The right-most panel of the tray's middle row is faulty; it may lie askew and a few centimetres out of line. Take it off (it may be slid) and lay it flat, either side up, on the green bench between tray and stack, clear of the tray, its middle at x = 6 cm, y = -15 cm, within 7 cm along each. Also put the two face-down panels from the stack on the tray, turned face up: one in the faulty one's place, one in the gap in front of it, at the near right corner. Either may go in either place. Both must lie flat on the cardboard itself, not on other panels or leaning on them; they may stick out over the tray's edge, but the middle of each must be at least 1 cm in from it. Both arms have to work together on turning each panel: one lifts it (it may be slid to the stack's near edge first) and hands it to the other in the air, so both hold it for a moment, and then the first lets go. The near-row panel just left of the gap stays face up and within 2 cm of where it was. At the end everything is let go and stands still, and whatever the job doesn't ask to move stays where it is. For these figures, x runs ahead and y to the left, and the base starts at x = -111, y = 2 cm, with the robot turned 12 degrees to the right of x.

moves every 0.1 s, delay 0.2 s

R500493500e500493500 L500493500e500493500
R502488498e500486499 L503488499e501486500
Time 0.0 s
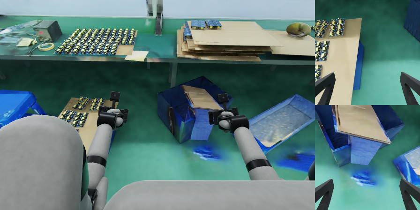C546 R583655382512564576598481500089e573604264 L445655384487565575598520500089e456603267

R502482498e500481499 L503482499e501481500
R502481498e500479499 L503481499e501479500
R502480499e500479499 L503480500e501479500
R502480499e500479499 L503480500e501479500
R502481498e500480499 L503481500e501480500
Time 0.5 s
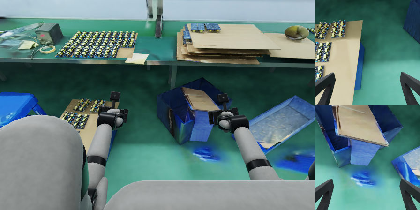C546 R578657383511564576598481502090e570606265 L440657383486565574598520501089e452605266

R502488498e500487499 L503488499e501487500
R502494499e500493499 L503494500e501493500
R502499499e500498500 L503499500e501498500
R502501499e500499499 L503501500e501499500
R502501498e500499499 L503500500e501499500
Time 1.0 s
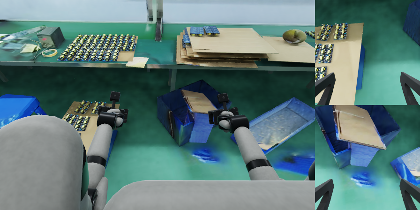C546 R581656381512564576598481500090e572605263 L443656383486565575598520500089e454604265

R502502498 L503500500
R502501498 L503500500
R502501498 L502500500
R502501498 L503500500
R502501498
R502501498
R502501499
R502500499
hold
R502500499
R502500499
R502501499
hold
R509490492498497497492 L513493498499502499500
R517479485497494494492 L526486497499505498500
R523474483496492492500 L535482497499506498500
R515489487496495495500 L520493495498503499500
R515489487497496495492 L518495494498503499491
R516483483496494495491 L525490493497505498491
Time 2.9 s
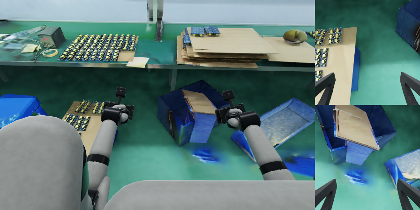C546 R585648378511565575596475508081e579603259 L452649383491565575598519495089e455604265

R521476481496492493500 L534484494498506497495
R517486488497495495500 L518491497499504499500e507502498
R513488487496495495492 L519491497499504499495e508502499
R515484483495494495492 L529490493497505497495
R522475482496492492500 L535484495498506497500
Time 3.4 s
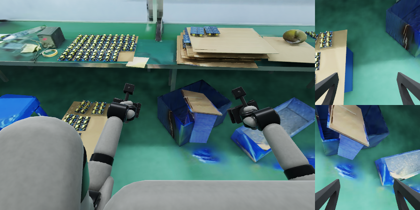C546 R594638371511568573592465519070e591598253 L463644381498568574598517487079e456604264

R515486489497495495500 L523490498499504498500
R512490487496495496491 L521489498499504498495
R514485482495494495491 L527483498499505498495
R523475481496493492500 L536478498499506497500
R512486488497495495500 L523486500499504498500
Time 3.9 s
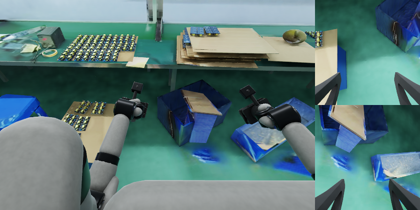C546 R601630364509571570586459530057e601591248 L475640378505571571597513480072e458605265

R511489487496495495491 L521487500499503498494
R513486482495493495491 L526485497499504498494
R522476482495492492500 L536479497499507497500
R510488488496495495500 L521485500500504498500
R507492487496495496492 L519485500500503499495
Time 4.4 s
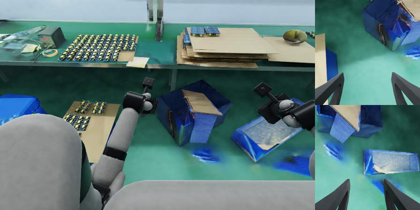C546 R611618357511573567577451541045e610582241 L489633377514572568595509471065e461604268

R512487482495493496492 L527485497499505498495
R520477482496492493500 L535478497499506497500
R508490488496494496500 L520483500500503498500
R507496486495494496491e503489488 L520485500500503499495
R513487483495493494491 L526485497499504499495
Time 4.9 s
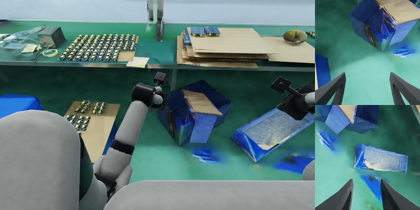C546 R619607351512575565568445550037e614575234 L502626376521573565593505464060e464602272

R520477482495493492500 L535479497499506498500
R510491488496495496500 L520486499499504499500
R511494487496496497491 L519488499499503499494
R515486483495493495491 L526488497498504499494
R524475482496493492500 L535482496498506498500
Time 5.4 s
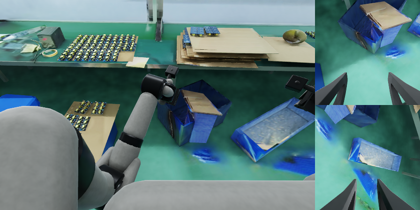C546 R625599345513576563557442558027e615572228 L512619375528573563591502458055e468600276

R514489488497496496500 L520486499500504499500
R512492487496496497492e493510495 L506494501
R516484484495494494492e491512495
R521474485498495494500
R514480491499497496500
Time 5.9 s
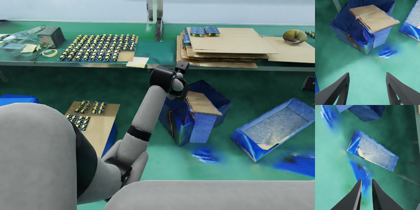C546 R632592337513581558543443570011e612574222 L522614374533573559588499452050e472598279

R511487492498497496492
R510488491497496496492
R512487491498497496500e495507502
R509491493498498497500e495509503
R507491495500498499500
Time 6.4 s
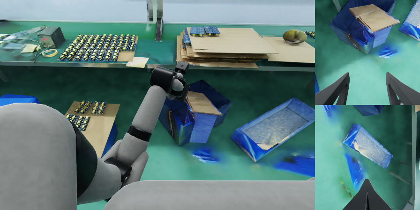C546 R639583333516581556532442575000e611575221 L522615374533574559588499452050e472598279

R506492496500498499500
R506492495499499498500
R504493496
R504493496499498499500
R505493496499498499500
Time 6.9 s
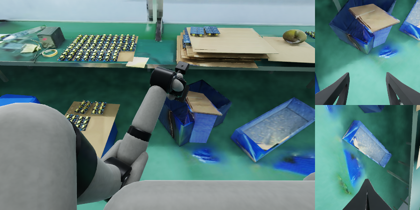C546 R642580330516582555528442577000e609577222 L522615374533574559588499452050e472598279

R503494498
R500497500
hold
hold
hold
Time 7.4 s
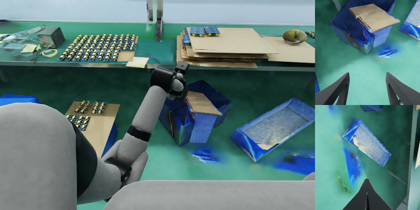C546 R643579329516582555527443578000e610577222 L522615374532574559588499452050e472598280

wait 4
B505500501
B510500503
B515500504
B518500505
B519500505
B519500505
B519500505
B519500505
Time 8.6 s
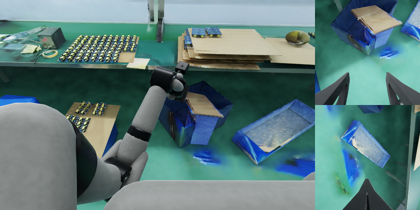C546 R643578333516582555526443578000e610576225 L522614377532574559588499453050e473597282

B519500505
B519501505
B519501505
B519501505
B519501505
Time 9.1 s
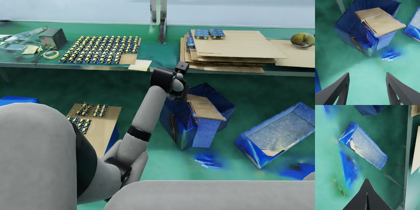C546 R648576333517582555527443577000e613574226 L527612378533574559587499452050e476595285

B519501505
B519501505
B520501505
B520501505
B520501505
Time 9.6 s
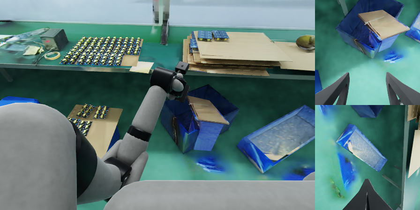C546 R643578334516582555526443578000e610576226 L522614378532574559588499453050e472597283

B519501505
B519501505
B519501505
B519501505
B519501505
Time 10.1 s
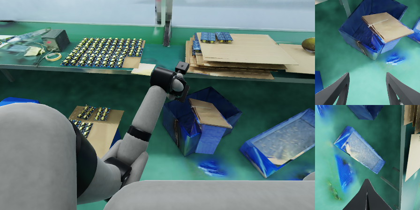C547 R645580331516582555526443578000e612578224 L524616375532574559588499453050e474599281

B519501505
B519501505
B519501505
B520501505
B520501505
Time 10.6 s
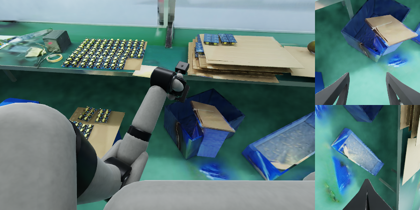C546 R642573335516582555526443578000e609571228 L521609379532574559588499452050e471592285

B520501505
B519501505
B519501505
B519501505
B519501505
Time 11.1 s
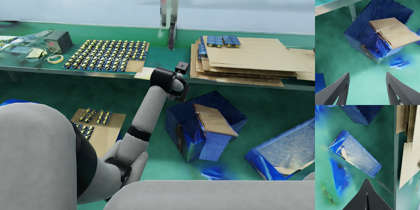C546 R646578331516582555527443578000e612576224 L525614376533574559588499452050e475597282

B519501505
B519501505
B519501505
B520501505
B520501505
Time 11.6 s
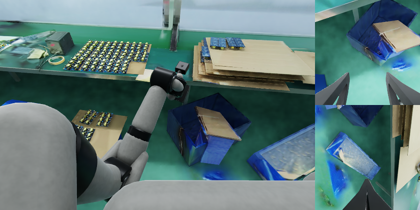C546 R647578333516582555526443578000e613576226 L526614378532574559588499452050e476598283

B520501505
B519501505
B519502505
B519502505
B519501505
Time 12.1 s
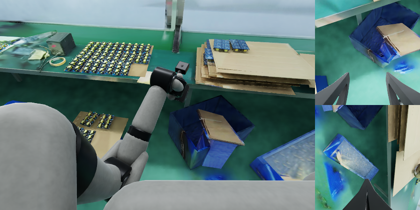C546 R646577334516582555526443578000e613576227 L524613378532574559588499453050e475597283

B520501505
B520501505
B520501505
B519501505
B519501505
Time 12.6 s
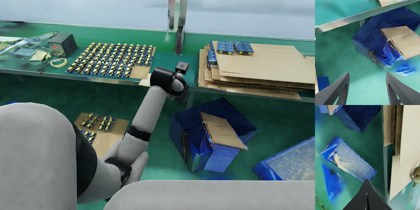C546 R644577333517582555527443578000e610575226 L524613378533574559588499452050e473596284

B519501505
B519501505
B519501505
B519501505
B519501505
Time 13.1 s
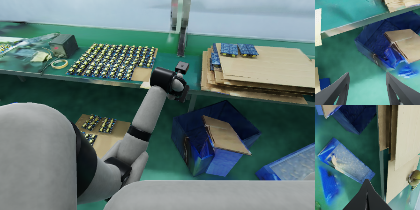C546 R646575335516582555526443578000e613574227 L525611378532574559588499453050e476595284

B520501505
B520501505
B520501505
B519501505
B519501505
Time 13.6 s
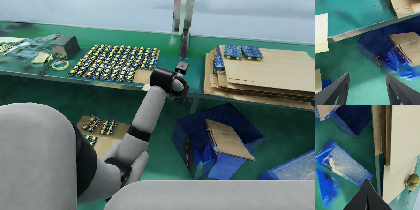C546 R644578333516582555526443578000e611577226 L523614378532574559588499453050e473598283

B519501505
B519501505
B520501505
B520501505
B520501505
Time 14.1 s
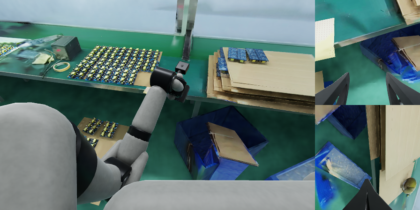C546 R646577332516582555527443578000e612575225 L525613377533574559588499452050e475596283

B519501505
B519501505
B519501505
B519501505
B519501505
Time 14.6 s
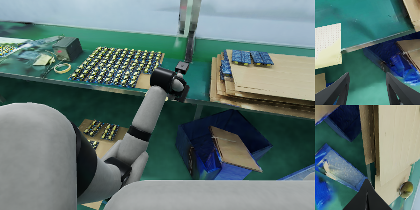C546 R645578335516582555526443578000e613576227 L524614378532574560588500453050e475597283

B519501505
B519501505
B520501505
B520501505
B520501505
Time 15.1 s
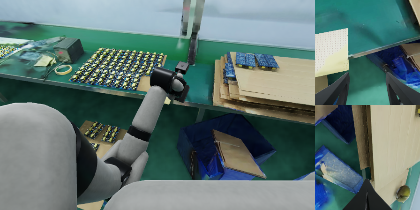C546 R642581333516582555526443578000e609579225 L521617377532574559588500453050e471601282

B520501505
B519501505
B519501505
B519501505
B519501505
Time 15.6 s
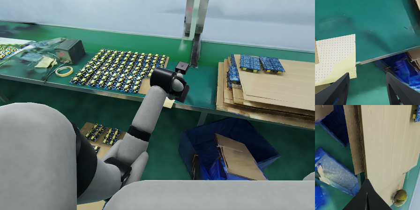C546 R642578333516582555526443578000e609576226 L522614378532574559588500452050e471597283

B519501505
B519501505
B520501505
B520501505
B520501505
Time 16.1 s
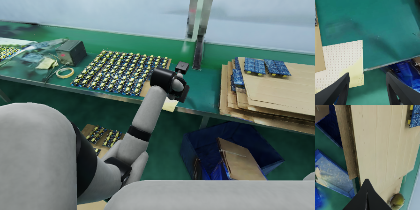C546 R649578333516582555526443578000e617576225 L528614376532574560588500453050e479597281

B520501505
B519501505
B519500505
B519500506
B519501505
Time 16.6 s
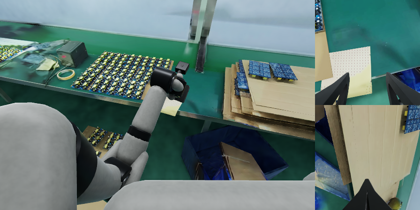C546 R644577334516582555527443578000e610575227 L524613379533574559588500452050e473596285

B519501505
B520501505
B520501505
B520501505
B520501505
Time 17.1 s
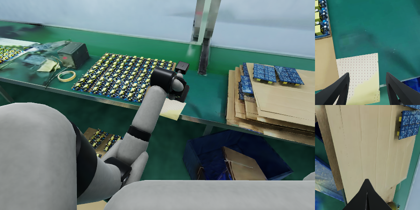C546 R646576335515582555525443578000e614575227 L524612377532574560589500454050e475596282

B519501505
B519501505
B519501505
B519501505
B519501505
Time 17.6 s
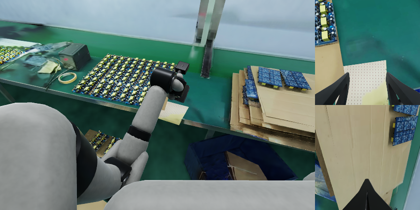C546 R645578329516582555526443578000e611576222 L524614373532574559588500453050e474597279

B519500505
B520500505
B520501505
B520501505
B520501505
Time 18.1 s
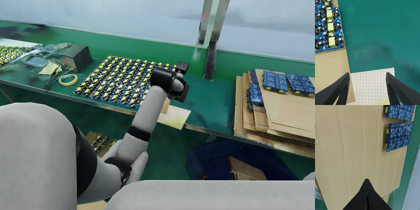C546 R646578333516582555526443578000e613576226 L525614377532574559588500453050e475597283

B519501505
B519501505
B519501505
B519501505
B520501505
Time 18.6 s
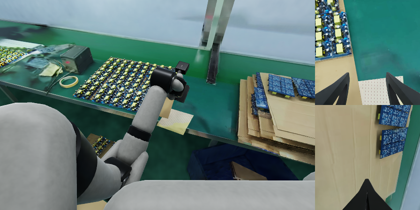C546 R645578333516582555526443578000e612577226 L524614377532574559588500453050e474598283

B520501505
B520500505
B519500505
B519500505
B519501505
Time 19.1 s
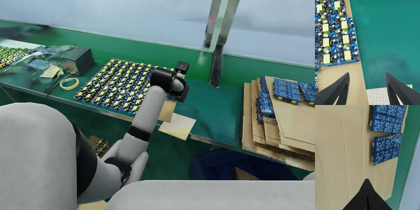C546 R644578333516582555526443578000e611576225 L523614377532574559588500453050e474598282

B519501505
B520501505
B520501505
B520501505
B520501505
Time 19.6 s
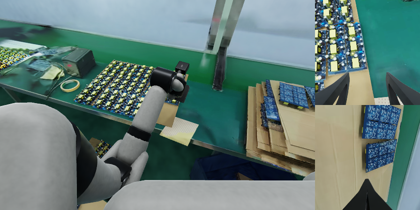C546 R647578336516582555526443578000e614577228 L526614380532574559588500453050e476598285

B519501505
B519501505
B519501505
B519501505
B520500505
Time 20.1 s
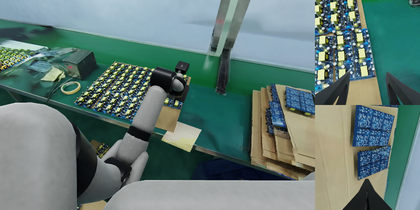C545 R646578334516582555526443578000e613576227 L525614378532574559588500452050e475597284

B520500505
B520500505
B519501505
B519501505
B514501504
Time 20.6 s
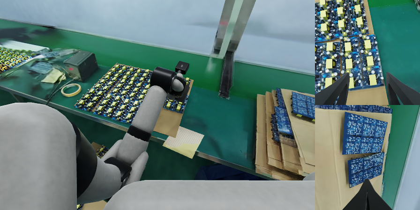C546 R647577334516582555526443578000e613576226 L526613378532574559588500453050e476597283

B509501502
B505500501
hold
hold
hold
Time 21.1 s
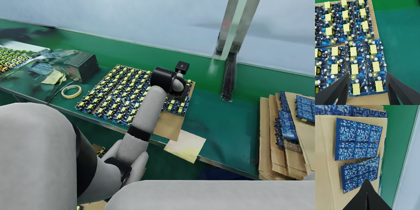C547 R643579332516582555526443578000e610577225 L522615376532574559588500453050e471598282

hold
R511506508496502499500 L495502505501502502500
R522512516492503498500 L491504510503505505500
R526514521491503498500 L489506513504507507500
R517505515495502498500 L493505508503506505500
R517505515494502498500 L493505508503506505500
R523510519492503498500 L493506509503507506500
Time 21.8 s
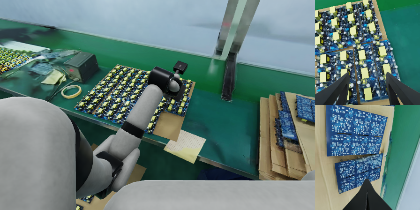C546 R653587341518587545528451583000e617573235 L521618384531573561585507448050e468597288

R527512522491504497500 L489507512503507507500
R518502516496502497500 L491504509503505505500
R518502517496502497500 L492504508503505505500
R523509519493503498500 L493507508503507505500
R525512522491503498500 L490509511503507506500
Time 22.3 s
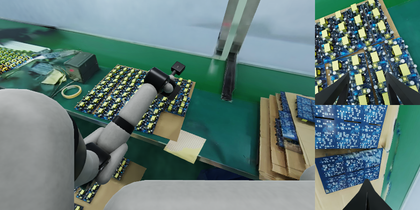C546 R663593348522592532531462587000e622562246 L517621389530572562578518441050e460593291

R516498518497501497500 L492505508502504505500
R514495518498501496500 L495506505501503504500
R515506518497502498500 L497507505502504503500
R518506515495501496500 L495510504501504503500
R511503514496499496500 L496508503500503503500
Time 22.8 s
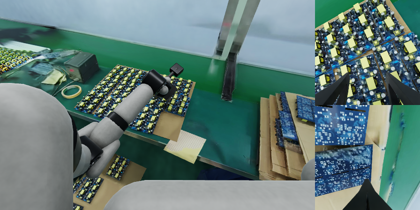C546 R673600356523595521537471588000e624544261 L513624394530571564572527436050e456589293

R505512509496499498500 L499506502500503502500
R504518504 L500505501
R504515503 L500507499
R502510505 L500507499
R501506506e492500515 L501507498500501501500
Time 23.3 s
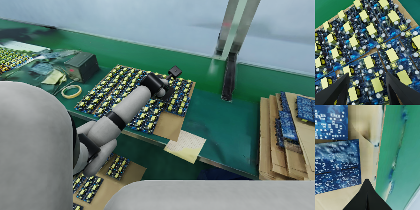C546 R679604360527595516537475590000e618537276 L512627396530571564569531434050e455587294

R501506506499500499500e491499516 L502507498
R503505505 L501506498
R501505506 L500506499
R499507502 L501504499
R499506500 L501504498
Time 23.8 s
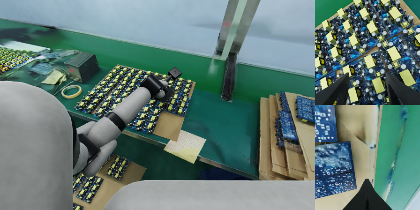C546 R680606362528595515537475589000e615539282 L511628396529571564568532434050e455587294

R499502501e497497505 L502502498
R499500502e497496504 L502502498
L501502498
R499498502 L501503498
R499498502 L502502498
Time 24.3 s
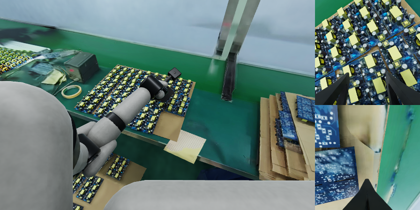C546 R680609362528595513537477590000e614540284 L511629396529571564568532434050e455587294

R500497503 L502502498
R502498501 L501503498
R502499500 L501502498
L501502498
L501502498
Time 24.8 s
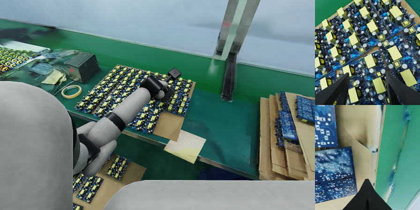C546 R680608362528595514537476590000e613540284 L511629396529571564568532434050e455587294

L501502498
L501502498
L501502499
L501501499
hold
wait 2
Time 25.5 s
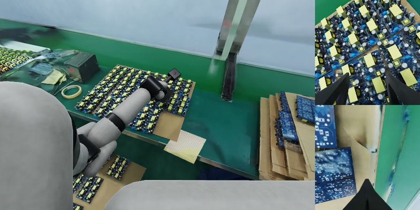C546 R680608363528595515537476590000e613540284 L511630396529571564568532434050e455588293

L502503498500501500500
L502505498
L501508497
L499508498
L500508499
L500508500
L502505500
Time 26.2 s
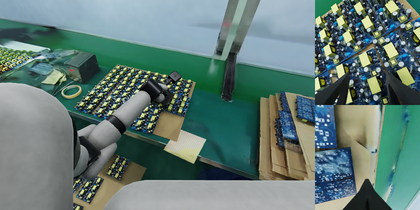C546 R680608363528595515537476590000e613540284 L511633395530571564567532433050e455589293

L502505497
L507504496
L511504494
L516504492499501500500
L515504491
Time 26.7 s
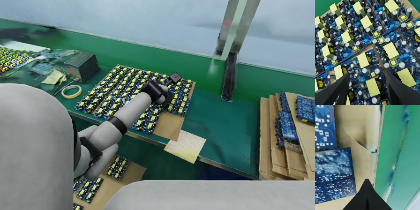C546 R680608363528595515536476590000e613540284 L513633395529571564567533433049e456589293

L514504491
L514505490
L512505491
L509504492
L502499494
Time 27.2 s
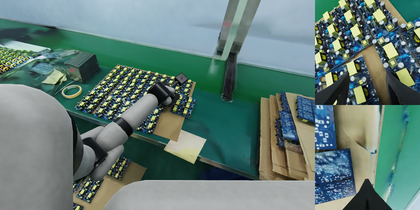C546 R680608363528595515536476590000e613540284 L518633394529570565566534433049e459590293

L498495496
L496495498
L491497502
L490498503
L491497503
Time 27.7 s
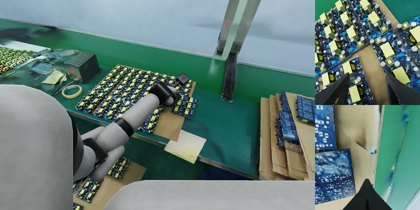C546 R680608363528595515537476590000e613540284 L520632392530571564566533433049e459590293

L490496504
L490493506
L494492506
L498492504
L499494503
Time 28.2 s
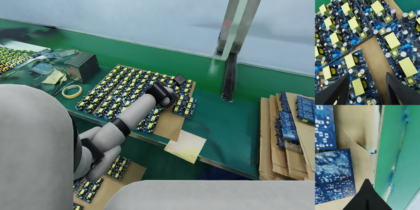C546 R680608363528595515537476590000e613540284 L516634392529572562566532432049e457590292

L499494503
L498494503
L498495503
L499494503
L499494503
L498495503
L498495503
L499494503
L498495503
L499495503
L499498503
L500502503
L499505503
L499506503
L506502500
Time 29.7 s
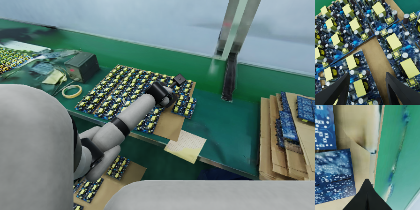C546 R680608363528595515537476590000e613540284 L516634392530572563566532432049e457590292

L512499497
L518497495
L521498493
L528499489
L530500487500501500500
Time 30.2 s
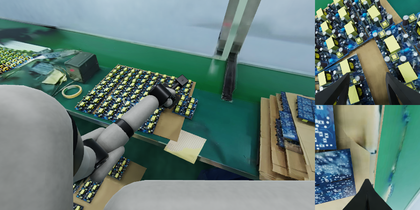C546 R680608363528595515537476590000e613540284 L520635392530571563566532432049e460591292

L532500487
L531501488499502500500
L531499488
L530499488500501500500
L531498488500501500500
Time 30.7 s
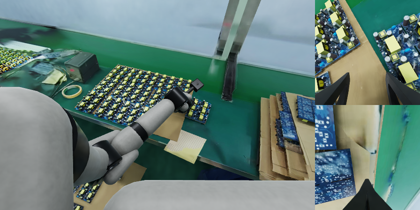C546 R680608363528595515537476590000e613540284 L535636386532571562564532430049e468593292

L531499488500502500500
L532500486
L531501486499501500500
L518496491
L504490496
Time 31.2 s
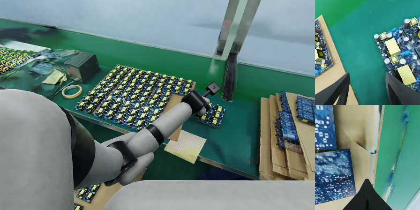C546 R680608363528595515537476590000e613540284 L551635380534570562562533429049e476593292

L490477495499500499500
L483467489500500498500
L481472481499502496500
L483482475497503494500
L484490475497502495500
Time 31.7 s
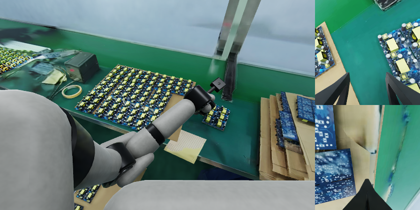C546 R680608363528595515537476590000e613540284 L551625375537570561562530428049e474594291

L486496477496501495500
L489497481497501495500
L492498484497501496500
L491499488498501497500
L493498490
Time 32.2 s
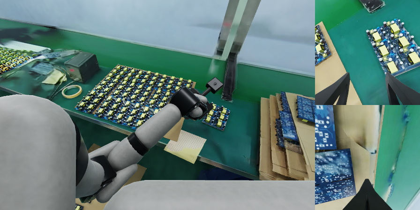C546 R680608363528595515537476590000e613540284 L547619363547567557561521424049e464598285

L494498493498500498500
L495497494
L494498494498500498500
L494499493
L494499494499500498500
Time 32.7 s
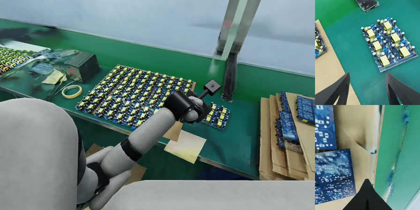C546 R680608363528595515537476590000e613540284 L545618359551566555561517422049e461599282

L495499497
L496500500
L498498501
L499498501
L499498501
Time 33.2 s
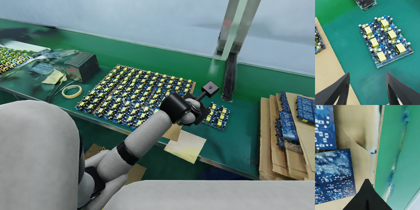C546 R680608363528595515537476590000e613540284 L544618357552566554561516422049e459600280

L498498501
L498498501
L499498501
L498498501
L498498501
L498498501
L499498501
L498498501
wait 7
R501507500
R501514500500499500500
R499518497
R497517495499498501500
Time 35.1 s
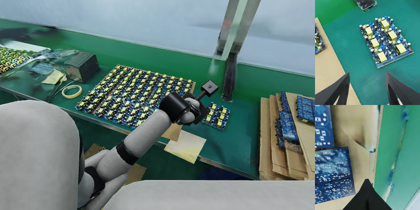C546 R681608363528595515537475590000e614540284 L543617357552566554561515422049e459600280

R493507488500496502500
R490502480500495504500e510467484
R487499470499494507500e511463479
R484497469499491507500
R488498480499493505500
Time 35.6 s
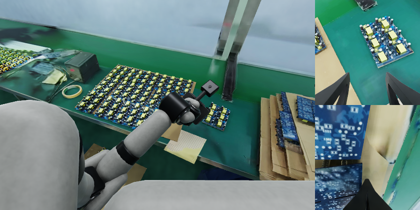C547 R675612355525595516531476592000e613535278 L541616353552566554561515422049e456598276

R491498480499495505500
R488500470498494506500
R491500476498496505500
R492499478500497504500
R491500469500498505500
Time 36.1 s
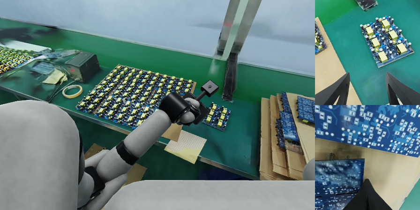C547 R669612340514598516522481596000e616522268 L541616353552566554561515422049e456598276

R494499476500499504500
R494498477500499504500
R492500468500499505500
R495500473500499503500
R493500475
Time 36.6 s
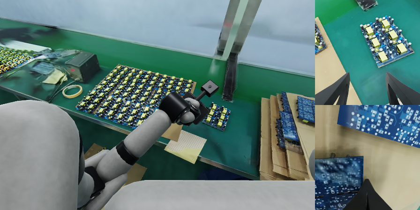C547 R666611327506598518521481596000e614515264 L541616353552566554561515422049e456598276

R492501468499499502500
R494500472e497489492
R494500473e496488492
R491502468
R494502473
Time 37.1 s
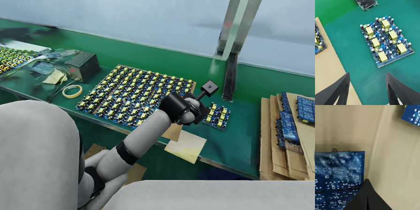C547 R663611315503598519520481596000e612508261 L541616353552566554561515422049e456598276

R495501473
R493501466
R494501472
R495500480
R495499480
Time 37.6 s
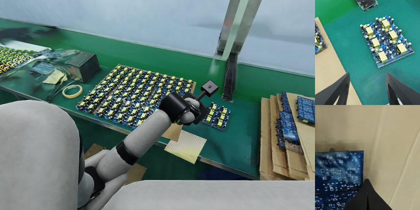C547 R660612300503598518521481596000e609503259 L541616353552566554561515422049e456598276

R495501477
R496500482
R498497492
R500494497
R505475511
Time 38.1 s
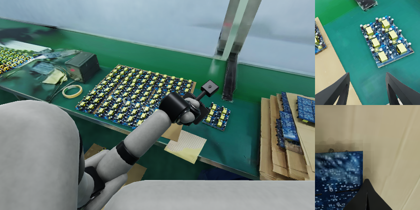C547 R659612293503598518521482596000e607500258 L541616353552566554561515422049e456598276

R511457523
R512465521
R505486507
R497503496
R497504495
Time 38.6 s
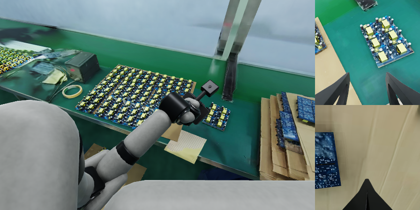C547 R662599300504598519519481596000e605497257 L540616353552566554561515422049e456598276

R499502496
R499502496
R499502496
R499502496
R499502496
R498502497
R499501498
hold
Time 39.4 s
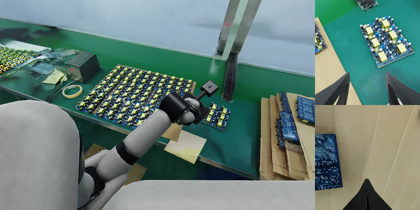C547 R661600299503598518520481596000e605497257 L541616353552566554561515422049e456598276

hold
R497500514499503499500
R495500529499505498500
R494498538500505497500
R499497520499503497500
R498498519498503497500
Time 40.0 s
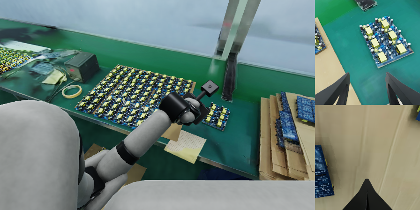C546 R662603310504598517525482595000e607499262 L543617357552566554561515422049e459600280

R498498527498505497500
R494497538499505497500
R498499520499503498500
R496501519499503498500
R496501527498505497500
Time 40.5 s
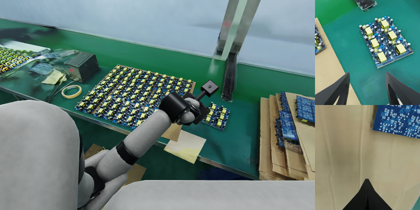C546 R661601324511598515530482594000e607500266 L543617357552566554561515422049e459600280

R493499538499505497500e508511506
R497500520499504499500e507508501
R496502518499504499500
R497500527498505497500
R494498537499505497500
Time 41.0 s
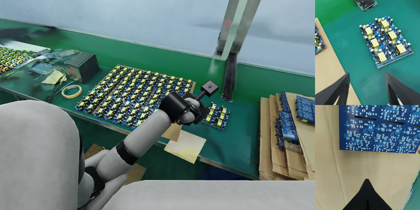C546 R659601337516598512537483591000e609503269 L543617357553566554561515422049e459600280

R499501519499504498500
R499504516498504499500
R498502526498506498500
R495500535499505497500
R499504527498505496500e499523520
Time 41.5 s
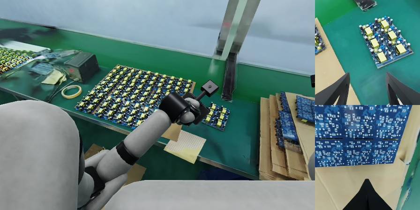C546 R657601351520598509543483589000e611510275 L543617357553566554561515422049e459600280

R501511520497504497500e499524518
R501512515498503499500
R502508510498503498500
R500506509
R500505509
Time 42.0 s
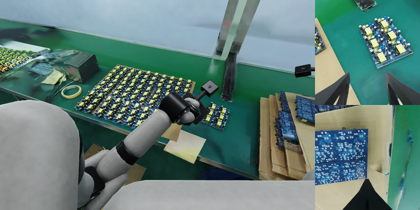C546 R654602363524597507547482586000e607520283 L540616355552566554561515423049e456599277

R500506507
R499507505
R498505506
R498504507
R499503507
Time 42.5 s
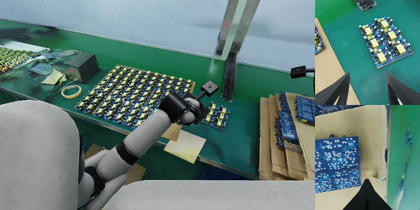C546 R655605366526596506549482585000e606524287 L540616355552566554561515423049e456599277

R498503505
R498501503
R497499503
R497498503
R497498503
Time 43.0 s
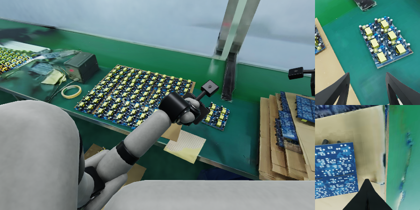C546 R655607367526596505549482586000e605527289 L540616355552566554561515423049e456599277

R498498503
R498498503
R498498503
R497498503
R497498503
R498498502
hold
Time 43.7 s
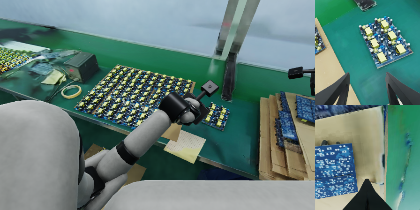C546 R655607368526596505549482586000e605528289 L540616355552566554561515423049e456599277

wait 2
R498506501500501500500
R497514502
R495516497
R496514492
R491506486501498501500
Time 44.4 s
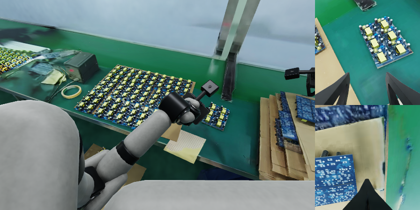C546 R653609369525597505549483586000e604529290 L540616355552566554561515423049e456599277

R488499479502495502500
R485499471503492504500
R485498470504491505500
R488496481503494504500
R487495482503494504500
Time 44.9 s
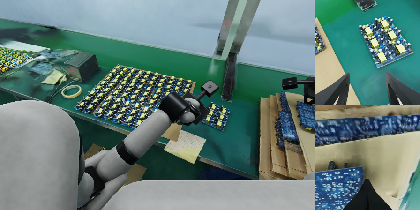C546 R649614359521598508542484589000e611522282 L543617357552566554561515422049e459600280

R485496474503491504500
R487498479503494504500
R488496481503497504500
R489497473503498504500
R491498476502499504500
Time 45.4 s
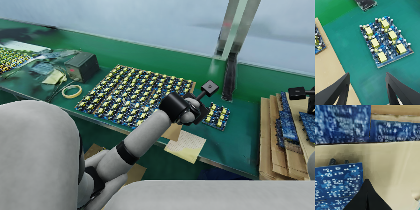C546 R643614347512598513534484593000e614513272 L543617357552566554561515422049e459600280

R491496479503498503500
R490496473503498502500
R492497476501499502500
R492496477
R491498471
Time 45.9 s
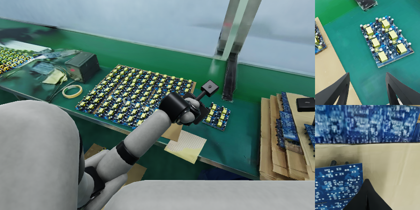C547 R635612330504599516533483593000e608502262 L540616353552566554561515422049e456598276

R492500473
R492500474
R489501468
R492500474e494490489
R494498481e496492490
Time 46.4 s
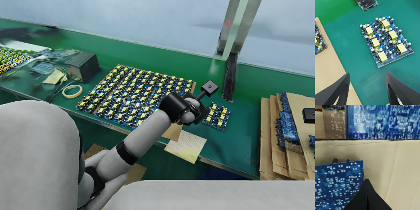C547 R631612317504598517533483593000e604495259 L540616353552566554561515422049e456598276

R492499480
R492500479
R493500482
R497496494
R500493501
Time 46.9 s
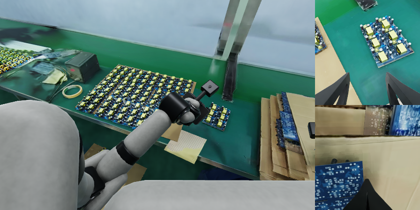C547 R628612306504599516533483593000e600491255 L540616353552566554561515422049e456598276

R503474509505497498500
R505455513508495497500
R510443516510494495500
R509444516510494496500e483482468
R506466508506497498500e493491477
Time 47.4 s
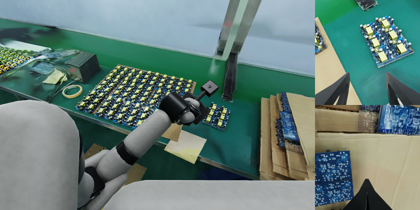C547 R628601308505597524528476593000e596486252 L540616353552566554561515422049e456598276

R502487505503499499500
R497501500
R497502499
R498502499
R498502499
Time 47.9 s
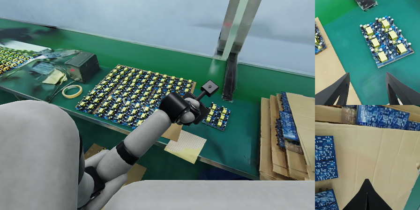C547 R630588312507595531524468592000e591481244 L540616353552566554561515422049e456598276

R499502499
R499502499
R499501500
hold
R499502499
R499501499
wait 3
R498501508500499500500 L498500506 B496502495
R496501517500498500500 L495500511500498500500 B491503491
R495501521500498500500 L493500515 B487504488
R498501519499499500500 L494498515500498500500 B483505486
R497500519500498500500 L496496515 B482505486
R497501519 L496496515500498499500 B482505485
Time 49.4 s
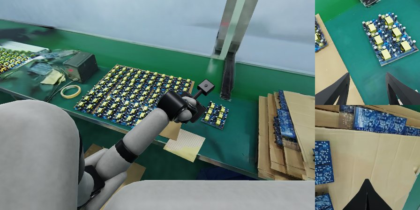C547 R628589317506595531521469593000e594483245 L538617356550567555563515424049e456598276

R497502519500499501500 L496496515 B482504485
R496501520500498501500 L496496515501498499500 B482504485
R497501520499498500500 L496496515 B481504485
R496501520 L495497515501498499500 B481504485
R496501519500499500500 L494496515 B481504486
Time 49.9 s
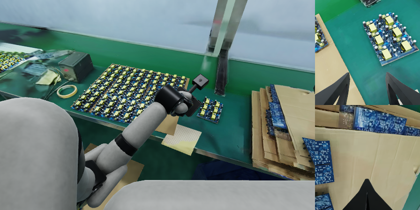C546 R632590328504595531516469593000e604487249 L540618363548567557566515426049e463597278

R495502518500498501500 L495496515500498499500 B481504486
R495501519 L495496515 B482504486
R495501520500499500500 L495496515500498499500 B482504485
R495501519500498500500e513514504 L495496514 B482503485
R495502519e513515504 L495496515501498499500 B482503485
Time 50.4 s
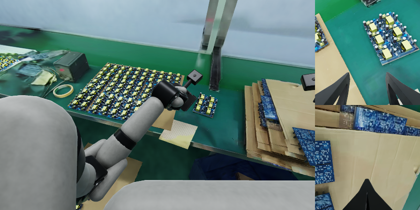C546 R627581342503595531513469594000e605483256 L533610373545567559569515429049e460588283

R495501520500498501500 L495496515 B481503485
R495500520 L495496514501498499500 B481504486
R495503518500499500500 L494496515501498499500 B481504486
R494503518500498500500 L495496515501498499500 B481504486
R494502518 L493496515500498500500 B482504485
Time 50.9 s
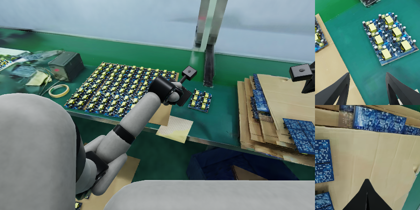C546 R624586349502595532509468594000e611496256 L529615377543567560571515432049e460592283

R496502518499499500500 L494495514500498499500 B482504485
R495503518499498501500 L494495515501498499500 B482504485
R495504517 L494497514 B482505486
R495504517499499500500 L494497514501499499500 B482505486
R494504517499498500500 L493495515501498499500 B482505485
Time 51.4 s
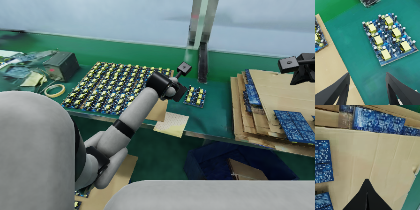C546 R620585360501595532506468595000e614503261 L525614383541567562574515434049e460589286

R495505516e506521510 L493495514500498499500 B482505485
R495506515499499501500e504519511 L494495514500498499500 B482505485
R495507516 L493495514 B481506485
R494507516499499500500 L493496514501498499500 B481506486
R492505516499497500500 L493496514 B481506486
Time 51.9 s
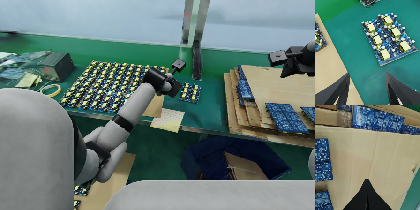C546 R618588370500595532502468595000e618515267 L522618389539567563577515437049e463592288

R492504516 L493496514501498500500 B482505486
R493503517498498500500 L492495514 B482505485
R491503517498497500500 L493494514501498499500 B482505485
R491503518 L492496514 B482505485
R490504517499498499500 L492496514501498500500 B482506485
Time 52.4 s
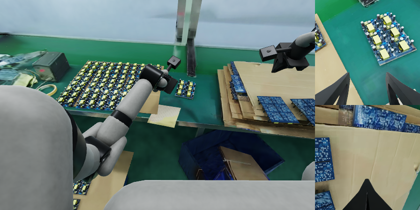C546 R617586380499595532501468595000e613515277 L519615398538567564577515438049e463587295

R490503517499497499500 L492496514501498500500 B482506485
R489502518 L492494514501498499500 B482506486
R493502510 L496495509 B486504490
R496503502 L500496504 B491502495
R498501500 L503497502
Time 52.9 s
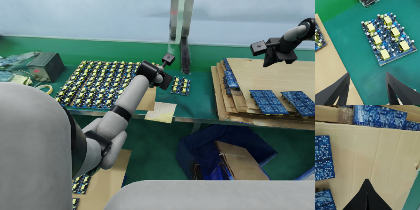C546 R612588388498595532496468595000e608519285 L512617401534567566581515443049e464586293

L503497502
L503497502
L502497502
L502497502
R499500499500499501500e502500499 L502497502
R500500497e505502496 L501497501
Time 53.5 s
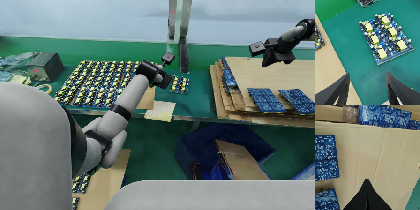C546 R606588388499595531498469595000e601518284 L507616402535567565580514442049e457585294

R501501493500499503500e508504492 L501497501
R504503489500498504500e512506488 L500498501
R504503486501498505500e516509484 L500498501
R503501484502498506500e518511480
R502500482502497507500e519514477
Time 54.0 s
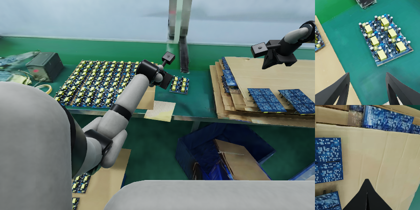C546 R606588385493595531496469595000e604521281 L508615402535567566580514442049e458585294

R503499481503496507500e520518474
R502497481504496507500e520521471
R501497478505496508500e519525469
R501497477506495508500e517529466
R502495477507495507500e514533464
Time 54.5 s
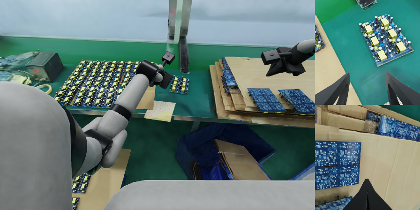C546 R606590376481592533494465594000e613528270 L507615402535567566580514442049e458585294

R502494477508496506500e511536463
R501496475509497506500e507540462
R502499473509498505500e503543462
R504500472509498504500e498544462
R505503472509499502500e494547464
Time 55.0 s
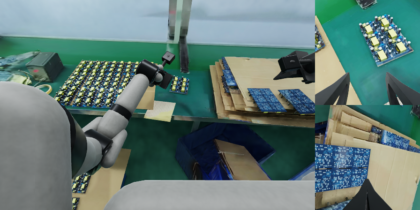C546 R605585364467583545490450586000e618547251 L507615402535567566580514442049e458585294

R505490478513501503500e487549467
R507482480515501500500e482545471
R506491478512502499500e478544474
R507497477511505499500e473543476
R508496479511506498500e470541479
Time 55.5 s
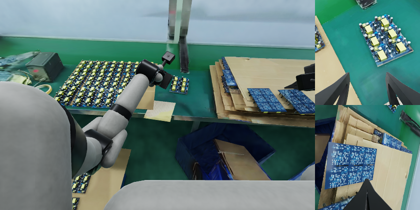C546 R606585351464574557489436576000e614568236 L507615402535567566580514442049e458585294

R509497479509506497500e468538484
R509500479508507497500e466535487
R509497481508508496500e466531490
R508499483506508497500e466527493
R507500484505508497500e468524496
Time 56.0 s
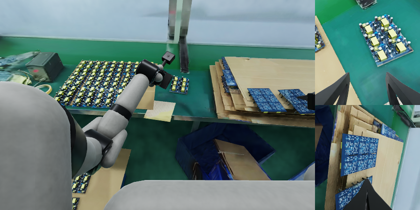C546 R610585338475565572492425565000e597589225 L507615402535567566580514442049e458585294

R507500485505508497500e469520498
R506500487504507497500e472517500
R506501489502506498500e477513501
R504499492502505498500e482510502
R503498495502504498500e486507502
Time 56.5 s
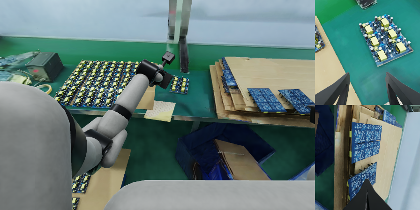C546 R613586330488561578496421561000e583600223 L507615402535567566580514442049e458585294

R501498497501503499500e491504502
R501498500e496501502
R501497501
R501497501
R500497501
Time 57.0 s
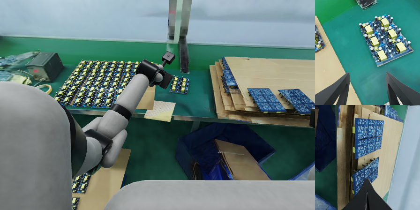C546 R614586328493560579497420560000e576603223 L507615402535567566580514442049e457585294

R501497501
R500497501
R501497501
R501497501
R501497501
R500497501
R501497501
R500498501
R501498501
R500498501
R500498501
R495508503508501500515 L499494486503506496500
R491517505516503500515 L497489473505513492500
R486525504519503502528 L492493465505516491500
R487525502518504502518 L487502464503514492500
R487522504518504502524e451512510 L489499464503514491500
R488521506518503502517e452510518 L493494464504516491500
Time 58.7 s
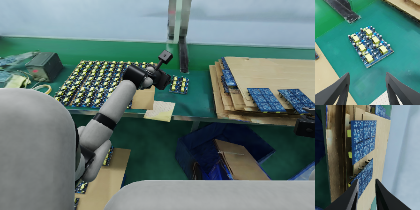C546 R611593330497542591498409542026e565607223 L507608393555556563570511429049e446588286

R492522510518503503518 L492494464505515491500
R496510508511502502510e485502509 L495500477502508495500e484502480
R495509510511501501505 L496501476501509495500
R497504508509501499500e498500501 L498498483501507496500e491501487
R497514513509500501500 L495498478502509495500
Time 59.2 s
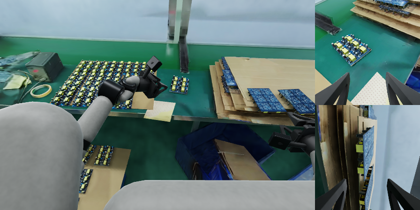C546 R607604333500521598502402521054e548611228 L504604380574543553555509417049e434591274

R498514519513500500500 L496494469504513492500
R497513515509500501500 L494492464505515491500
R498498506504500500500 L496495462503516491500
R499493502 L496494463504516490505
R499495502 L495492464505516490505
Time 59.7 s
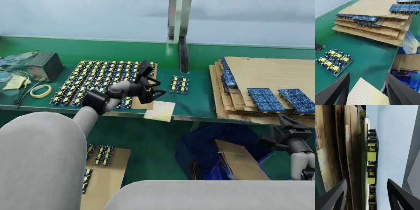C546 R606611339501504600501400504055e547612232 L503598366590527535534509406049e428592265

R500496502 L497498478501509495500
R500496501 L496499482500507496500
R500496501 L496495478502509494500
R500496501 L496497478502509494500
R500497501 L498502487500505497500
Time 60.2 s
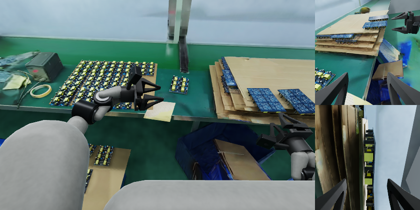C546 R606611339501504600501400504055e547612232 L501594354598514517516512402053e426592259

R500496501 L498500489500504497500
R500496501 L497498488501505497500
R500496501 L497500488501505497500
R500496501 L498500490500503498500
R500496501 L498499491500503498500
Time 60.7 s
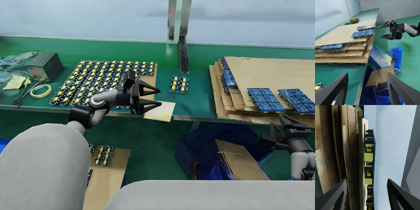C546 R606611339501504600501400504055e547612232 L500591346600505505504516401053e426593256

R500497501 L499499491500504498500
R499498501 L499498491500504497500
L498499492500503498500
L499501495
L499502497
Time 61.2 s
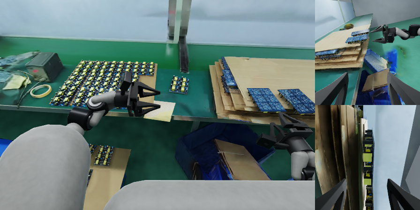C546 R606610339501503600501400503055e548612232 L499590343600502499499517402053e426593255

L499502498
L499502498
L499502498
L500502498
L500501498
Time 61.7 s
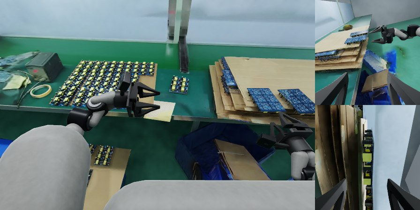C546 R606610339501503600501400503055e547612233 L499590342600501498498518402053e426593255

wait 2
R501499508
R501499516
R500499514
R500499512500500500494
R501502512500500500494
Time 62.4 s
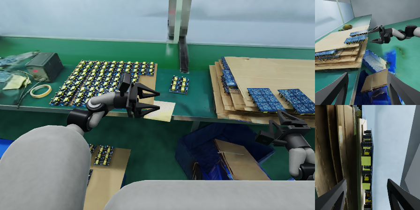C546 R606609342501502600500400502055e548612235 L499591342600501498498517402053e426593255

R499500514
R500498508
R500500506
R501502507
R500501509
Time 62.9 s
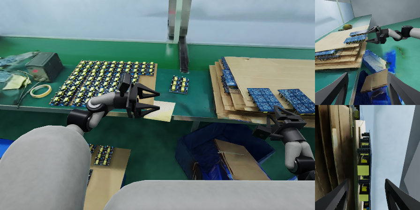C546 R606609347501502600500400502049e549612238 L499591341600501498498517401053e426593254

R500499509
R500500508
R501501506
R501501504499500501460
R500500502499500501460
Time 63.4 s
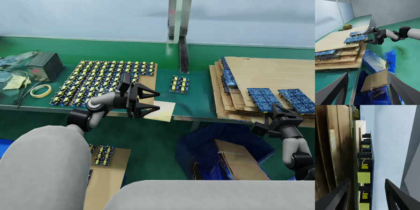C546 R606610351501502600500400502049e550612240 L499591341600501498498517401053e426593254

R500500501499500500468
R500501501499500501484
R500501501500500501484
R500501501500500501484
hold
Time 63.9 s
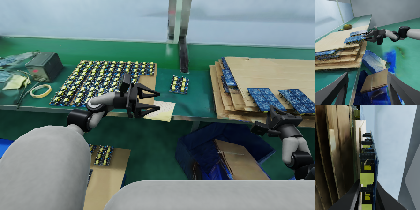C546 R606610351501502600501400502018e551612241 L499591341600501498498517402053e426593254

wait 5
R500490500
R500480500
R498464501499499500490
R497454502499498500490
R490460502498495503490
R485472500495493506490
R481487496492491508490
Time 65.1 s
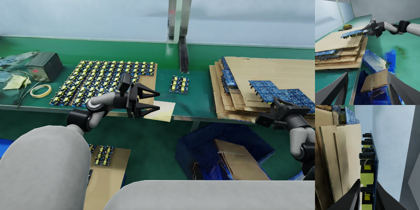C546 R604598352498505600504400505018e551612242 L499591341600501498498517402053e426593254

R478493495491489508490
R475497495490488509490
R474498495490488509490
R472497495490487510490
R473497494490487510490
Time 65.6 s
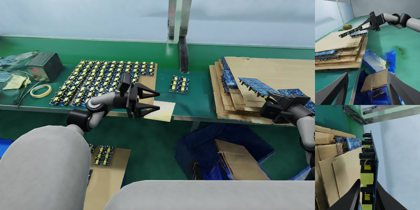C546 R593592352478518596518404522018e554612240 L499591341600501498498517402053e426593254

R473497494490487509490e505499500
R473498495490487509490e504499503
R473497495491487510490
R473493496492487510490
R473493496491487509490
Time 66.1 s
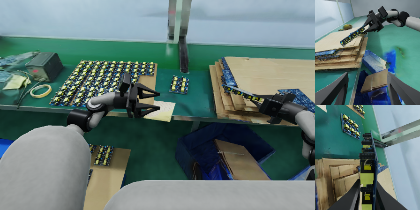C546 R580593349452528583529416546018e558611239 L499591341600501498498517402053e426593254

R473493496491487509490
R473493495491487510490
R473494495491487510490e526493495
R474494495491487510490e532491493
R475497495491488509490
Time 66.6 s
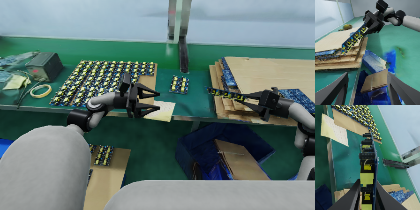C546 R566592347428529563531432566018e563611240 L499591341600501498498517402053e426593254

R475497495490488510490
R474495495491487510490e524491504
R475494496491487510490e530488504
R476496496491488509490
R476494497491488510490
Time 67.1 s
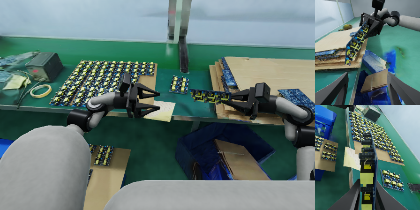C546 R552592345411522539525452584018e574607240 L499591341600501498498517402053e426593254

R475494495491487510490e520489511
R486494497495492505490e525486505
R490496499496495504490
R487495499495494507490
R484495498495492507490e512491510
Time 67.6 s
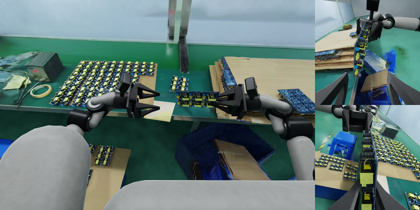C546 R541591343403513518514469594018e584603244 L499591341600501498498517402053e426593254

R493494499498495504490e516489506
R496495501499497502490
R494494500499497503490
R491494499498497504490
R493494499498497504490e510491506
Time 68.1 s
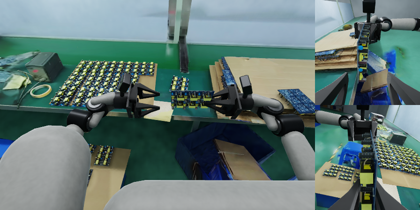C546 R536591343401506509507477597018e588600247 L499591341600501498498517402053e426593254

R493494499498496504490e512489507
R495496500499497502490
R495494501500498503490
R497494500
R499494501e504496502
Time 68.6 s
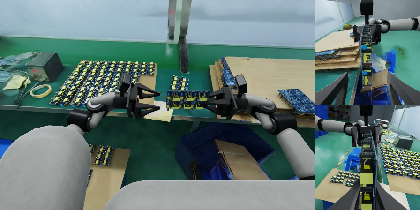C546 R532591342400501503502484599018e591598249 L499591341600501498498517402053e426593254

R500494501e505495502
R501495501
R501495502
R500495502
R500495501
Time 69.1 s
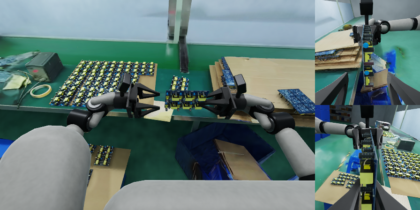C546 R531591342400499501501484599018e592597250 L499591341600501498498517402053e426593254

R500495501
R500495501
R500495501
R500495501
R500495501
R500495501
R500496501
R500496501
R500496501
R500496500
R500496500
R500497500
R500497501
R500497501
R500497500
R500498500
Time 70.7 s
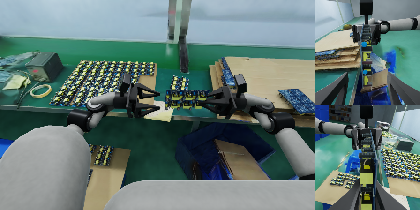C546 R531591342400499501502484599018e592597250 L499591341600501498498517402053e426594255

R500497500
R500498500
R500498500
R500498500
R500498500
R500498500 L510500500
R500498500 L517500501
L520499501
L512497502
L510496503501500499492
L511497503500500499492
L512497502500500499495
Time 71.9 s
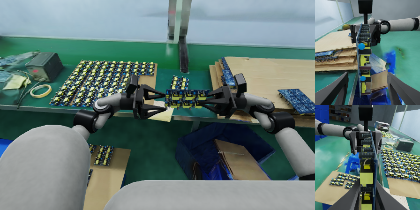C546 R531590342400498501502483599018e592597250 L504592341600501497497517401051e427594255

L509498503
L509498503
L509498503
L510498503
L507498502
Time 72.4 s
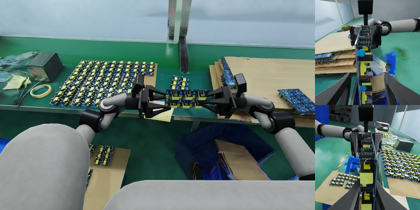C546 R531590342400498501502483599018e592597250 L508592341600500497497517401045e429595256

L504498502500500500460
L502498502500499500460
L502498502500499500471
L502498501500500500483
L502498501500500500483
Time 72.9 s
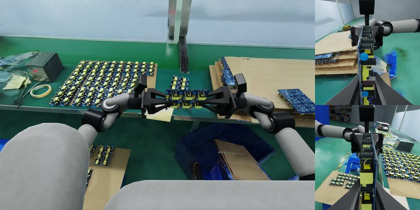C546 R531590342400498501501483599018e592597250 L510592341600500498498517401017e429596257

L502499501500500500483
L502498501
L502499501
L502499501
L502498501
L502498501
L502499501
L502498501
L502498501
L502499501
L502499501
L502499501
L502498501
L502499501
R500499500500500500539 L502499500
R500499500500500500539 L502498500
R500500500500500499531 L502498501
R500500500500500499511 L502497500
L502497500
L502497501
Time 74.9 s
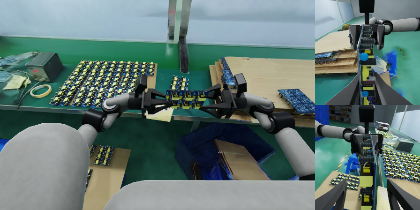C546 R531590342400498501502483599054e592597250 L510592342600501498498517401017e429596257

L502497501
R515500500501501499500 L496498501499500499490
R530500500502502498500 L490498502499499498490
R535502498 L488499501498499497490
R532507494502503496500e517487489 L486503503495496496490
R534508494505506493500e519485484 L487506503493495494490
R525507496503505494500 L491505503494496495490
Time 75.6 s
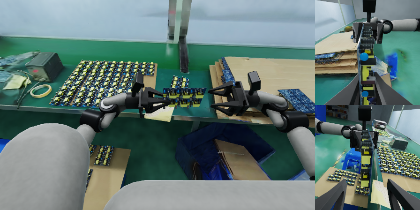C546 R540588343400500504504480598055e594595249 L508591342600499499500515401017e429596256

R523507495504506493500 L492505507492494493490
R529508494507509491500 L491505510490491490490
R535509495509511488500e508492476 L489508511488489488490
R532511493509511489500e506493477 L490509509487489488490
R533511493508511488500 L490508510488490488490
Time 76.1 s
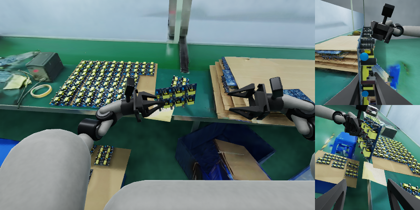C546 R558590341403513520514466593055e599591240 L503594345598486511511500401017e431598251

R533511493508511489500 L490507510488490488490
R533510493509510489500 L489507511488489488490
R534509494509511489500 L489508510488490489490
R536509495508512489500 L489508509488490488490
R535509494508512490500 L489508510488489488490
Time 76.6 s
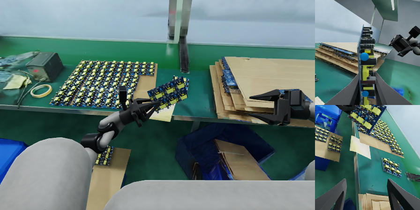C546 R573593338412527539521448583055e599590231 L499598349591473530524477406017e436602245

R536510494509512490500 L489509510487490488490
R536510494509511489500 L489508509488490489490
R536509494508512489500 L488507510488490489490
R536507494509512490500 L489508509488490488490
R536508494509511490500 L490506509489490488490
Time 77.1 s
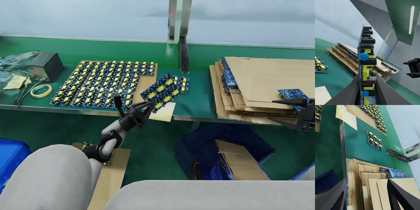C546 R593596336431535564524429566055e594593224 L493604354577466554533449421017e443606239

R537509494509512489500 L489506509489490488490
R536507494509512489500e484511502 L490505509489490488490
R536506494509512490500e484512505 L490505509489490488490
R536504496510512490500 L491506508489490488490
R536502496510511489500 L491507508488490488490
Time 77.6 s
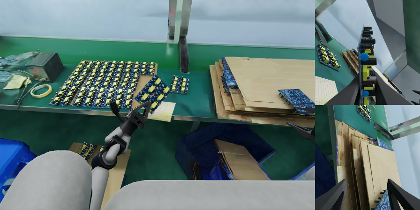C546 R609599333451535580521416550055e588597222 L489609358560466572534429439017e450609235

R536503495510511489500 L493507507488491488490
R536504495510512490500 L494507507489491488490
R534505497510511491500 L495508507489491488490
R532506498510510491500 L497508507489491488490
R526508504511509492500 L496509506490490488490
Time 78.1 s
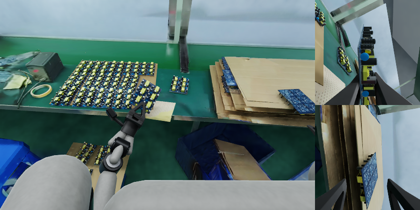C546 R628601331476527593510405530055e582602228 L483614363540475588528412462017e458611233

R520511508512507495500 L497509506490490488490
R509507507507503498500 L498504504494494492490
R504506508505502499500 L499503503495495494490
R502508510506501499500 L498504504495495494490
R501511510506501501500 L499505503495495494490
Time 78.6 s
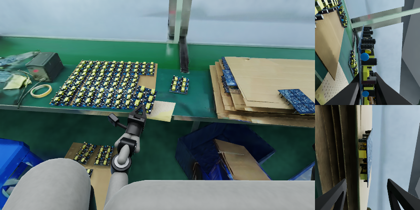C546 R640606332492511599501401511055e579604240 L481620365522488597515402484017e468612232

R499511508504500501500 L499504503496495495490
R500507506503500500500 L500503502497497496490
R501504503 L501504502497497495490
R501502501 L500505502495496494490
Re501499499 L501503502497497496490e503499501
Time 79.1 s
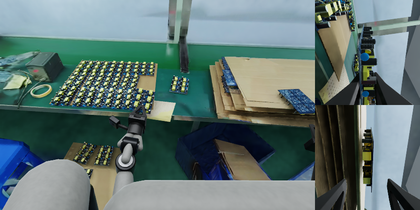C546 R640609336493502600500400502055e579604245 L481623366515493599509401492017e473612233

L501503502497497496490
R500502501e500499499 L500501501498498497490e496499501
R500502500 L501503501497497497490
R500502500 L501504502497497497490
L502501503498499497490
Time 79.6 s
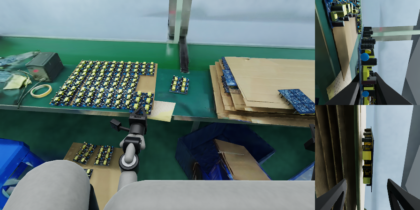C546 R640609336493502600500400502055e580604245 L480625367509499600502400498017e474612233

R500502500 L501498502
R500502500 L501497502
R500502500 L501497502
L501496502
L501496502
L501497502
L501496502
L501496502
L501497502
L501496502
L501496502
L501497502
Re499500500 L501496502e495500502
L505505503501498500490
Re499500500 L505505503e495500504
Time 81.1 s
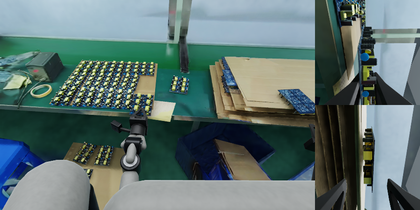C546 R641610336493502600500400502055e580604245 L480628367507502600500400502017e474612233

Re499500500 L504501502e489499503
L504501504503498500490
L504507505503498500490
L505513502
L500503503501499500533
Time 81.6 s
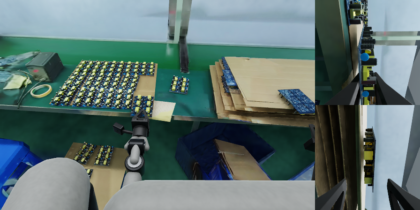C546 R641610336493503600500400503055e580604245 L482632367504502600500400502017e472612234

L499497503501499500533
L499496503501500500527
L499497502501500500507
L500497502
L500497502
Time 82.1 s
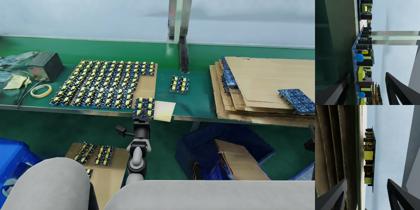C546 R641610336493503600500400503055e580604245 L483635367504502600499400502048e473612234

L501497502
L500497492
L500497484
L499499480
L501503481
L502500489
L502499492500501503500
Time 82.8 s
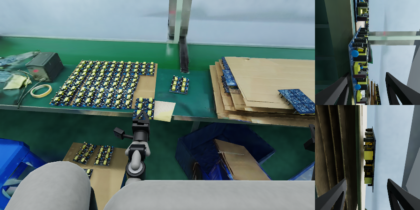C546 R641610336493503600500400503055e580604245 L482633362504501600499400501049e473612230

L502499492499501505500
L501500490499501505500
L502501490498501504500e486497493
L502502493497503511500e480498497
L502502497496505517500
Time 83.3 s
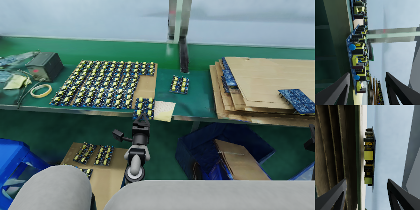C546 R641610336493503600500400503055e580604245 L482632359505501600505400500049e471611227

L500499500497504519500
L500497501498504518500
L502499500497505518500
L501499500496505519500
L502498500497505518500
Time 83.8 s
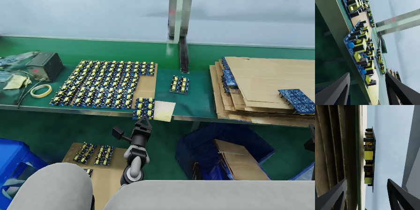C546 R641610336493503600500400503055e580604245 L482634357510509599534406505049e462610226

L503498500497506518500
L503500499496506519496
L503498500496505519500
L503499500497505518500e498499502
L502499500497505518500e503500501
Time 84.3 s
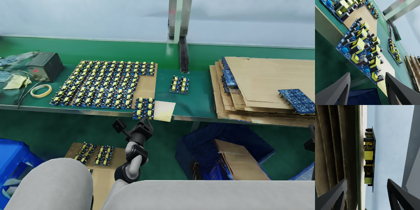C546 R641610336493503600500400503055e580604245 L482634357514518598561421506048e455609229

L500499499497504518500
L497499500496503518500
L500500500496505519500e502500502
L501497501497505519500e507501501
L501498500497504517500
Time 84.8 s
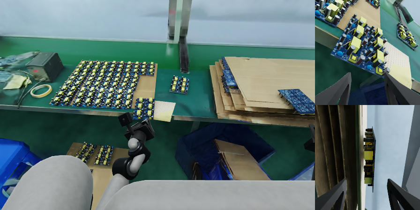C546 R641610336493503600500400503055e580604245 L483635356514529595586449503045e452608231

L500500499497504517500
L500498500497505518495e500500504
L501497500497505519495e505501503
L502498500497504517500
L503500499497505517500
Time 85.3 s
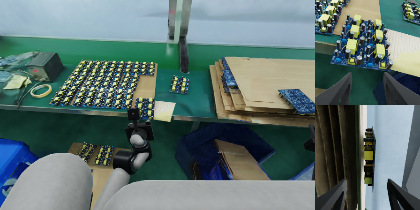C546 R641610336493503600500400503055e580604245 L483636356510539592598481498042e452609233

L499496502499503511500e500500504
L499497501500501504500e503500500
L502498500
hold
hold
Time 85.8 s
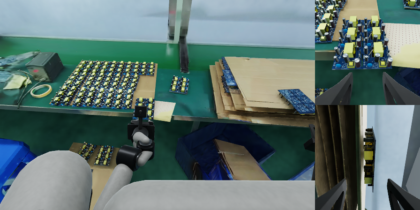C546 R641610336493503600500400503055e580604245 L483635356506543590600500493040e452609235

L498500507
L496501515
L498501520e519505512
L498497524e525506514
L502498526
L502499529
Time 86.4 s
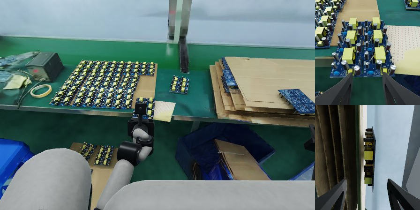C546 R641610336493503600500400503055e580604245 L483636361507543590600500492040e456610238

L500496534e521501527
L501494535e526500528
L502495535
L502495536
L500494538
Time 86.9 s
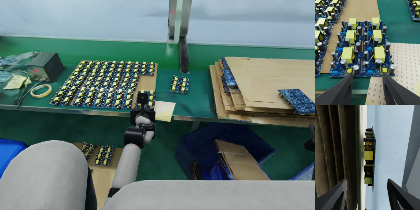C546 R641610336493503600500400503055e580604245 L484636375507544590600499492040e466611250

L501495537e518492532
L502494537e520490532
L504494536
L503494536
L502493536
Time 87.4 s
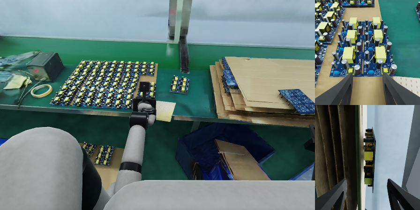C546 R641610336493503600500400503055e580604245 L485636391507544590600500493040e472608264

L503493529
L503492523
L502493511
L501493502e507499500
L500480488e505508485
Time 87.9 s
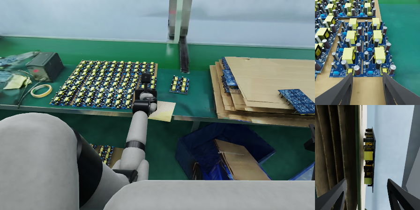C546 R641610336493503600500400503055e580604245 L486635406507544590600499493040e475602278

L500471475500501498500
L502473470501505499500
L502482470501508499500
L502489471502512498500
L506491473503516498500
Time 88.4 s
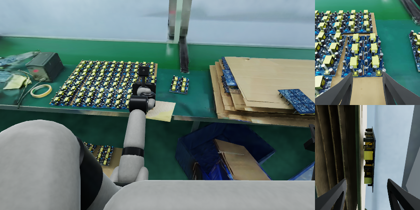C546 R641610336493503600500400503055e580604245 L485621399510540591599499489040e474605271

L507493474504518498500
L506493475504518498500
L503491475505518498500
L502489476506518498500
L504490475506518498505
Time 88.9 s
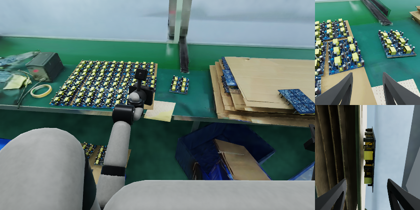C546 R641610336493503600500400503055e580604245 L489614386539532586592496460040e462609259

L505491475505518498505
L505490475505518498505
L505489476506518498500
L505488475506518498500
L505489475505518498500
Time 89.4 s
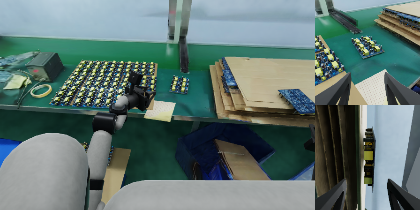C546 R641610336493503600500400503055e580604245 L492607374567521572573498432045e451608252

L505488475506518498500
L504488476506518498500
L504490476505518498505e481491498
L503491476505518498505e482491500
L503490476505518498500
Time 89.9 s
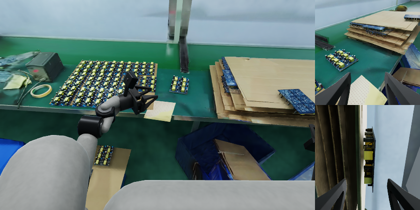C546 R641610336493503600500400503055e580604245 L495600361587510547547504412047e443606249

L502486478506517498500
L501491488504510499500
L500493491503509499500
L501492487504511498500
L501491486504511499500
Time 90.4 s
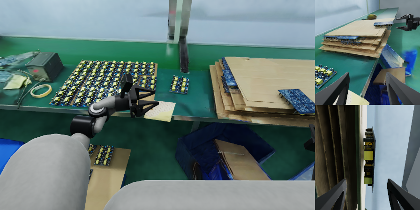C546 R641610336493503600500400503055e580604245 L497596351597504523522509403050e438603249

L500495492502506500500
L500496495502505500505
L500495493503506499505
L500494493503506499500
L500495494502505499500e490492504
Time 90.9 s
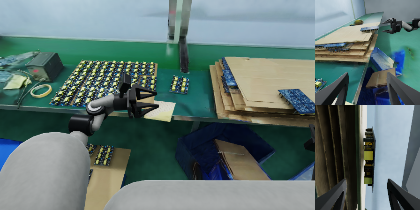C546 R641610336493503600500400503055e580604245 L497593345600502509509513401053e436602250

L501496494502505500500e488491504
L501496494502505500500
L501496495501505499500
L501499497500503500500
Le494495502
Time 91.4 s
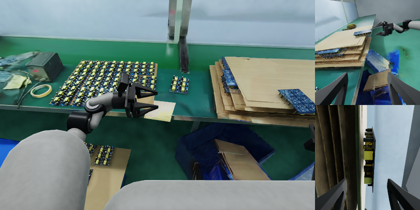C546 R641610336493503600500400503055e580604245 L497591342600500501501517401054e434600252

hold
hold
L499498501
L499499501
hold
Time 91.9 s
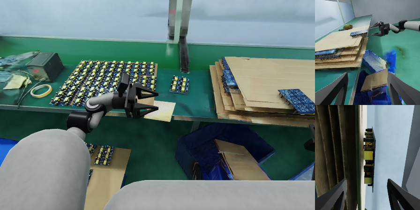C546 R641610336493503600500400503055e580604245 L498591341600501498498517401054e432599252

hold
R499499508
R498500516
R497499521500500500494
R499496518501500500494
R500497514
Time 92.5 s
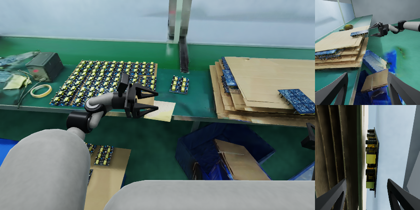C546 R640611340493504600500400504054e580603246 L498591341600501499498517401054e432599252

R499499508
R500497507
R500497508
R499497509
R500497509
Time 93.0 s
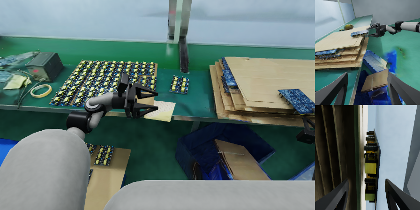C546 R640610345493503600501400503049e581603249 L497591341600500499499517401054e432599252

R500498508
R500498507
R500497504501500500460
R500498502500500500460
R500498501500500500468
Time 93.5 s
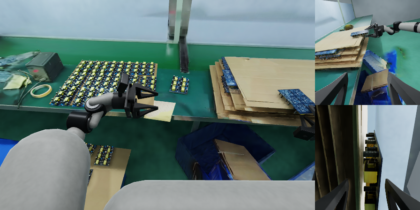C546 R639610348493503600501400503041e581602251 L498591341600500499499517401054e432599252

R500499501500500500481
R501499501500500500481
R500499501500500500481
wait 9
R500489501
R500479501
R498465501500499500490
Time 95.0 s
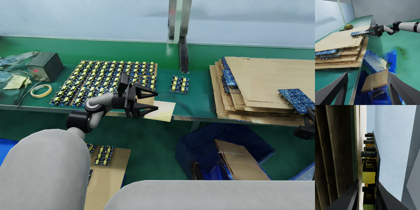C546 R639610348493502600501400502021e581602252 L498591341600500499499517401054e432599252

R495454502500498501490
R485460502498495503490
R476471500496493505490
R469488497493491508490
R466498495491490510490
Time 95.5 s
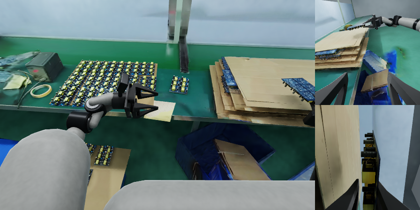C546 R635594350488507599504400508021e579603253 L498591342600500499499517401054e432599252

R477505495493493506490
R479500495494493505490
R471497495492490508490
R475497497494492505490
R477500496493493505490
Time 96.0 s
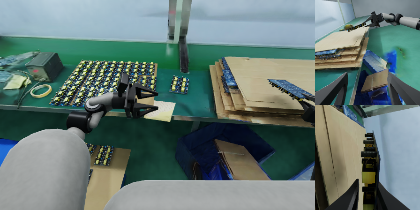C546 R622593349472517594517404522021e578604247 L498591342600500499499517401054e432599252

R469500495491490509490
R476499496494492506490
R478499496494493505490
R470498495492490508490
R475498496495492505490
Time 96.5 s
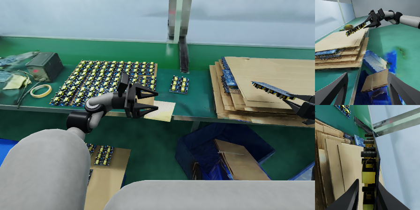C546 R609592348456524587524410537021e579604241 L498591342600500499499517401054e432599252

R478500496494493506490
R470499495491490509490
R475498496494492505490
R477498496494493505490
R470498495491490509490
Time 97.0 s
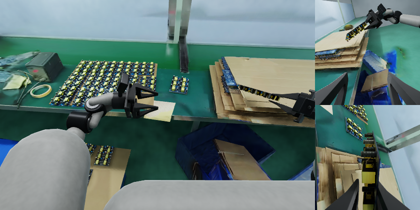C546 R595592347440528575528419552021e581604238 L498591341600500499499517401054e432599252

R475498496494492506490
R477498496494493505490
R470498495492490508490e512493494
R476498496495492506490e514492494
R478499496494493505490
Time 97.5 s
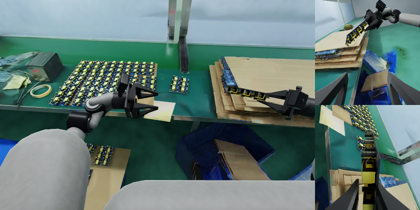C546 R582591347427528562530431566021e582603238 L498591342600500499499517401054e432599252

R471497496492491509490
R476497496495492506490
R478497496494492506490e513492500
R470494497492490509490e516489503
R476495498495493506490
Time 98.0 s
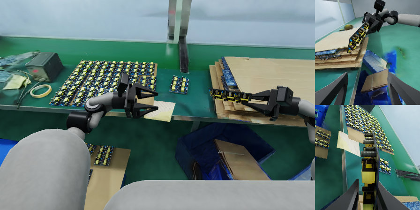C546 R570592345417526549527442577021e585602237 L498591341600500499499517401054e432599252

R479493499495494506490
R472493498492491509490
R477494498496492506490e511492506
R478494497496493506490e512491507
R472494498493491508490
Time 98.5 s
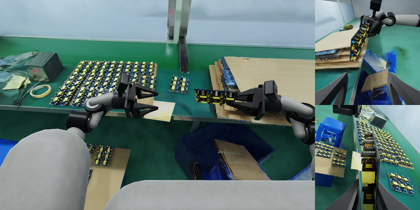C546 R555592344406519530521459589021e590599239 L497591341600500499499517401054e432599252

R478495498494493507490
R483493500496494506490
R480494499495493507490
R477495497494492507490e505494511
R489494500497496504490e507493507
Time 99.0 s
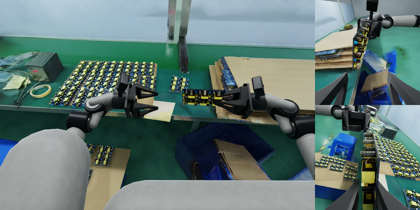C546 R544591343402510516513471595021e593596244 L498591342600500499499517401054e432599252

R493496501498498502490
R491496501498498504490
R489496500497497504490
R492495501498498504490
R493494501499498503490
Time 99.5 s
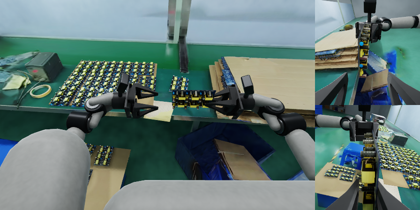C546 R536591342400505507505478597021e594595247 L498591341600500499499517401054e432599252

R493495501499498503490e505494506
R493495501499498503490e506493506
R495496501499498503490
R497495501
R499495501
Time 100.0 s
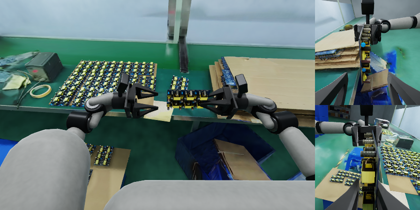C546 R532591342400501502502483599021e595594250 L498591342600500499499517401054e432599252

R500495501
R500495501
R500495501
R500495500
R500497500
R500498500
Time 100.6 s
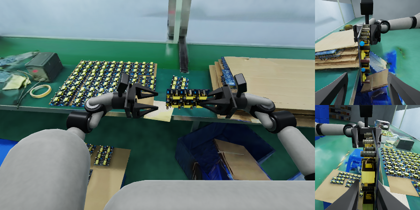C546 R532591342400500501501484599021e595594251 L498591342600500499499517401054e432599252

R500498500
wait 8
L511499501500500500496
L519499502
L521499502
L512496502
L510496501501500499494
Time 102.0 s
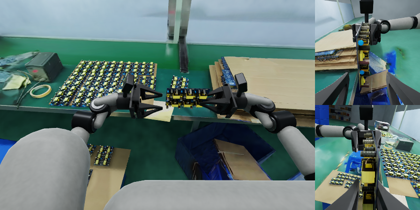C546 R531590342400499501501483599021e595594251 L502591342600500498498516401050e433599253

L510498502500500500494
L511498501e501499504
L509498502
L509499501
L508499501
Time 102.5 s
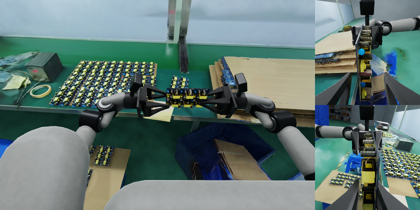C546 R531590342400499501502483599021e595594251 L507591342600500498498517401045e434600255

L508498502
L507497502
L504497501500500499460
L502498501500500499460
L502498500500500500471
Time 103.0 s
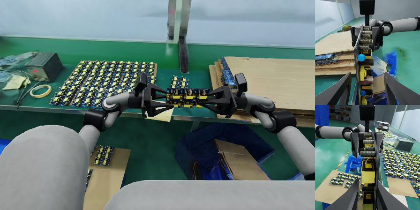C546 R531590342400499501502483599021e595594251 L510591342600500498498517401037e435600256

L502498500500500500480
L502499500500500500480
L501499500500500500480
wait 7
R500499500500500500536
R500500500500500500536
R500500500500500500529
R501501500500500499509 L500498500
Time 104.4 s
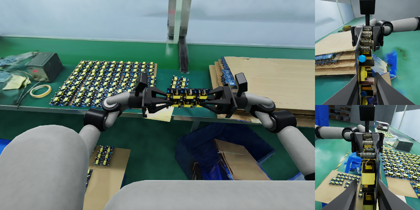C546 R532590342400499502502483598026e595594251 L510591342600500498498517401020e435600256

L500498500
L500498500
L500498500
R515501500499501500500 L495498500499500498490
R530501500499503500500 L489499501498499498490
R538503500499503499500 L486502502498498499490
R535506498499505499500 L485506503496497497490
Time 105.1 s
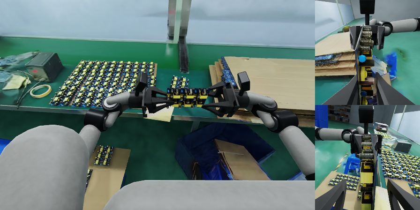C546 R535588343400498503504482598055e595594250 L510590342600499498498517401020e435600256

R536504498499507499500e512491485 L487509502494496496490
R534504498499508500500e512490484 L488510503493495496490
R535505500498510499500 L490508505492494494490
R537504500498512499500 L490507507491493493490
R535504500498512500500 L490508507491492493490
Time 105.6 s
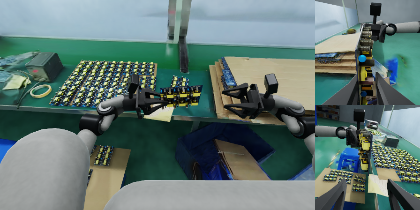C546 R551588342401498513513482597055e600591244 L506591343600494502503510401020e435601253

R519505499499507500500 L489509509490491491490
R506505499 L488511510488490489490
R501502500 L487513510487489489490
Re505494500 L487512509487489490490
R501502501e506493500 L487511509488490489490
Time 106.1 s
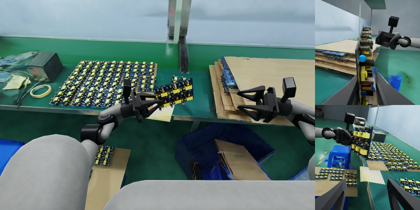C546 R564589342404499527527482595055e600590238 L502595347596478519517490402020e440604248

R501502500 L487511509488490489490
R501503500 L487512510487489489490
R501502500 L486513509487489490490
R501502500 L486512509487490489490
R501502500 L486512509487490489490
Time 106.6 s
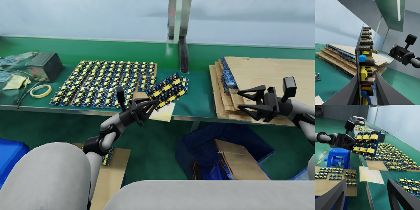C546 R564589342404499527527482595055e601589238 L497599352585467541529464411020e447608242

R501502500 L487512509488490489490
R501502500 L487513508487490490490
L487513508487489489490
Re504495500 L486512508488489489490
Re505494500 L488509507488490489490
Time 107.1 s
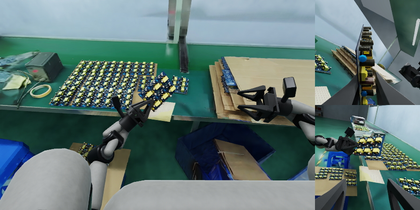C546 R564589342404499527527482595055e601589238 L491604357570464562533439428020e454610237

L488509507488490490490
L487510507488490489490
L488511507488490489490
L489511507488490489490
L491511506488491489490
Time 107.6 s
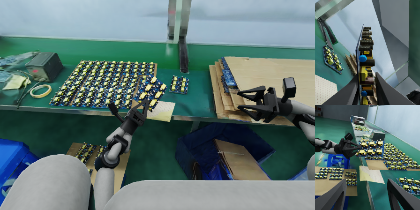C546 R564589342404499527527482595055e603588238 L486610361550468580530419449020e464612234

L492513505488491489490
L493513505488490489490
Re502497500 L497507502493494493490e510499498
L497507502494494493490
Re501498500 L496505502496495496490e501499499
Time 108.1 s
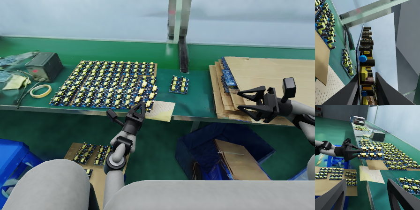C546 R564589342404499527527482595055e603588238 L482616365531480593521406473020e473612234

Re500499500 L499503500498498498490e492499498
L497509501494496496490
Re500499500 L497510501494496497490e498499499
L498509502494495494490
Re500499500 L497508501496497496490e498499499
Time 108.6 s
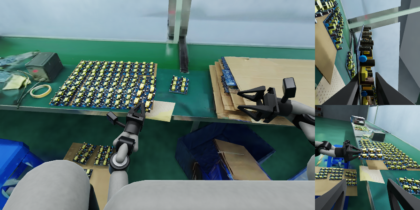C546 R564590342404499527527482595055e603587238 L481618366523485596515403482020e474612233

L498510501494496496490
Re500499500 L499507500496497498490e497499499
L499507501496497497490
L498508501495496496490
Re501499500 L499506501496497497490e498499500
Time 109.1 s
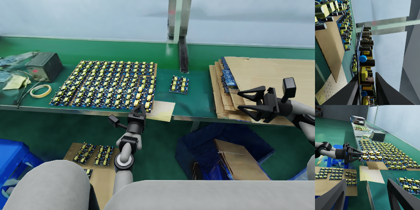C546 R564590342404499527527482595055e603587238 L480622367516491598509401490020e475612234

L500505501497497497490
Re500499500 L499505500497498499490e493499500
L499506501496498498490
L499507502496497497490
Re500499500 L498504502497497498490e498499502
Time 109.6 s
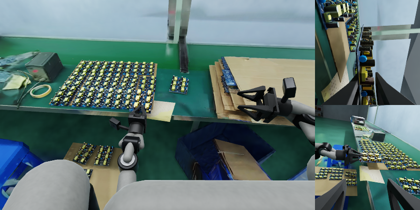C546 R564589342404499527527482595055e603587238 L480624367510497599503400497020e475612234

L499503501498498498490
L499501501
hold
hold
hold
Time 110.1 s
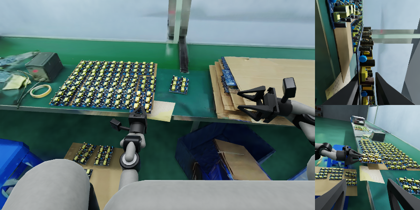C546 R564590342404499527527482595055e603587238 L480626368507500600499400500020e475612234

L500508500
L502514500499500501490
L502516499
L501511499
L499508500
L498507501
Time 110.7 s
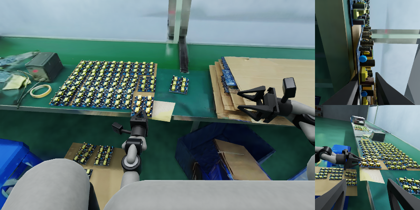C546 R564590342404499527527482595055e603587238 L481632367507503600499400503020e475612235

L497503501501500501530
L498500501500500501530
L498500500500500501525
L498501500500500501506
L498501499
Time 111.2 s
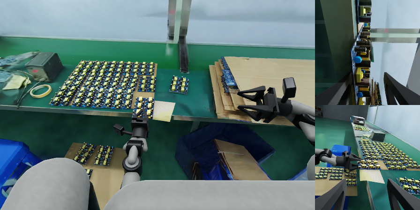C546 R564590342404499527527482595055e603587238 L481634368508502600499400502046e475612235

L499501499
L499501499
L498501488
L497500478
L497504478
L498506480497500501500
L498499484497500501500
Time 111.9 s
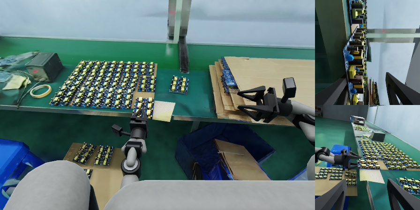C546 R564590342404499527527482595055e603587238 L480632364508501600499400501049e474612232

L498499485496500501500
L500503489497500500500
L502497493492500501500
L503489495486500501500e494499498
L502489498492500501500e493499500
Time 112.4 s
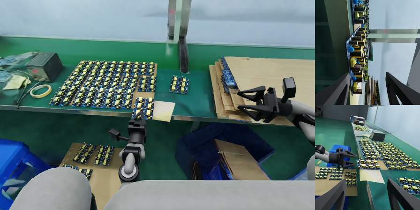C546 R564590342404499527527482595055e603587238 L479631359507503600500400503049e474611226

L499498499
L499504498
L499504498
L499503498
L499503498
L498503498
L499503498
L499503498
L498503498
L499503498
L499503498
L498503498
L499503505
L499503512
L498501517
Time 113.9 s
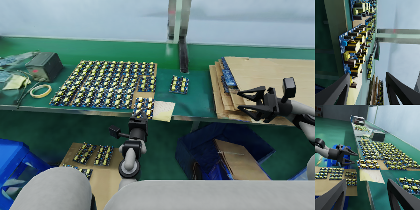C546 R564590342404499527527482595055e603587238 L480628358507515599501401515049e473611226

L498499518
L498500511
L497501509
L498502510
L498501511
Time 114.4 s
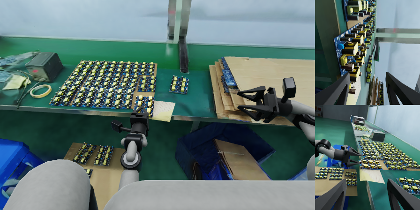C546 R564590342404499527527482595055e603587238 L481628365508515599501401515049e473612233

L497501507
L498502505
L497503506
L497503507
L497503507
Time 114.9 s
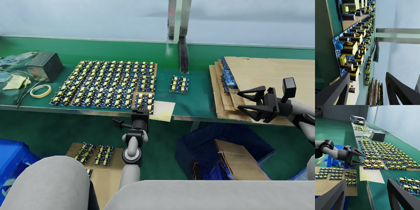C546 R564590342404499527527482595055e603587238 L482628369508514599501401514049e473612237

L496503506
L495503503
L495503501
L495504500
L496504500
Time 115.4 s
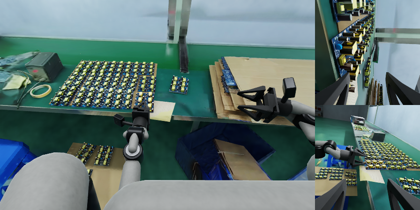C546 R564590342404499527527482595055e603587238 L483628372508514599501401514049e473612239

L496504500
L496504499
L496504499
L496504499
L496503499
L496503499
L496504499
L496504499
L496503499
L495497487500499500500
L494492477502499500500
L495493474502500500500
L498487473507500500500
L498472473514500500500
L499481482509501500500
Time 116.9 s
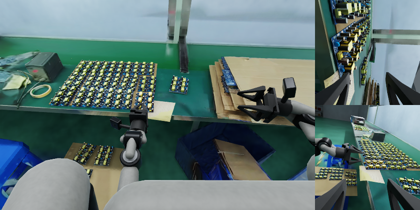C546 R564590342404499527527482595055e603587238 L481624366507512599500401512049e473612234

L501499492
L502502498
L502501498
L501501498
L501502498
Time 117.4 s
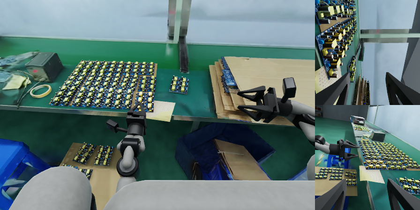C546 R564590342404499527527482595055e603587238 L479617360507500600499400500049e472611226

L502502498
L502501498
L502501498
L502501499
L502501499
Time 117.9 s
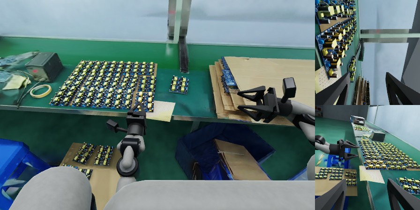C546 R564590342404499527527482595055e603587238 L479617360507500600499400500049e472611226

L502501498
L502502498
L502501498
L502501498
L501501498
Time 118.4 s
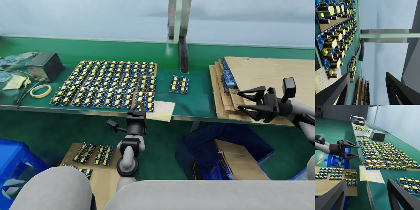C546 R564590342404499527527482595055e603587238 L479617360507500600499400500049e472611226

L501501498
L502501498
L502502498
L502502498
L502501499
done
